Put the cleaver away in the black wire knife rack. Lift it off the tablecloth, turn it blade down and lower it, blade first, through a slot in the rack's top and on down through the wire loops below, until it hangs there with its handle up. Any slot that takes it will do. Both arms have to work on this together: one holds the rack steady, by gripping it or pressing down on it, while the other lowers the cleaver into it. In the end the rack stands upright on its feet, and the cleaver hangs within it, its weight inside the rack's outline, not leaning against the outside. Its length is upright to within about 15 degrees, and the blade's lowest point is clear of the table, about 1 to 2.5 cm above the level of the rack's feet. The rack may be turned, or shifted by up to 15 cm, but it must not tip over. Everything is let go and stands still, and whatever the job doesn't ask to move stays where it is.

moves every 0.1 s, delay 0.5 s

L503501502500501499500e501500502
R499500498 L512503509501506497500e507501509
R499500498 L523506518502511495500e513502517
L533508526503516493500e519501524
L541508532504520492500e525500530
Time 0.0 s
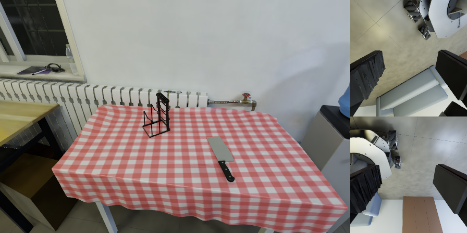C533 R613655273502588453600498500072e636623253 L385655271499587450576468443072e365624251 E500533

L550507539506524492500e531497537
L555506544507528493500e535493541
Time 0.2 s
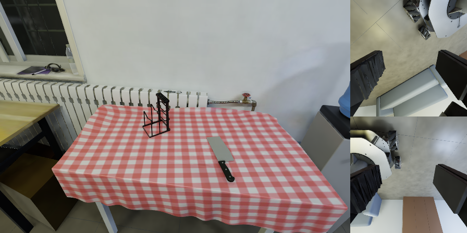C533 R613655273502588453600498500072e636623253 L386656271498587450574468441072e366624252 E500533

L558503549509532494500e539488544
L561499553510534496500e542482546
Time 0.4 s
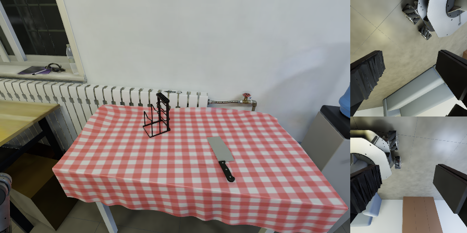C533 R613655273502588453600498500072e636623253 L391657275497587451567465434072e369625256 E500533

L560494556512535499500e545476546
L559488561515536502500e546471543
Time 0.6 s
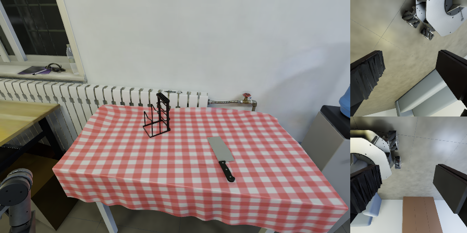C533 R613655273502588453600498500072e636623253 L400659283495589455553464423072e374624263 E500533

L556481564516536505500e546465540
L552473567517535508500e545460536
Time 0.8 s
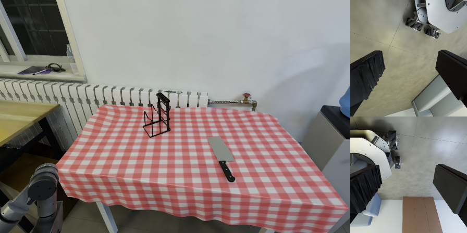C533 R613655273502588453600498500072e637623253 L412661292490592461533466412072e382623271 E500533

L548466567518533509500e542459530
L542457568519531512500e539456526
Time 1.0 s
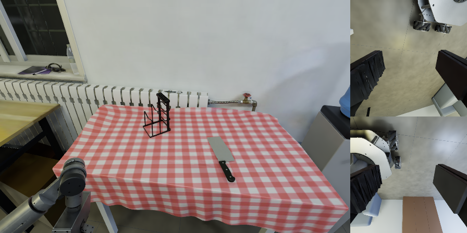C533 R613655273502588453600498500072e637623253 L424661304483595472508473404072e390619281 E500533

L536451564518527514500e536456520
L533445562519524515500e534457515
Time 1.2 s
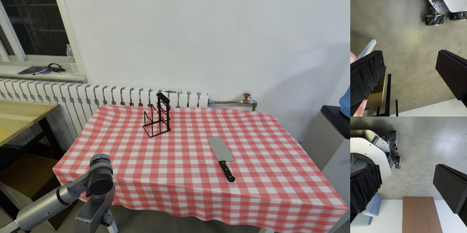C533 R613655273502588453600498500072e637623253 L433660313478596484488481403072e398614288 E500533

L528442555518520515500e529460511
L522446544515516514500e523465507
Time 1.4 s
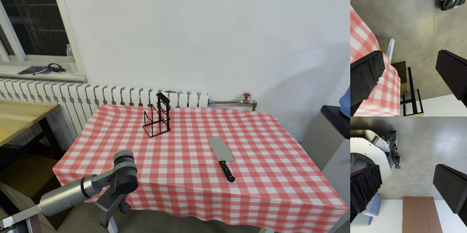C533 R613655273502588453600498500072e637623253 L446653331469595507458493410072e409604297 E500533

L517452535512512512500e518472504
L513461526509509509500e514478502
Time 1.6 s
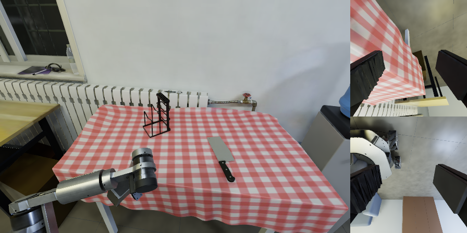C533 R613655273502588453600498500072e637623253 L454645346464589527439499421072e417595302 E500533

L509476514506505505500e508487501
L504490505503502502500e504494500
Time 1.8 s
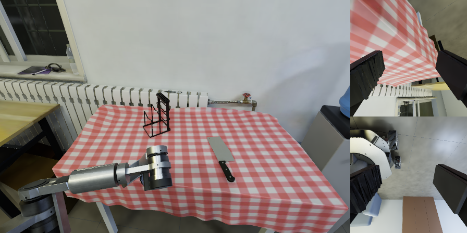C533 R613655273502588453600498500072e637623253 L460633358460580545426501433072e424587305 E500533

L502497501
L502498500
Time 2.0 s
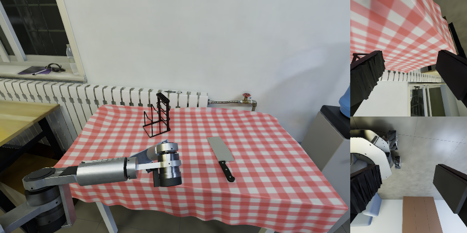C533 R613655273502588453600498500072e637623253 L464623367458570557419500441072e428580306 E500533

L502499500
hold
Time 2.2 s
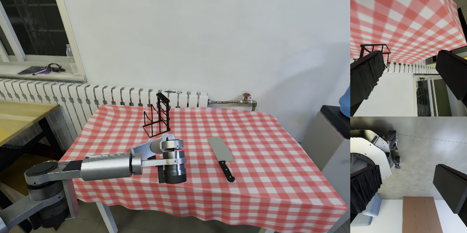C533 R613655273502588453600498500072e637623253 L466616372457564564416498446072e431576306 E500533

hold
hold
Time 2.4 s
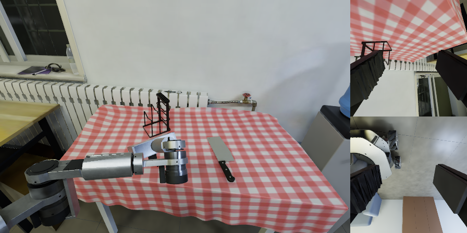C533 R613655273502588453600498500072e637623253 L467615373457563565416498446072e431575307 E500533

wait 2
R503501501501499500500e504498499
R512502503502496502500e514493496
R523502506504492504500e527486492
R532500510507488504500e538478489
R539497513508483505500e547467488
R543491515508479505500e551457489
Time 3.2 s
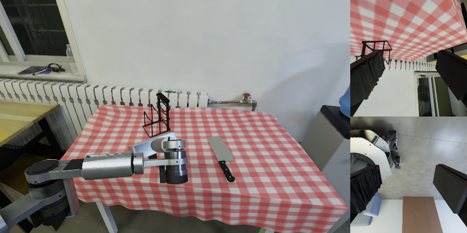C533 R613656273502588453600498500072e637623252 L467614373457563565416498446072e431575307 E500533

R540485517509475506500e552446489
R533479519509472507500e549436493
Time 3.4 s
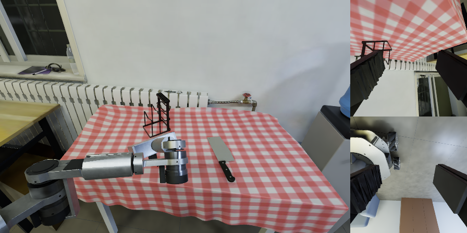C533 R616656274502590455600501505072e641621251 L467614373457563565416498446072e431575307 E500533

R525473521508469507500e544427500
R511470521506468508500e534424508
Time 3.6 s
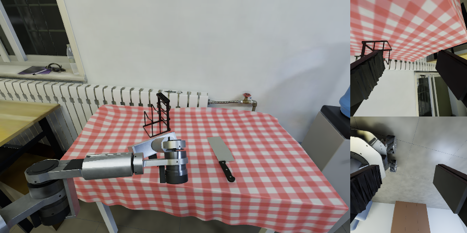C533 R623656277502592461599504516072e649615249 L467614373457563565416498446072e431575307 E500533

R497469522505466509500e524421516
R484471519503466509500e513423524
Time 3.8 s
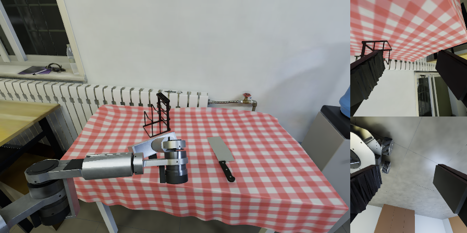C533 R632654281504595468594508534072e660605247 L467614373457563565416498446072e431575307 E500533

R473475515501468509500e502430530
R464480511500471509500e494439534
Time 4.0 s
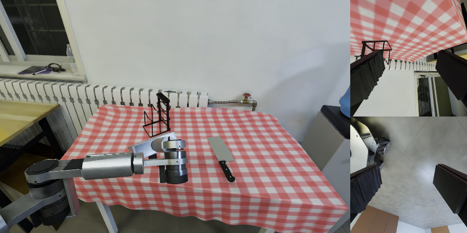C533 R636650285504597475586510550072e668595246 L467614373457563565416498446072e431575307 E500533

R461485507499474509500e488448535
R459490503498477509500e484459533
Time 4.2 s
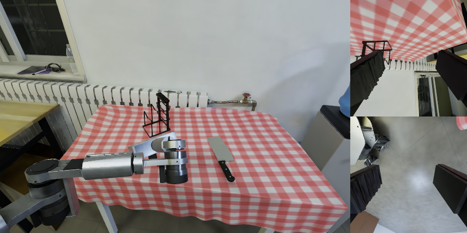C533 R638642291502598482565512575072e677575248 L467614373457563565416498447072e431575307 E500533

R464493501498482508500e484469529
R472496499498487506500e486479522
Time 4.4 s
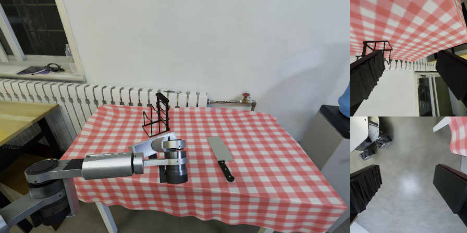C533 R633636296498599485542514589072e679559254 L467614373457563565416498447072e431575307 E500533

R484499498499493503500e492489513
R495500499e497496504
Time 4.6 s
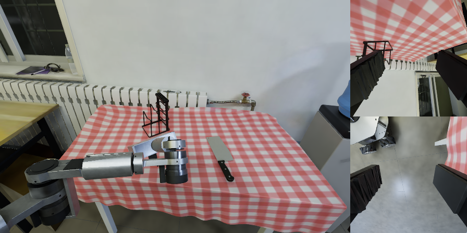C533 R626633298495599485526516595072e678549259 L467614373457563565416498446072e431575307 E500533

hold
hold
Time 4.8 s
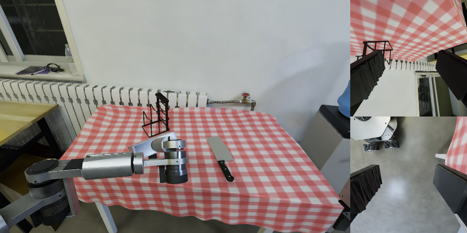C533 R615630299490598482504519598072e674539267 L467614373457563565416498446072e431575307 E500533

hold
hold
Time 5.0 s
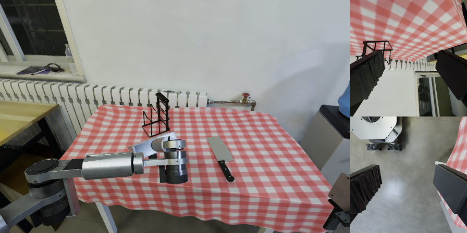C533 R610629299488597480495520598072e672535271 L467614373457563565416498446072e431575307 E500533

R501501504502496499500e497497504
R502501516506487495500e490491514
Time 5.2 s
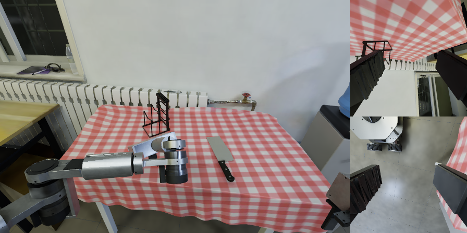C533 R609629299487597480494520598072e671534272 L467614373457563565416498446072e431575307 E500533

R501501530511474491500e479485528
R493502542514462489500e467482540
R478504548515453488500e456485549
R456507548515446489500e447493553
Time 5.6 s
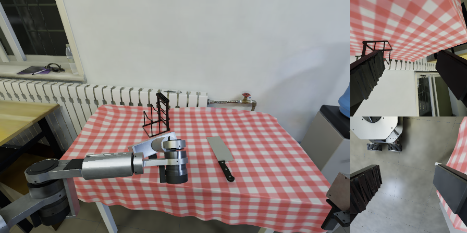C533 R609629299487597480493519598072e671534273 L467614373457563565416498446072e431575307 E500533

R435511540513444492500e441504552
R417515528511444495500e437514549
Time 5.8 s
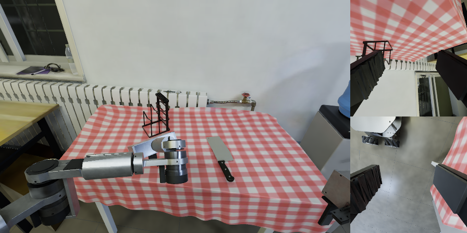C533 R609629303494599485481514597072e668531277 L467614373457563565416498447072e431575307 E500533

R410517511508449498500e441522540
R411516497506456500500e446526531
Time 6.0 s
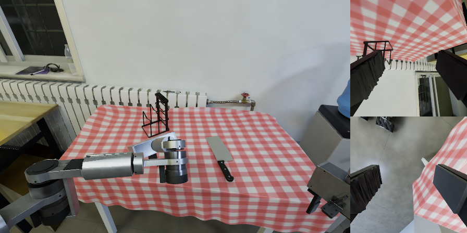C533 R607630314506600497452506588072e660528286 L467614373457563565416498446072e431575307 E500533

R428513489504467502500e458524521
R456508490502481502500e475515511
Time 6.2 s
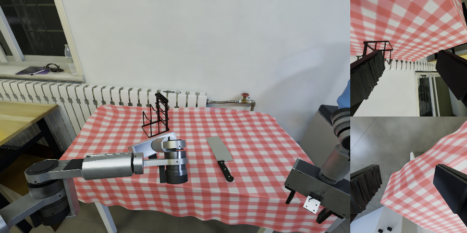C533 R596631324512599512420502561072e648527297 L467614373457563565416498446072e431575307 E500533

R484503495501493500500e490506504
R497501499
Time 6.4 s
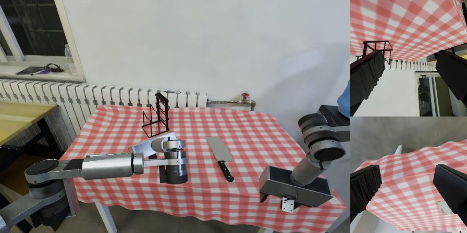C533 R577634329507597525403501523072e636530306 L467614373457563565416498446072e431575307 E500533

hold
hold
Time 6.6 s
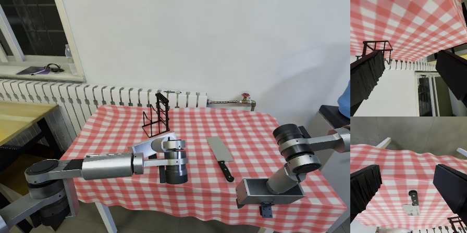C533 R559637328498595530400500493072e625535312 L467614373457563565416498446072e431575306 E500533

hold
B505500499
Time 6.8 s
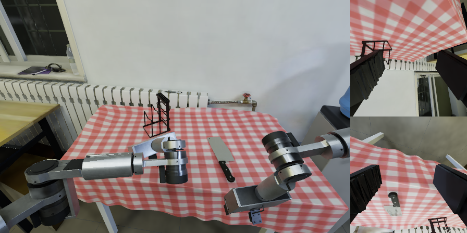C533 R552639326494595530402499482072e621538314 L467614373457563565416498446072e431575307 E500533

B510500498
B514500498
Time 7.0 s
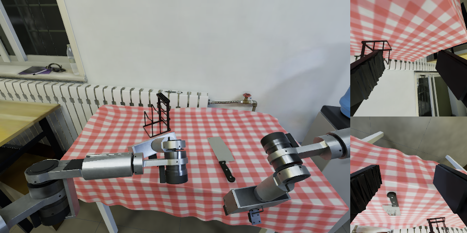C533 R552639326494595531402500481072e620538314 L467614373457563565416498446072e431575307 E500533

B518500498
B518500498
B519500499
B519500498
B519500498
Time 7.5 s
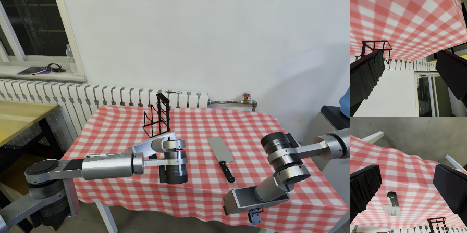C533 R552639326494595531402500481072e620538314 L467614374457563565416498446072e431575307 E500533

B519500498
B519500498
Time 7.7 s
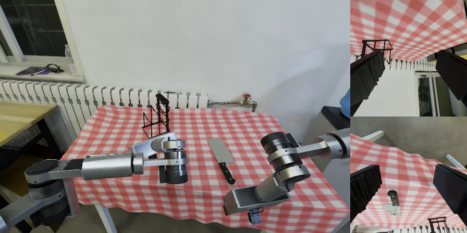C533 R552641323494595531401500483072e620540309 L468616371458563566415498448072e431577305 E500533

B519500498
B519500498
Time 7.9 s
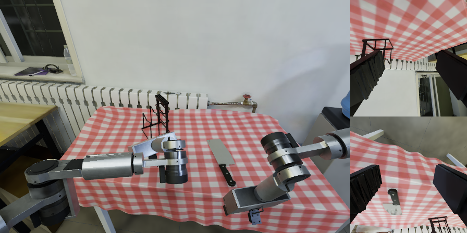C532 R554638323495595531401500483072e622537310 L470613372459563566415498448072e433575306 E500533

B518500499
B518500499
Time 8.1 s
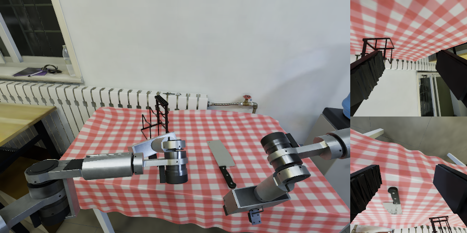C532 R551638327494595531402500482072e620537314 L467613374458563566415498447072e431574308 E500533

B518500498
B519500498
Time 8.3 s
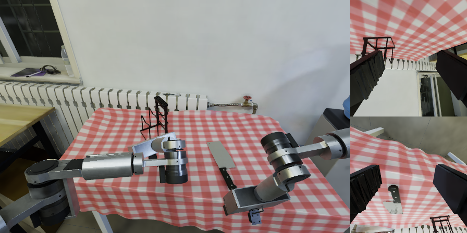C532 R556637327495595531401500483072e624536313 L472613375459563566415498448072e435574310 E500533

B519500498
B519500498
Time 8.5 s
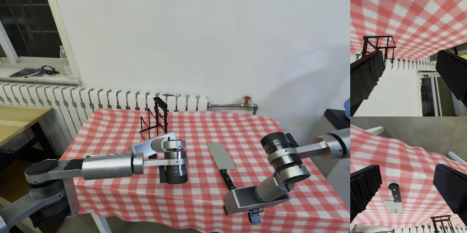C532 R552642327494595531402500482072e620541314 L467618374458563565415498447072e431579308 E500533

B519500498
B519500498
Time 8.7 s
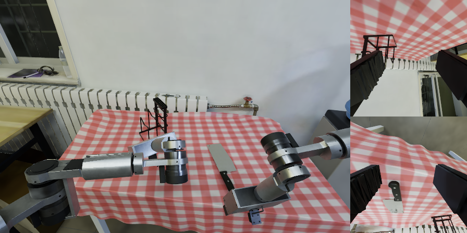C533 R553638326494595531401500483072e621537313 L469613374458563566415498448072e432574308 E500533

B519500498
B519500499
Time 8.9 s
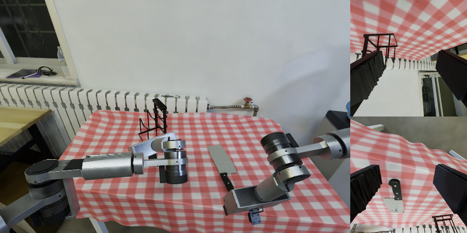C533 R554638325495595531401500483072e622537312 L470613374458563566415498448072e433574308 E500533

B519500499
B519500498
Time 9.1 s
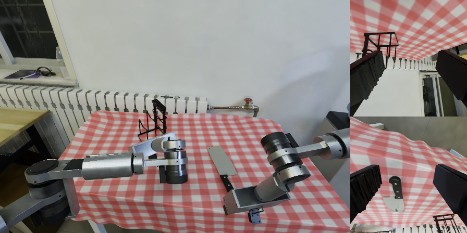C533 R552642325494595531401500483072e620542312 L468618373458563566415498448072e431579307 E500533

B519500498
B519500498
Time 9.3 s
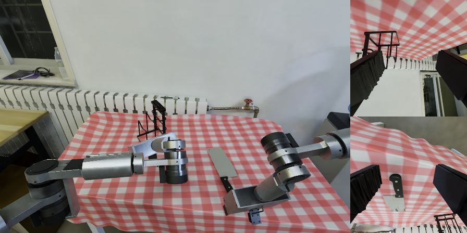C533 R553638327495595531401500483072e621537314 L469613376459563566415498448072e432575310 E500533

B518500498
B518500498
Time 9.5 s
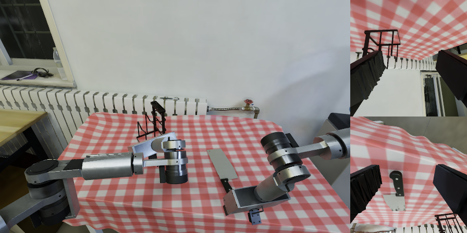C533 R552640326495595531401500483072e621539313 L468615375458563566415498448072e432576309 E500533

B518500498
B519500498
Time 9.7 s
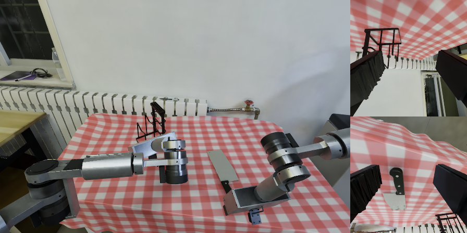C533 R552640325495595531401500484072e621539311 L469616375459563566414498449072e431577310 E500533

B519500498
B519500498
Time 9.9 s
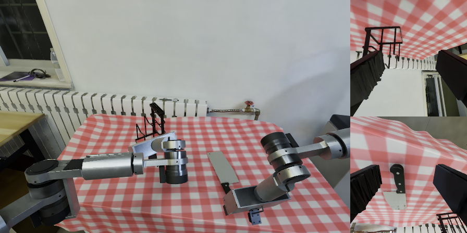C533 R555634324495595531401500484072e623533311 L471610373459563566414498448072e434571308 E500533

B519500499
B519500499
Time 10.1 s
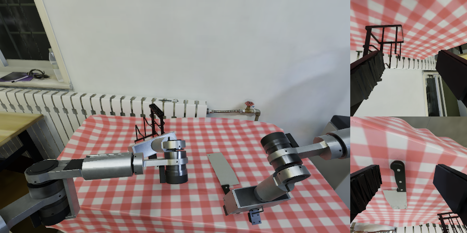C533 R548640325495595531401500484072e617540311 L465616374459563566414498448072e428577308 E500533

B519500498
B519500498
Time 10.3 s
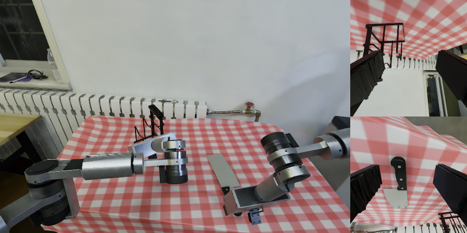C533 R553639325494595531402500483072e621538312 L468614373458563566415498448072e432576307 E500533

B519500498
B519500498
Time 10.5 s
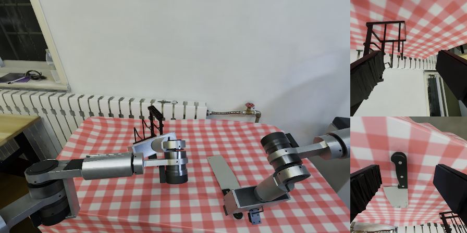C532 R550639325495595531401500483072e619538312 L467614374459563566415498448072e430575308 E500533

B519499498
B519499498
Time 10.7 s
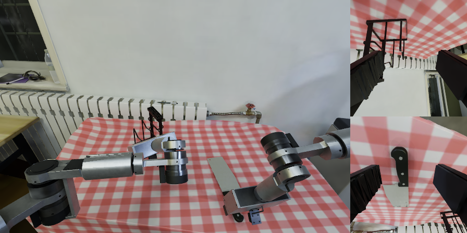C533 R552639326494595531401500483072e621538313 L468614374458563566415498448072e431575308 E500533

B519499498
B514500499
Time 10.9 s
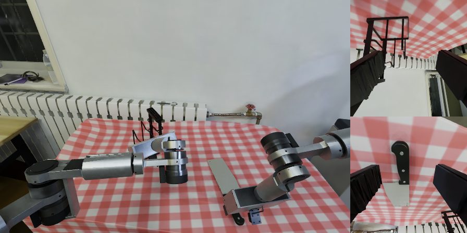C532 R554635325494595531402500483072e623534313 L470610373458563566415498447072e434571307 E500533

B509500499
hold
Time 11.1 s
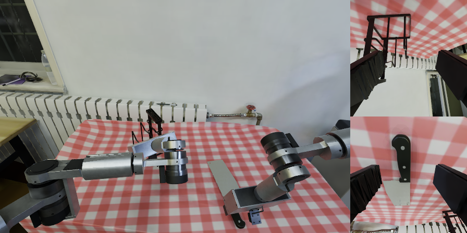C533 R552640326494595531402500482072e621539313 L468615374458563566415498447072e432576307 E500533

hold
hold
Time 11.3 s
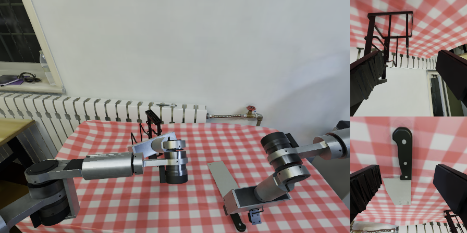C533 R549643328495595531401500484072e617543314 L465619376459563566414498448072e428580311 E500533

hold
E503541
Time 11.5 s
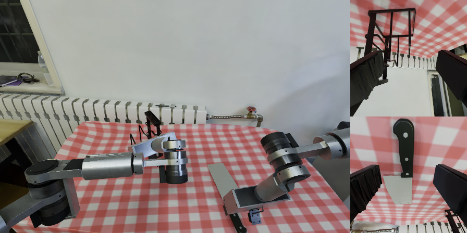C533 R551638326494595531401500483072e619538313 L467614375458563566415498448072e430575309 E500533

E503541
E502517
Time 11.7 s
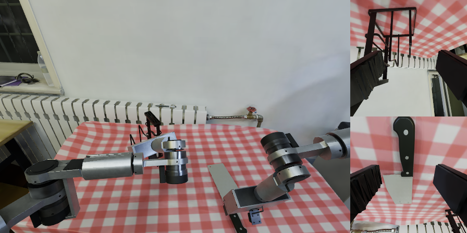C533 R551638326494595531401500483072e619538313 L467614374458563566415498448072e430575309 E500533

hold
hold
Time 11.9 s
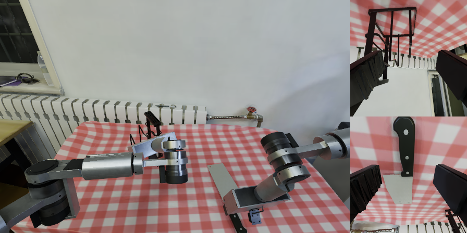C533 R551638326494595531401500483072e619538313 L467614374458563566415498448072e430575309 E500533

R500501500500500500482 L497503504500500500462
R501501499500500500482 L494507508500500500462
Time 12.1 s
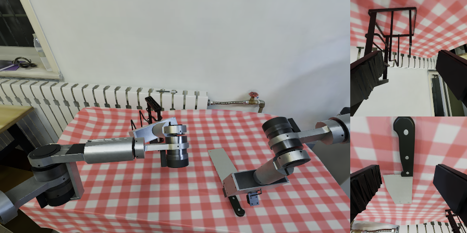C538 R551637325494595531401500483072e620536312 L468612373458563566415498448072e431574308 E500538

R501502499500500500494 L493509509500499500487
R501503500 L493510508
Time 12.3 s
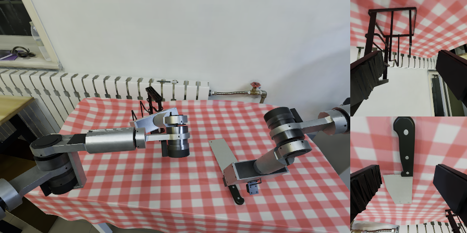C541 R552636325495595531401500483072e620536311 L468612373459563566415498448072e431573308 E501541

R501502499 L493509508
R501502499500499500500 L494508507
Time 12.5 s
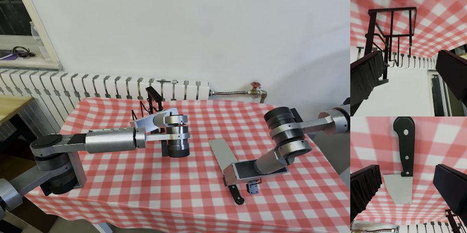C541 R552636325495595531401500483066e620536311 L468612373459563566414498449060e431573308 E501541

R501502500 L495507506
R501502500e499494499 L495507506
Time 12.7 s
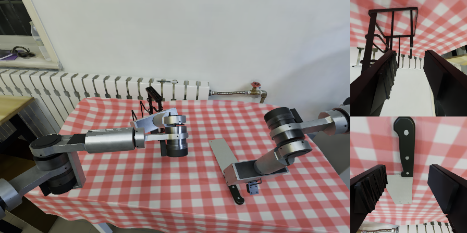C541 R552636324495595531401500483056e620536311 L468614375459563566414499449036e430574308 E501541

R500504501e497495500 L495506506
R501506502 L496505505
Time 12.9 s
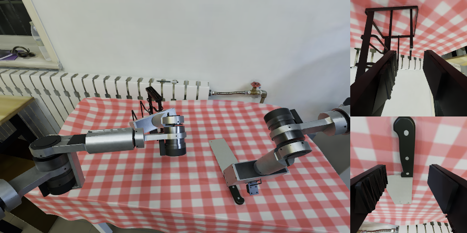C541 R552637324494595531401500483056e620536311 L466616377459563566414499448035e429574308 E501541

R500507502 L497505504
R500507502 L497505504
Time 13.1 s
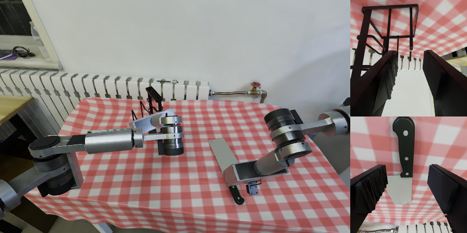C541 R552637324494595531402500482056e620536311 L465617378459563566415499448035e429575308 E501541

R500506502 L497504504
R500506501 L498503504
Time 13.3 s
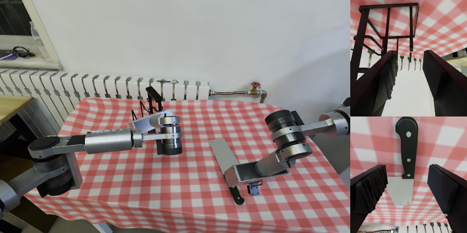C541 R553638324494595531402500482056e620535311 L464619380459563566415499448035e428575308 E501541

R500505501 L498503503
R500505501 L498503502
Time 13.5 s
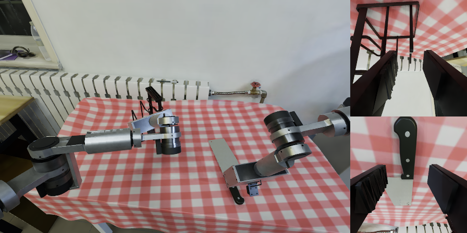C541 R552639324494595531402500482056e620535311 L463620381459563566415499448035e428576308 E501541

R500504501 L498503502
R500504501e497496500 L498502502
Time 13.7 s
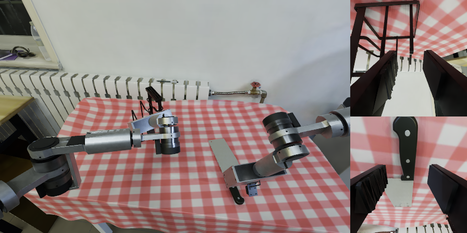C541 R552640325494595531402499482056e620536311 L463621382459563566415499448035e427576308 E501541

R500503501e497496500 L499502502
R500502501 L499502502
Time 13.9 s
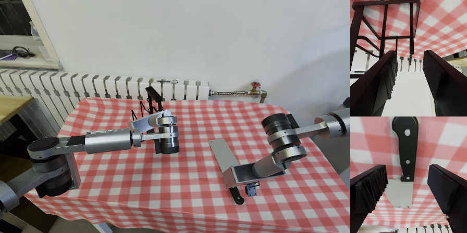C541 R552641325494595531402500482056e619537312 L462621382459563566415499448035e427576308 E501541

R500503501 L499502502
R500503501 L499502502
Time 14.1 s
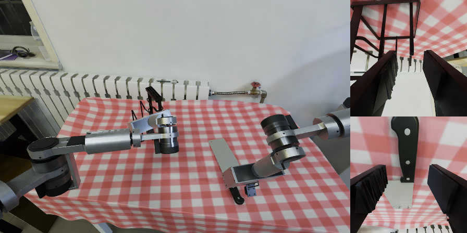C541 R552642326494595531402500482056e619537312 L462622383459563566415499448035e427576308 E501541

R500502500 L499502501
R500502500 L499502501
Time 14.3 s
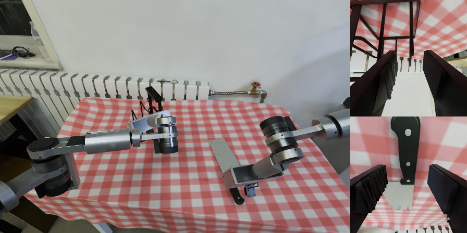C541 R552643326494595531402500482056e618537312 L462622383459563566415499448035e427577308 E501541

R500503501 L499501502
R500503501 L499501502
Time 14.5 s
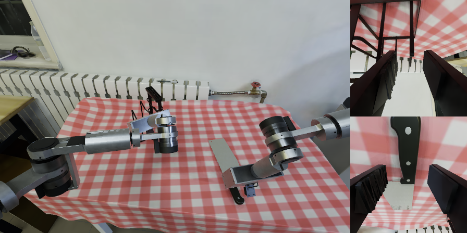C541 R552644326494595531402500482056e618537312 L461622384459563566415499448035e427577308 E501541

R500502501 L499502501
R500502501 L499502501
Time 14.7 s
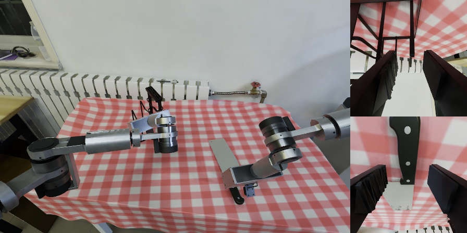C541 R552644326494595531402500482056e618537312 L461623384459563566415499448035e427577308 E501541

R500503500 L499502501
R501503500 L499501502
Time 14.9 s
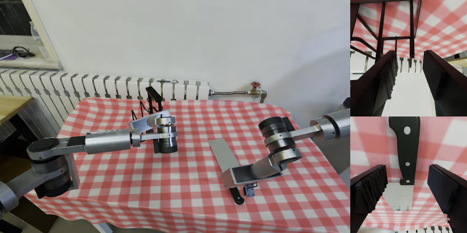C541 R552644326494595531402500482056e618537312 L461623384459563566415499448035e426577308 E501541

Re498496500
Re498495500
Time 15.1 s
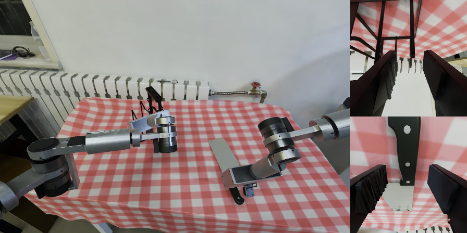C541 R552645326494595531402500482056e618538312 L461623385459563566415499448035e426577308 E501541

hold
hold
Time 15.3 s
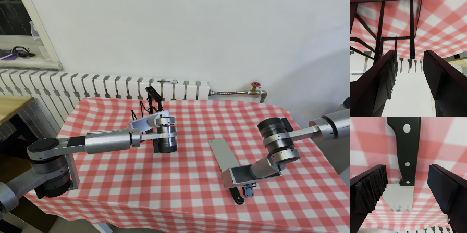C541 R552645326494595531402500482056e617538312 L461624385459563566415499448035e426577308 E501541

hold
R500502501 L498502501
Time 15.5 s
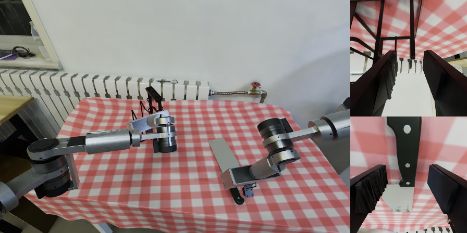C541 R552646326494595531402500482056e617538312 L461624385459563566415499448035e426577308 E501541

R499504501 L497503502
R499504501 L497503503
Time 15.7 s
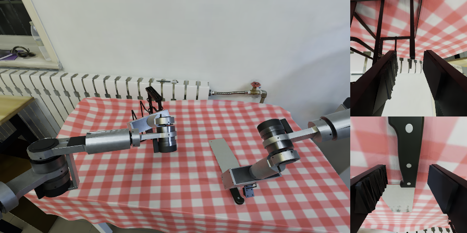C541 R552646327494595531402500482056e617537312 L460624385459563566415499448035e426577308 E501541

R500504501 L498503503
R500503501 L498502502
R500503501 L498502502
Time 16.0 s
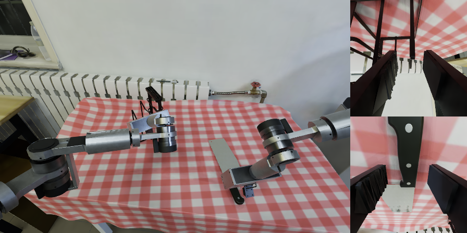C541 R552646327494595531402500482056e617537312 L460624385459563566415499448035e426577308 E501541

R500503500 L498502502
R500502500 L498502501
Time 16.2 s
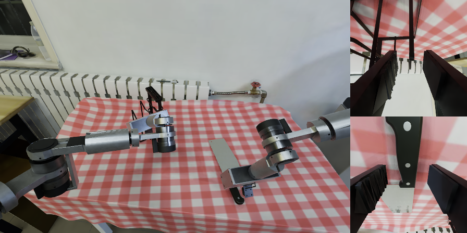C541 R552647327494595531402500482056e616538312 L460625386459563566415499448035e426577308 E501541

R499502501 L499502501
R500502501 L499501502
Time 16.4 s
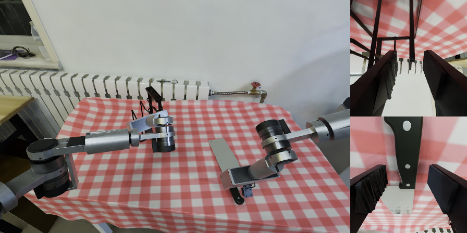C541 R552648327494595531402499482056e616538312 L459625387459563566415499448035e426578308 E501541

R500502500 L499501502
R500502500 L499502501
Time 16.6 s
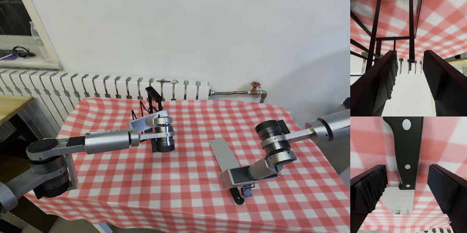C541 R552648327494595531402499482056e616538313 L459626387459563566415499448035e425578308 E501541

R500502501 L498502501
R500502501 L498501501
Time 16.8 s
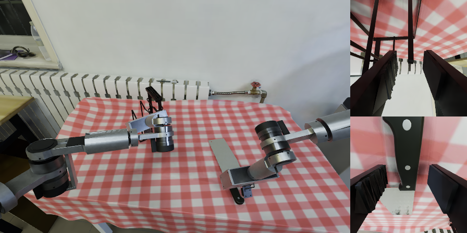C541 R552649327494595531402500482056e616539313 L458626387459563566415499448035e425578308 E501541

R500502500 L499501502
R499502500 L499502502
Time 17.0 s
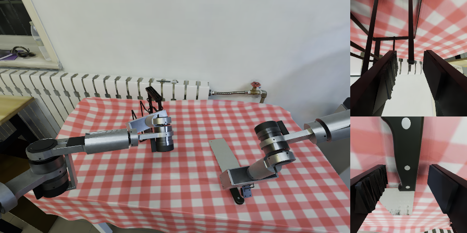C541 R552649328494595531402499482056e616539313 L458626388459563566415499448035e425578308 E501541

R500502501 L499502501
L499501501
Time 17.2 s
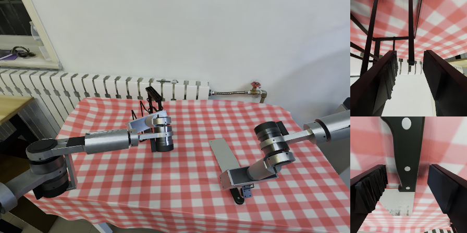C541 R552649328494595531402499482056e616539313 L458627388459563566415499448035e425578308 E501541

R500501500500500500460 L499500501499500500465
R500500500500500500460 L500500500499500500465
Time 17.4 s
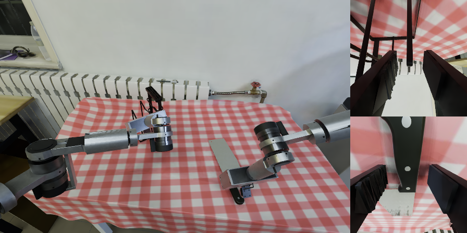C541 R552650328494595531402499482056e616539313 L458627388459563566415499448035e425578308 E501541

R500500500500500500469 L500500500500500500491
R500500500500500500469 L500500500500500500494
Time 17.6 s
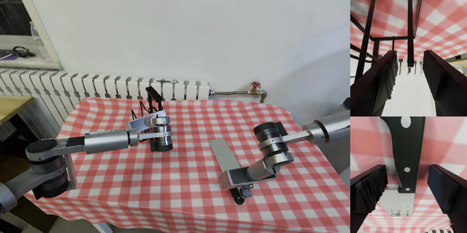C541 R551650328494595531402500482056e615540313 L457627389459563566415499448035e425578308 E501541

R500500500500500500469 L500500500500500500494
L500500500500500500494
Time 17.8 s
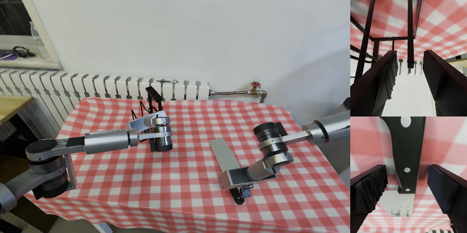C541 R551650328494595531402499482044e615540313 L457627389459563566415498448022e425578308 E501541

hold
hold
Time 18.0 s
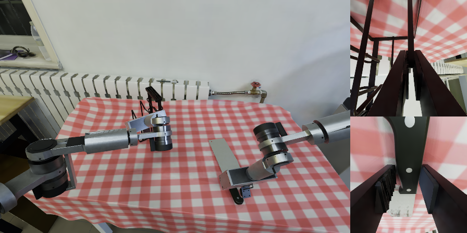C541 R552650328494595531402499482032e615540313 L457627389459563566414498448006e425578308 E501541

R500494500 L501501500500508500494
R500488500 L501500501500515500494
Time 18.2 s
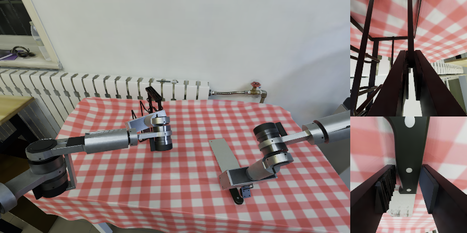C541 R552650328494595531402500482032e615540313 L457627389459563566414498448006e424578309 E501541

R500491501 L498501501500509500494
R499491501 L498501500500509500494
R500488500 L501500500500515500494
R499492501 L500501499500509500494
R499491501 L497501500500509500494
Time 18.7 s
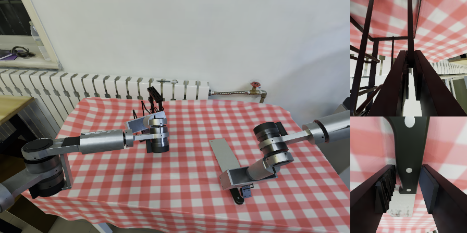C541 R552650328495595530402500483032e615539313 L458627389464563569411498455006e420579309 E501541

R500488500 L500500500500515500494
R500491500 L497500501500509500494
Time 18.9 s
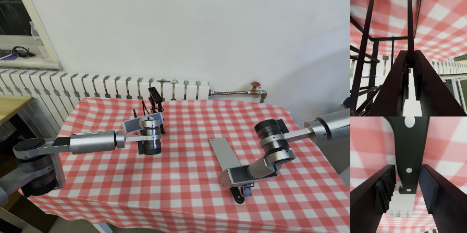C541 R552648328495595530402500483032e616538313 L457627389469563571408498462006e414580311 E501541

R499492500 L498501501500508500494
R500490501 L500500500500511500494
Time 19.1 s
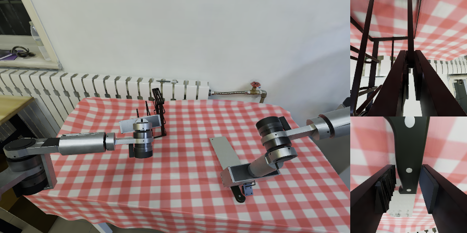C541 R552646328495595530402500482032e616537312 L458627389476563574404498471006e408581311 E501541

R499491501 L498500500500510500494
R500492501 L499501500500509500494
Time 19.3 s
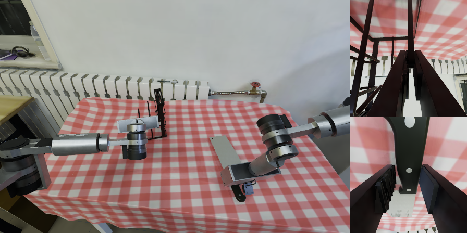C541 R552644328495595530402500483032e617536312 L458627389481563575403498477006e405581312 E501541

R500492500 L499501500500509500494
R500492500 L499500500500509500494
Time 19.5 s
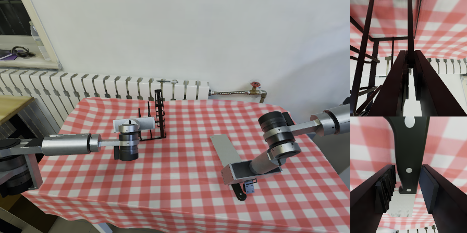C541 R552642328495595530402500483032e617534312 L458627389489563577401498487006e398581312 E501541

R499493500 L498500501500507500494
R499493501 L498500501500506500494
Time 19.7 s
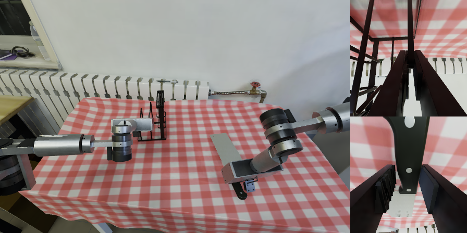C541 R552640328495595530402500482032e618534311 L458627389494563577400498494006e394581312 E501541

R500494501 L499500500500506500494
R500495500 L499500500500506500494
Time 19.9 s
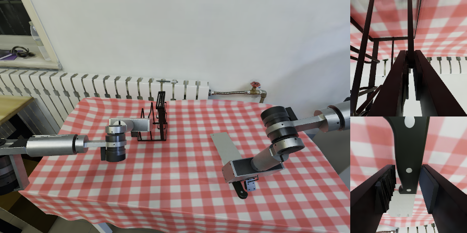C541 R552639328495595530402500482032e618533311 L458627389500563578400498501006e390581311 E501541

R500495500e499492498 L499500500500505500494
R499495500e499491498 L499501500500504500494
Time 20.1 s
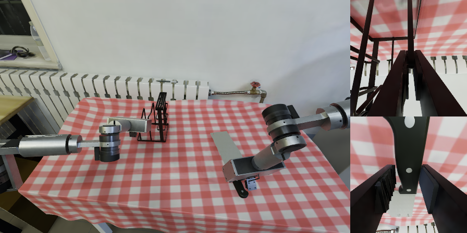C541 R552637328495595530402500483032e619532311 L458627389506563577401498510006e386580311 E501541

R501496501 L500501500500504500494
R500497501 L499500500500503500494
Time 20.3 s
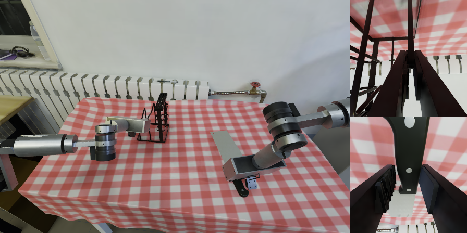C541 R552636328495595530402500483032e619531310 L458627389510563577401498515006e383580310 E501541

R500497501 L499500500500503500494
R499497500 L500500500500503500494
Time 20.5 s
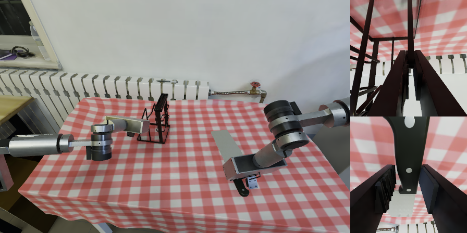C541 R552635328495595530402500483032e619530310 L458627389513563576402498519006e380580310 E501541

R499497500 L499500500500503500494
R500497500 L499500500500503500494
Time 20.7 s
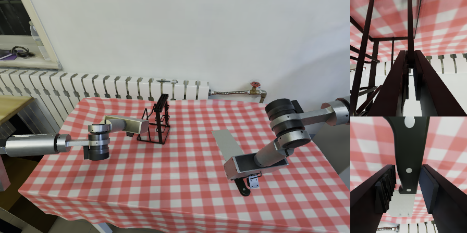C541 R552634328495595530401500483032e619529310 L458627389516563576403498522006e379579310 E501541

R500497500 L499500500500502500494
R500497500 L500500501500502500494
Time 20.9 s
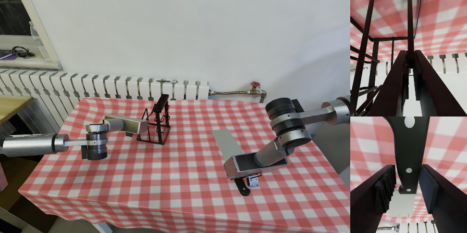C541 R552633328495595530402500483032e619528310 L458627389518563576403498525006e378579309 E501541

R499497501 L500500501500503500494
R499497501 L500500500500503500494
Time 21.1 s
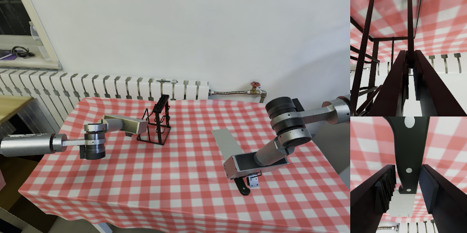C541 R552633328495595530402500483032e619528310 L459627389520563575404498527006e376579309 E501541

R500498500 L499500500500503500494
R500498500
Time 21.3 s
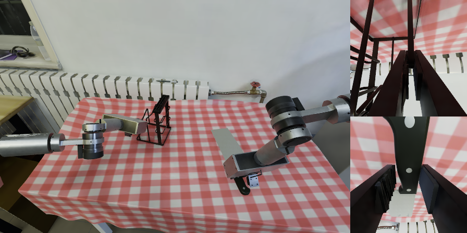C541 R552632328495595530402500483032e619528310 L458627389521563575404498529006e375579309 E501541

R500497500e499493498 L499500500500502500494
R500497500e499493498 L500500500500503500494
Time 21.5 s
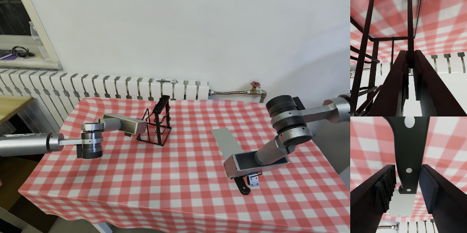C541 R552632328495595530402500482032e619527309 L459627389523563574405498531006e374578309 E501541

R501498501
hold
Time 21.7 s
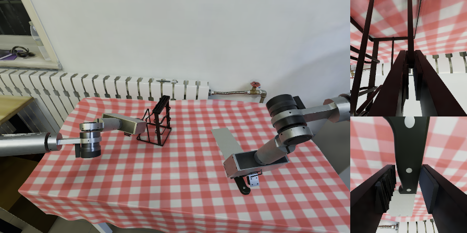C541 R552631328495595530402500482032e619527309 L459627390525563574406498533006e373578308 E501541

hold
hold
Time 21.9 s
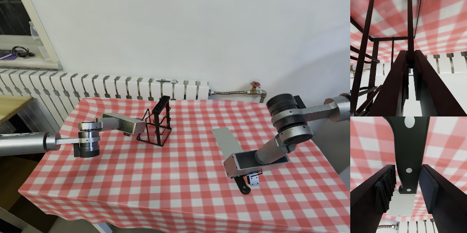C541 R552631328495595530402500483032e619527309 L459627390526563573406498535006e373578308 E501541

R497499501500500501490e500501500
R489495505501501503490e499502501
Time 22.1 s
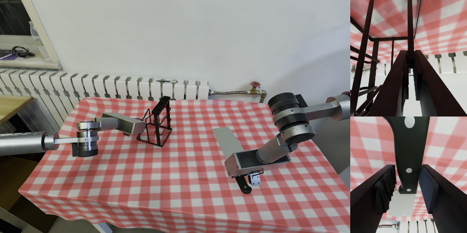C541 R553630328495595530401500483032e619526309 L459627389527563573407498537006e372578308 E501541

R478490509502502506490e495503502
R467484513502504509490e492504503
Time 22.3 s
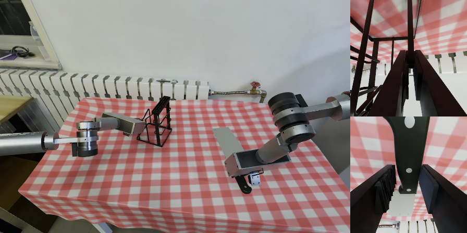C541 R552630328495595530401500483032e619526309 L459627390527563573407498537006e372577308 E501541

R458478515502506511490e489506504
R450471518503507513490e487508505
R443465519502507516490e485510506
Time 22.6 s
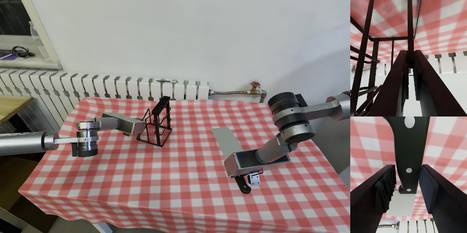C541 R552630328494595530402500483032e619526309 L459627390527563573407498537006e372578308 E501541

R439459520501509518490e484510505
R438452520500511520490e482511505
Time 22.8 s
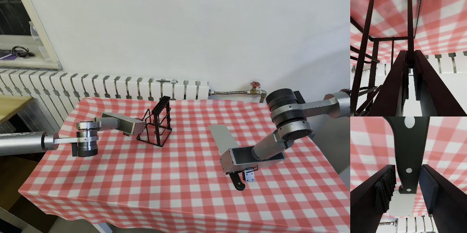C541 R546627330489594532401494485032e618526309 L459627390527563573407498537006e372577308 E501541

R438446519499511522490e482512505
R442443520496512523490e481512505
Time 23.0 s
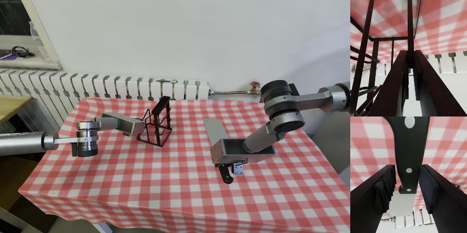C541 R536622334483592535402485490032e616528310 L459627390527563573407498537006e372577308 E501541

R446439520494513524490e480513504
R451435521492514525490e479514504
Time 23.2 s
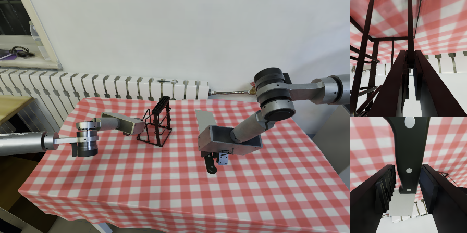C541 R527616337476590536403477494032e614529311 L459627390527563573407498537006e372577308 E501541

R457435521490515526490e478514503
R465436523487515526490e478514502
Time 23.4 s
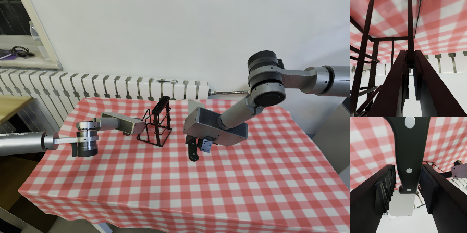C541 R510603343463584540409458504032e609532313 L459627390527563573407498537006e372577308 E501541

R473439524485515526490e478513501
R481444526483515525490e479513501
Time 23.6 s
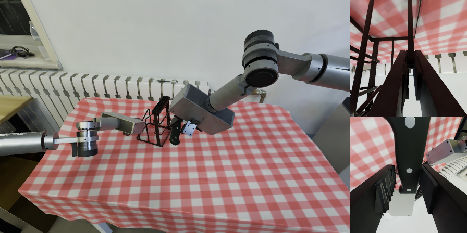C541 R498589348453578541419443515032e604535314 L459627390527563573407498537006e372577308 E501541

R487450527481514524490e479513500
R493457527480514524490e481512500
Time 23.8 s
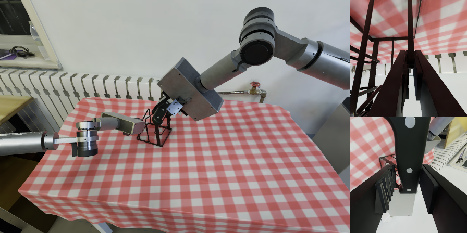C541 R490579351446573542429433524032e601537314 L459627390527563573407498537006e372577308 E501541

R499467527479513522490e483512499
R503475527478511520490e484511499
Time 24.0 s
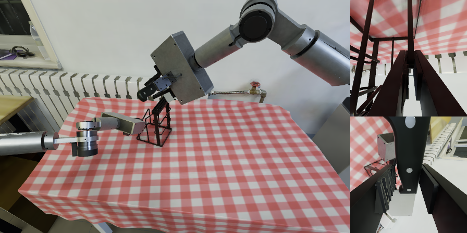C541 R482565356437565543447424538032e596540315 L459627390527563573407498537006e372577308 E501541

R505481527478510520490e485511498
R506487525479509518490e486511498
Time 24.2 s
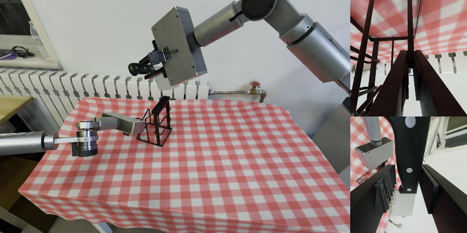C541 R477550364429556543473422556032e591543315 L459627390527563573407498537006e372577308 E501541

R507495522480508515490e488509498
R507499519481507514490e490508498
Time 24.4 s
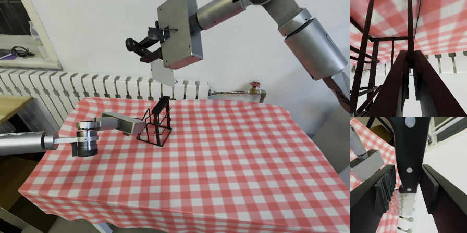C541 R477541370424549543493429570032e587545315 L459627390527563573407498537006e372577308 E501541

R506501517482506513490e491507498
R505504514485505510490e493505499
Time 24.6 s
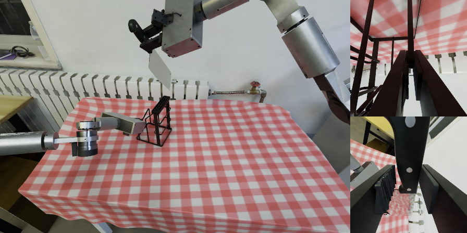C541 R477536374421546542506438578032e584547314 L459627390527563573407498537006e372577308 E501541

R504504510489503507490e495504499
R503503507492502505490e496503499
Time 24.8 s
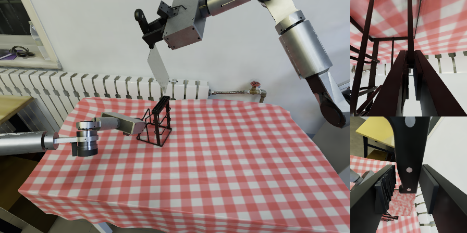C541 R479534382418541541522457587032e580550314 L459627390527563573407498537006e372577308 E501541

R502502504495501503490e497503500
Re499502500
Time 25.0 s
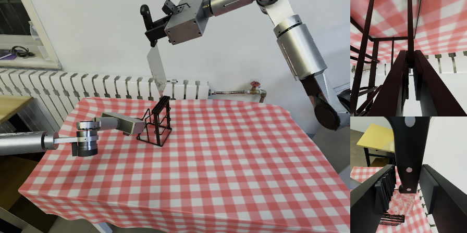C541 R481533386416538540530472591032e578551314 L459627390527563573407498537006e372577308 E501541

hold
hold
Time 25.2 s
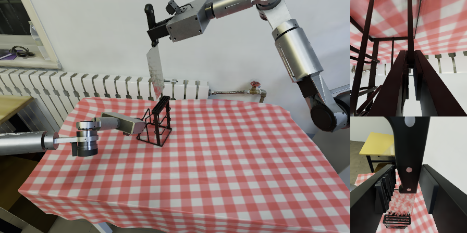C541 R482534389415536539535483592032e577552313 L459627390527563573407498537006e372577308 E501541

hold
hold
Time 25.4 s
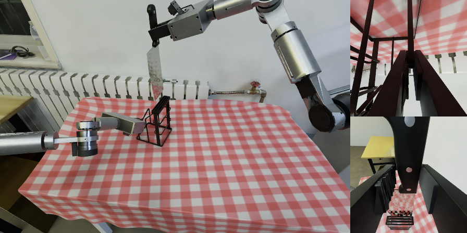C541 R483535390414535538537489592032e576552313 L459627390527563573407498537006e372577308 E501541

R500505500
R501510499
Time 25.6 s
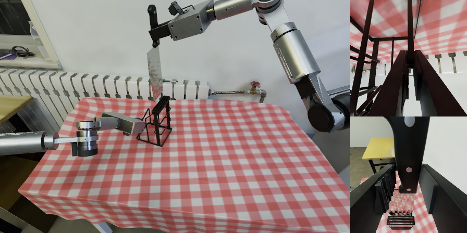C541 R483535390414535538537491592032e576553313 L459627390527563573407498537006e372577308 E501541

R501511499
R501510500
R501509500
R501508500
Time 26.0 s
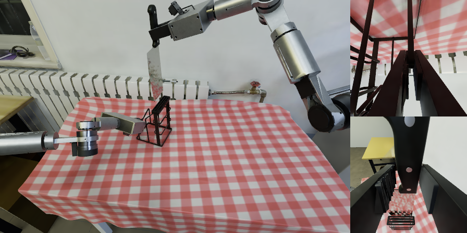C541 R483535390414535538537491593032e576553313 L459627390527563573407498537006e372577308 E501541

R501507500
R501507500
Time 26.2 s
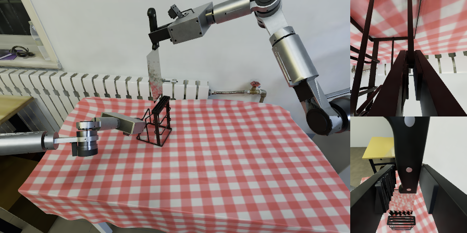C541 R482537389414535537536490593032e576555313 L459627390527563573407498537006e372577308 E501541

R500506500
R500505500
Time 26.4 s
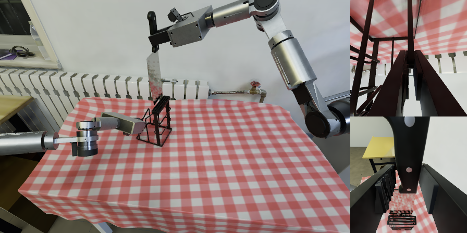C541 R482539389414535537536490593032e576557313 L459627390527563573407498537006e372577308 E501541

R501505500
R501505500
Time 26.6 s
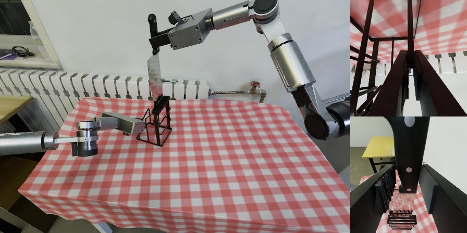C541 R483541389414535537536490593032e577558313 L459627390527563573407498537006e372577308 E501541

R501503499
R502502499
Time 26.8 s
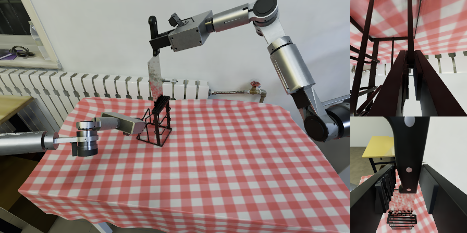C541 R483542389414535537536490593032e577559313 L459627390527563573407498537006e372577308 E501541

R503502499
R503502499
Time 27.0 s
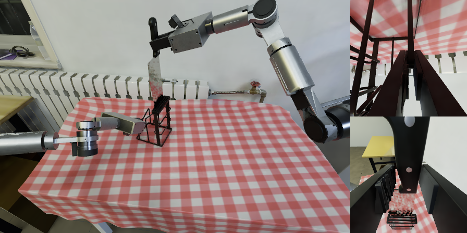C541 R483542389414535537536490593032e577560313 L459627390527563573407498537006e372577308 E501541

R502502500
R502501500
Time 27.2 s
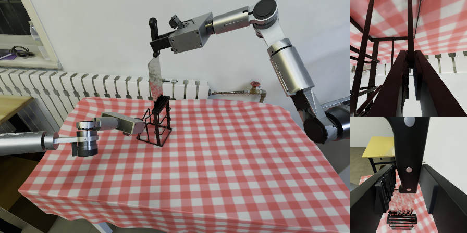C541 R483543389414534537536490593032e577561313 L459627390527563573407498537006e372577308 E501541

R502502499
R502502499
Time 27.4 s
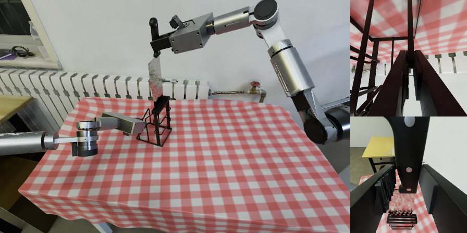C541 R483543389414534537536490593032e578561313 L459627390527563573407498537006e372577308 E501541

R502502500
R502503500
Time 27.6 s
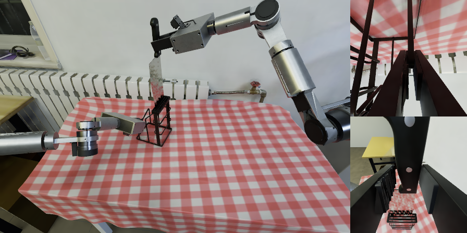C541 R484543389414534538537490593032e578562313 L459627390527563573407498537006e372577308 E501541

R502503500
R502503499
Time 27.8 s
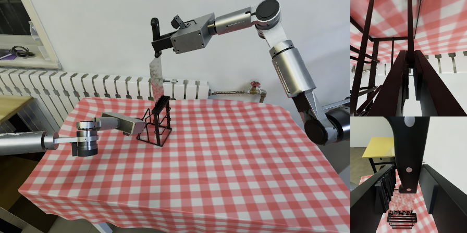C541 R484543388414534538537491593032e578562313 L459627390527563573407498537006e372577308 E501541

R502503499
R501502500
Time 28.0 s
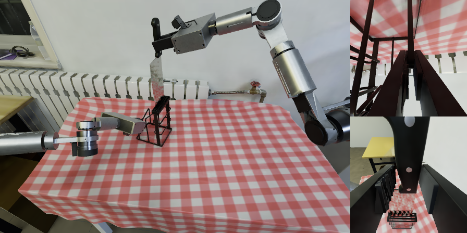C541 R485543388414534538537491593032e579562313 L459627390527563573407498537006e372577308 E501541

hold
hold
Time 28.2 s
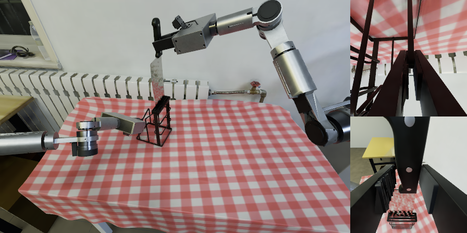C541 R485543388414533537536491593032e579563313 L459627390527563573407498537006e372577308 E501541

hold
hold
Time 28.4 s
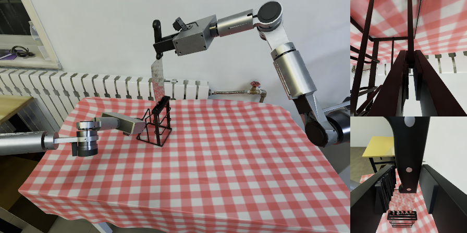C541 R486544388414535537536491593032e580563313 L459627389527563573407498537006e372577308 E501541

R500505504499500501490
R499510507498500501490
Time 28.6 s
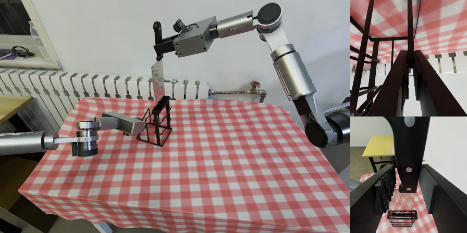C541 R486545388414535537536491593032e580564313 L459627389527563573407498537006e372577308 E501541

R499508506
R499508506497500500490
R500510507496500500490
R500511507496500501490
R501511507496500501490
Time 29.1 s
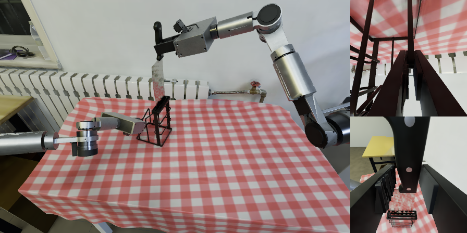C541 R486546389414534537537491593032e580564313 L459627390527563573407498537006e372577308 E501541

R501510506497500500490
R500511503
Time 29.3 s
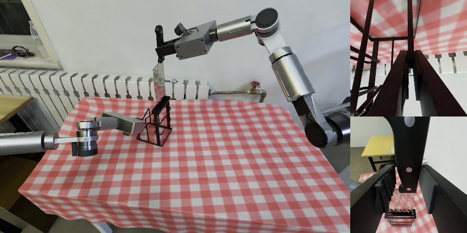C541 R486548391414535537537493593032e580564313 L459627389527563573407498537006e372577308 E501541

R500513501
R500515500
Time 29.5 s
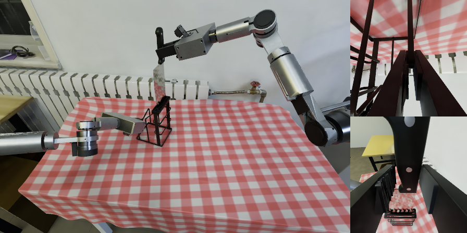C541 R486550392414536536537495593032e579563313 L459627389527563573407498537006e372577308 E501541

R500514500
R500515500
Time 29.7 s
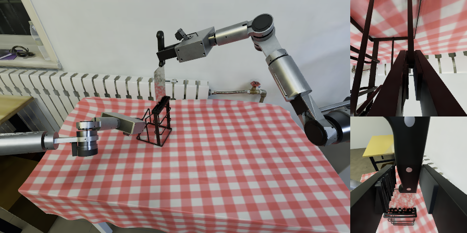C541 R487553394414537535537499593032e579563313 L459627389527563573407498537006e372577308 E501541

R500515500
R499510500
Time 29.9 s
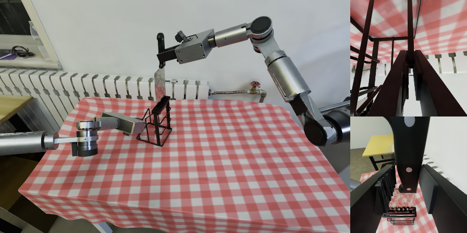C541 R487555394414537535537499593032e579563313 L459627389527563573407498537006e372577308 E501541

R500510500
R500513500
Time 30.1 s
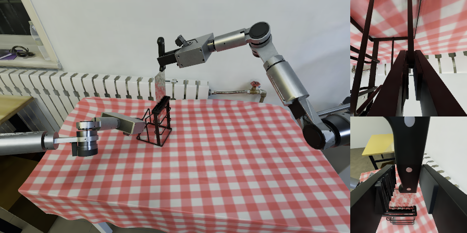C541 R487558394414537535537499593032e579566313 L459627389527563573407498537006e372577308 E501541

R500515500
R500515500
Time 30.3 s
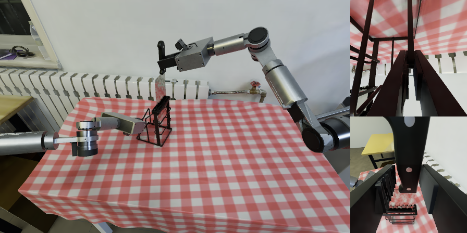C541 R487561394414537535537499593032e579568312 L459627389527563573407498537006e372577308 E501541

R500514500
R500515500
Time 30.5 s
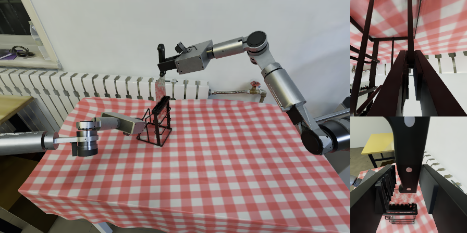C541 R487563394414537535537499593032e579569312 L459627389527563573407498537006e372577308 E501541

R499510499
R499510499
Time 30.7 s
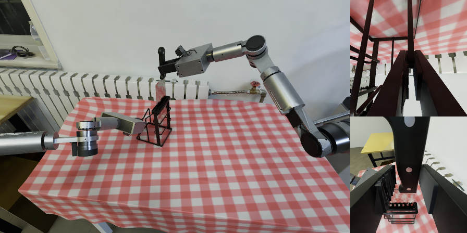C541 R487566394414537535537499593032e580571311 L459627389527563573407498537006e372577308 E501541

R500513500
R500515500
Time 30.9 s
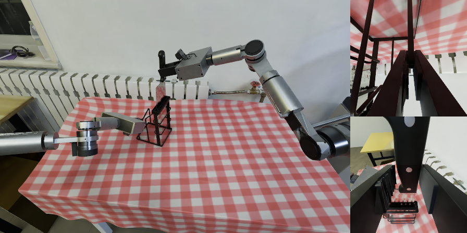C541 R487568394414537535537499593032e580572311 L459627389527563573407498537006e372577308 E501541

R500515500
R500514500
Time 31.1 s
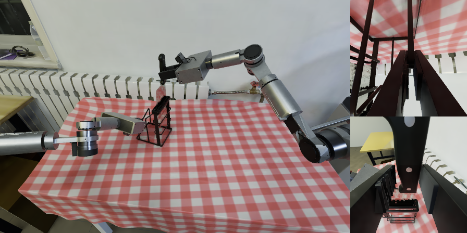C541 R487572394414537535537499593032e580574310 L459627389527563573407498537006e372577308 E501541

R500512500
R500511499
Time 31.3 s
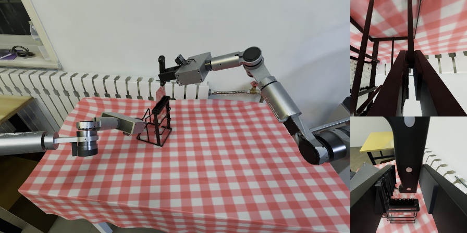C541 R487574394414537535537499593032e580576310 L459627389527563573407498537006e372577308 E501541

R500510499
R499509500
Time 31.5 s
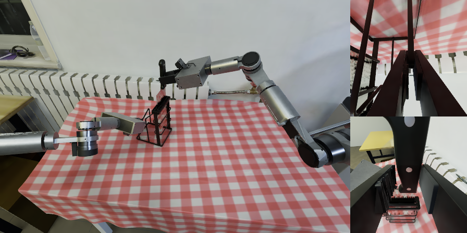C541 R487576394414537535537499593032e580577310 L459627389527563573407498537006e372577308 E501541

R499508500
R500507500
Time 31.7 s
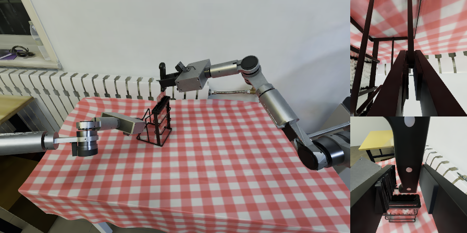C541 R487579394414537535537499593032e580579309 L459627389527563573407498537006e372577308 E501541

R500507500
R500506500
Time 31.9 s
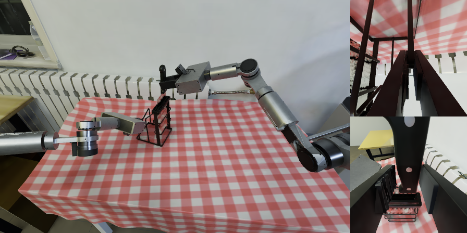C541 R487582394414537535537499593032e581580308 L459627389527563573407498537006e372577308 E501541

R500505500
R500505500
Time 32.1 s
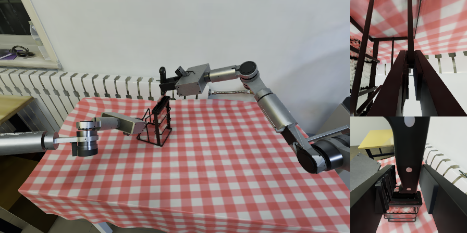C541 R487584394414537535537499593032e581581308 L459627389527563573407498537006e372577308 E501541

R500505500
R500504500
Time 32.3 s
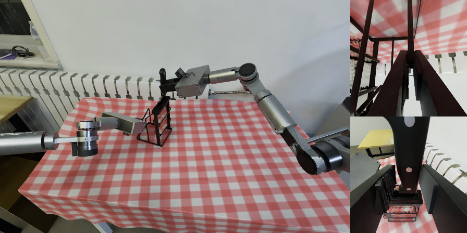C541 R487585394414537535537499593032e581582308 L459627389527563573407498537006e372577308 E501541

R499503500
R499503499
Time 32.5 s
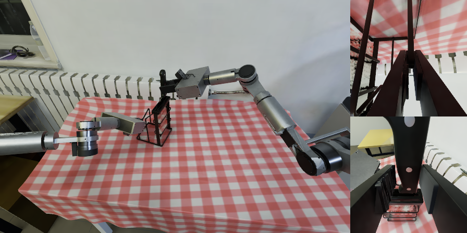C541 R487586394414537535537499593032e581582308 L459627389527563573407498537006e372577308 E501541

R500503499
R500503500
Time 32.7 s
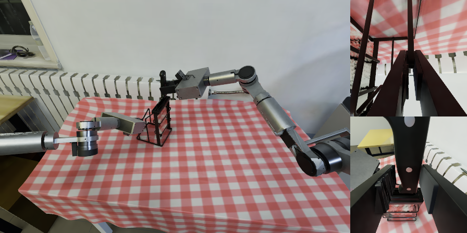C541 R487587394414537535537499593032e581583307 L459627389527563573407498537006e372577308 E501541

R500503500
R500503500
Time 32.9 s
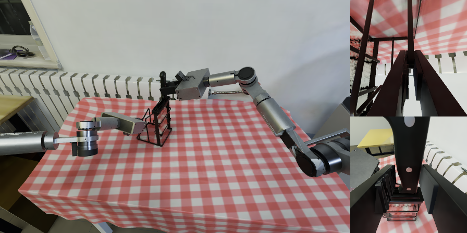C541 R487588394414537535537499593032e581583307 L459627389527563573407498537006e372577308 E501541

R500503500
R500502500
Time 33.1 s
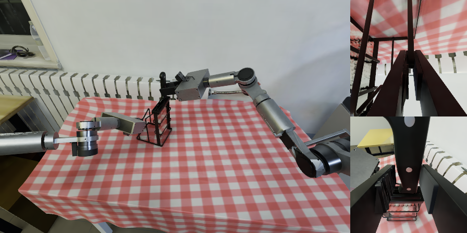C541 R487588394414537534537499593032e581583307 L459627389527563573407498537006e372577308 E501541

R500502500
R499503500
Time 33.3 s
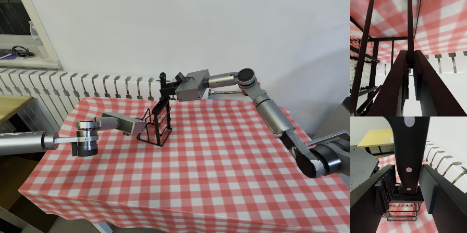C541 R487589394414537535537499593032e581584307 L459627389527563573407498537006e372577308 E501541

R499503500
R500502500
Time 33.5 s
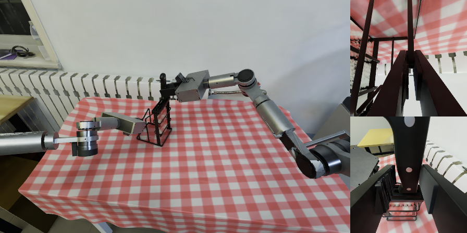C541 R487589394414537535537499593032e581584307 L459627389527563573407498537006e372577308 E501541

R500502500
hold
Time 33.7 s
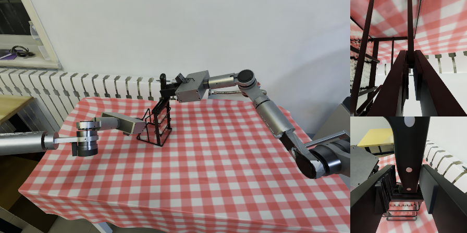C541 R487590394414537535537499593032e581584307 L459627389527563573407498537006e372577308 E501541

hold
hold
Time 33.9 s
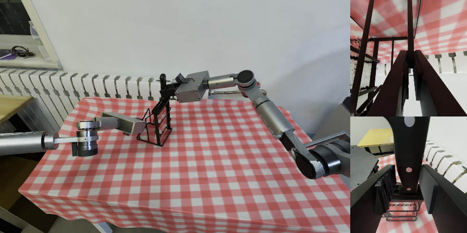C541 R487590394414537535537499593032e581584307 L459627389527563573407498537006e372577308 E501541

hold
R500501500499500500530 L500500500500500500523
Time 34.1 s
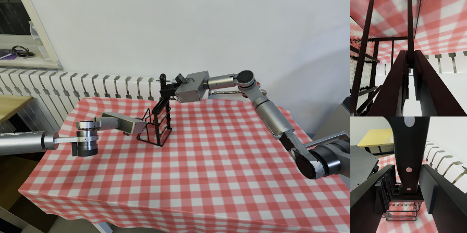C541 R487590394414537535537499593032e580584307 L459627389527563573407498537006e372577308 E501541

R500501500499500500530 L500500500500500500523
R500500500500500500519 L500501500500500500508
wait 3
R504496498 L499496496
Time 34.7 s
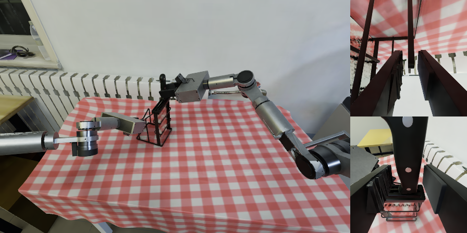C541 R487590394414537535537499593052e580584307 L459627389527563573407498537024e372577308 E501541

R508492497 L497492493
R509490496 L497490493
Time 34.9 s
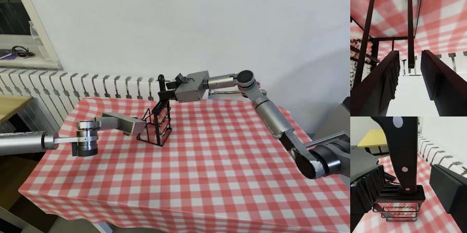C541 R487590394414537535537499593061e580584307 L459627389527563573407498537029e372577308 E501541

R510490497 L497490493
R509491497 L497490493
R507492498 L498492494
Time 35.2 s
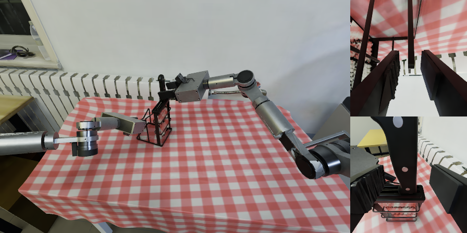C541 R487590394414537534537499593061e581584307 L459627389527563573407498537029e371577308 E501541

R508492498 L498492494
R509491497 L497491493
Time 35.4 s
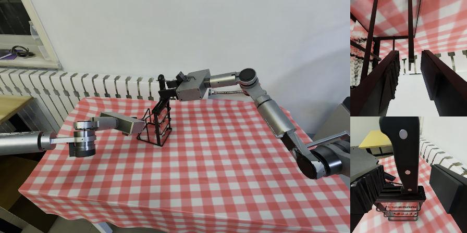C541 R488587393413536534537499593061e582585307 L458625388527563573407498537029e370577308 E501541

R509491497 L497491493
R509491497 L498491493
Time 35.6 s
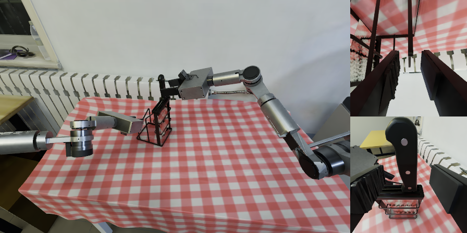C541 R490585392413536534537499593061e583585307 L457623386527563573407498537029e369576307 E501541

R510490497 L497490492
R508492498 L498492494
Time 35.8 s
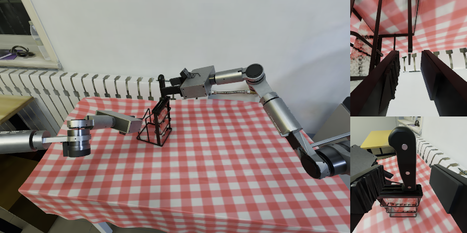C541 R491583392413537534537499593061e585585307 L457621385527563573407498537029e368575307 E501541

R504497499 L499497498
hold
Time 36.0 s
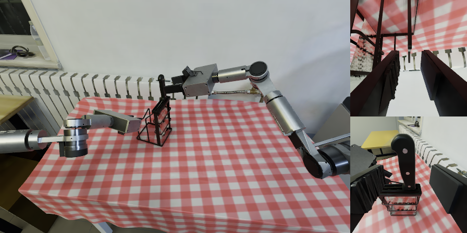C541 R493581391413536534537499593061e586585307 L456619383527563573407498537029e367575307 E501541

hold
hold
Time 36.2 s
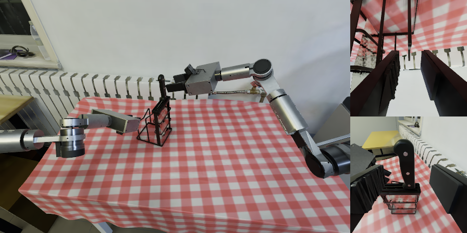C541 R495579390413536534537499593061e588585308 L456617382527563573407498537029e367574307 E501541

hold
hold
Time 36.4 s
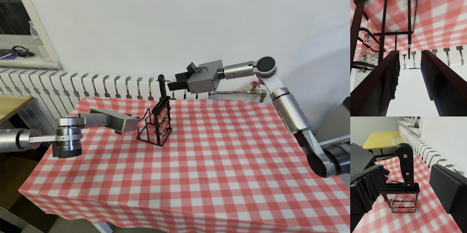C541 R497578390413536534537499593061e589585308 L455616381527562573407498537029e366574307 E501541

hold
hold
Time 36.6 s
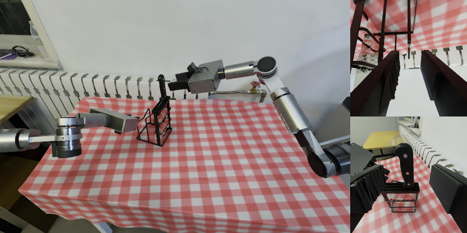C541 R497578390413536534537499593061e589585308 L455616381527562573407498537029e366573307 E501541

hold
hold
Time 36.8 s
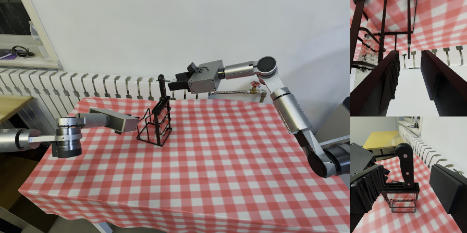C541 R497578390413536534537499593061e589585308 L455616381527562573407498537029e366573307 E501541

hold
hold
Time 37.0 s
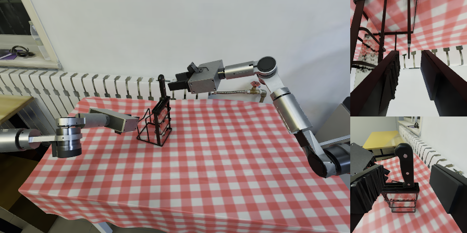C541 R497578390413536534537499593061e589585308 L455616381527562573407498537029e366573307 E501541

hold
hold
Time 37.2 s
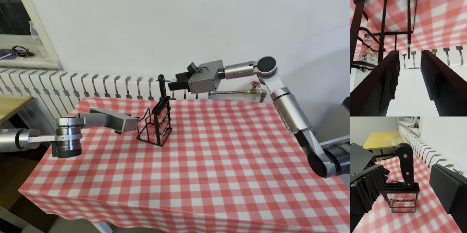C541 R497578390413536534537499593061e589585308 L455616381527562573407498537029e366573307 E501541

hold
hold
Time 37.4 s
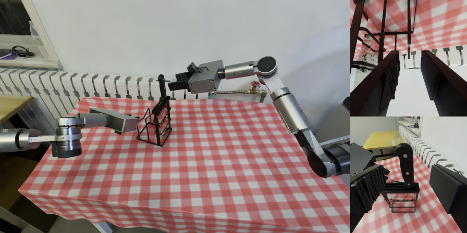C541 R497578390413536534537499593061e589585308 L455616381527562573407498537029e366573307 E501541

done
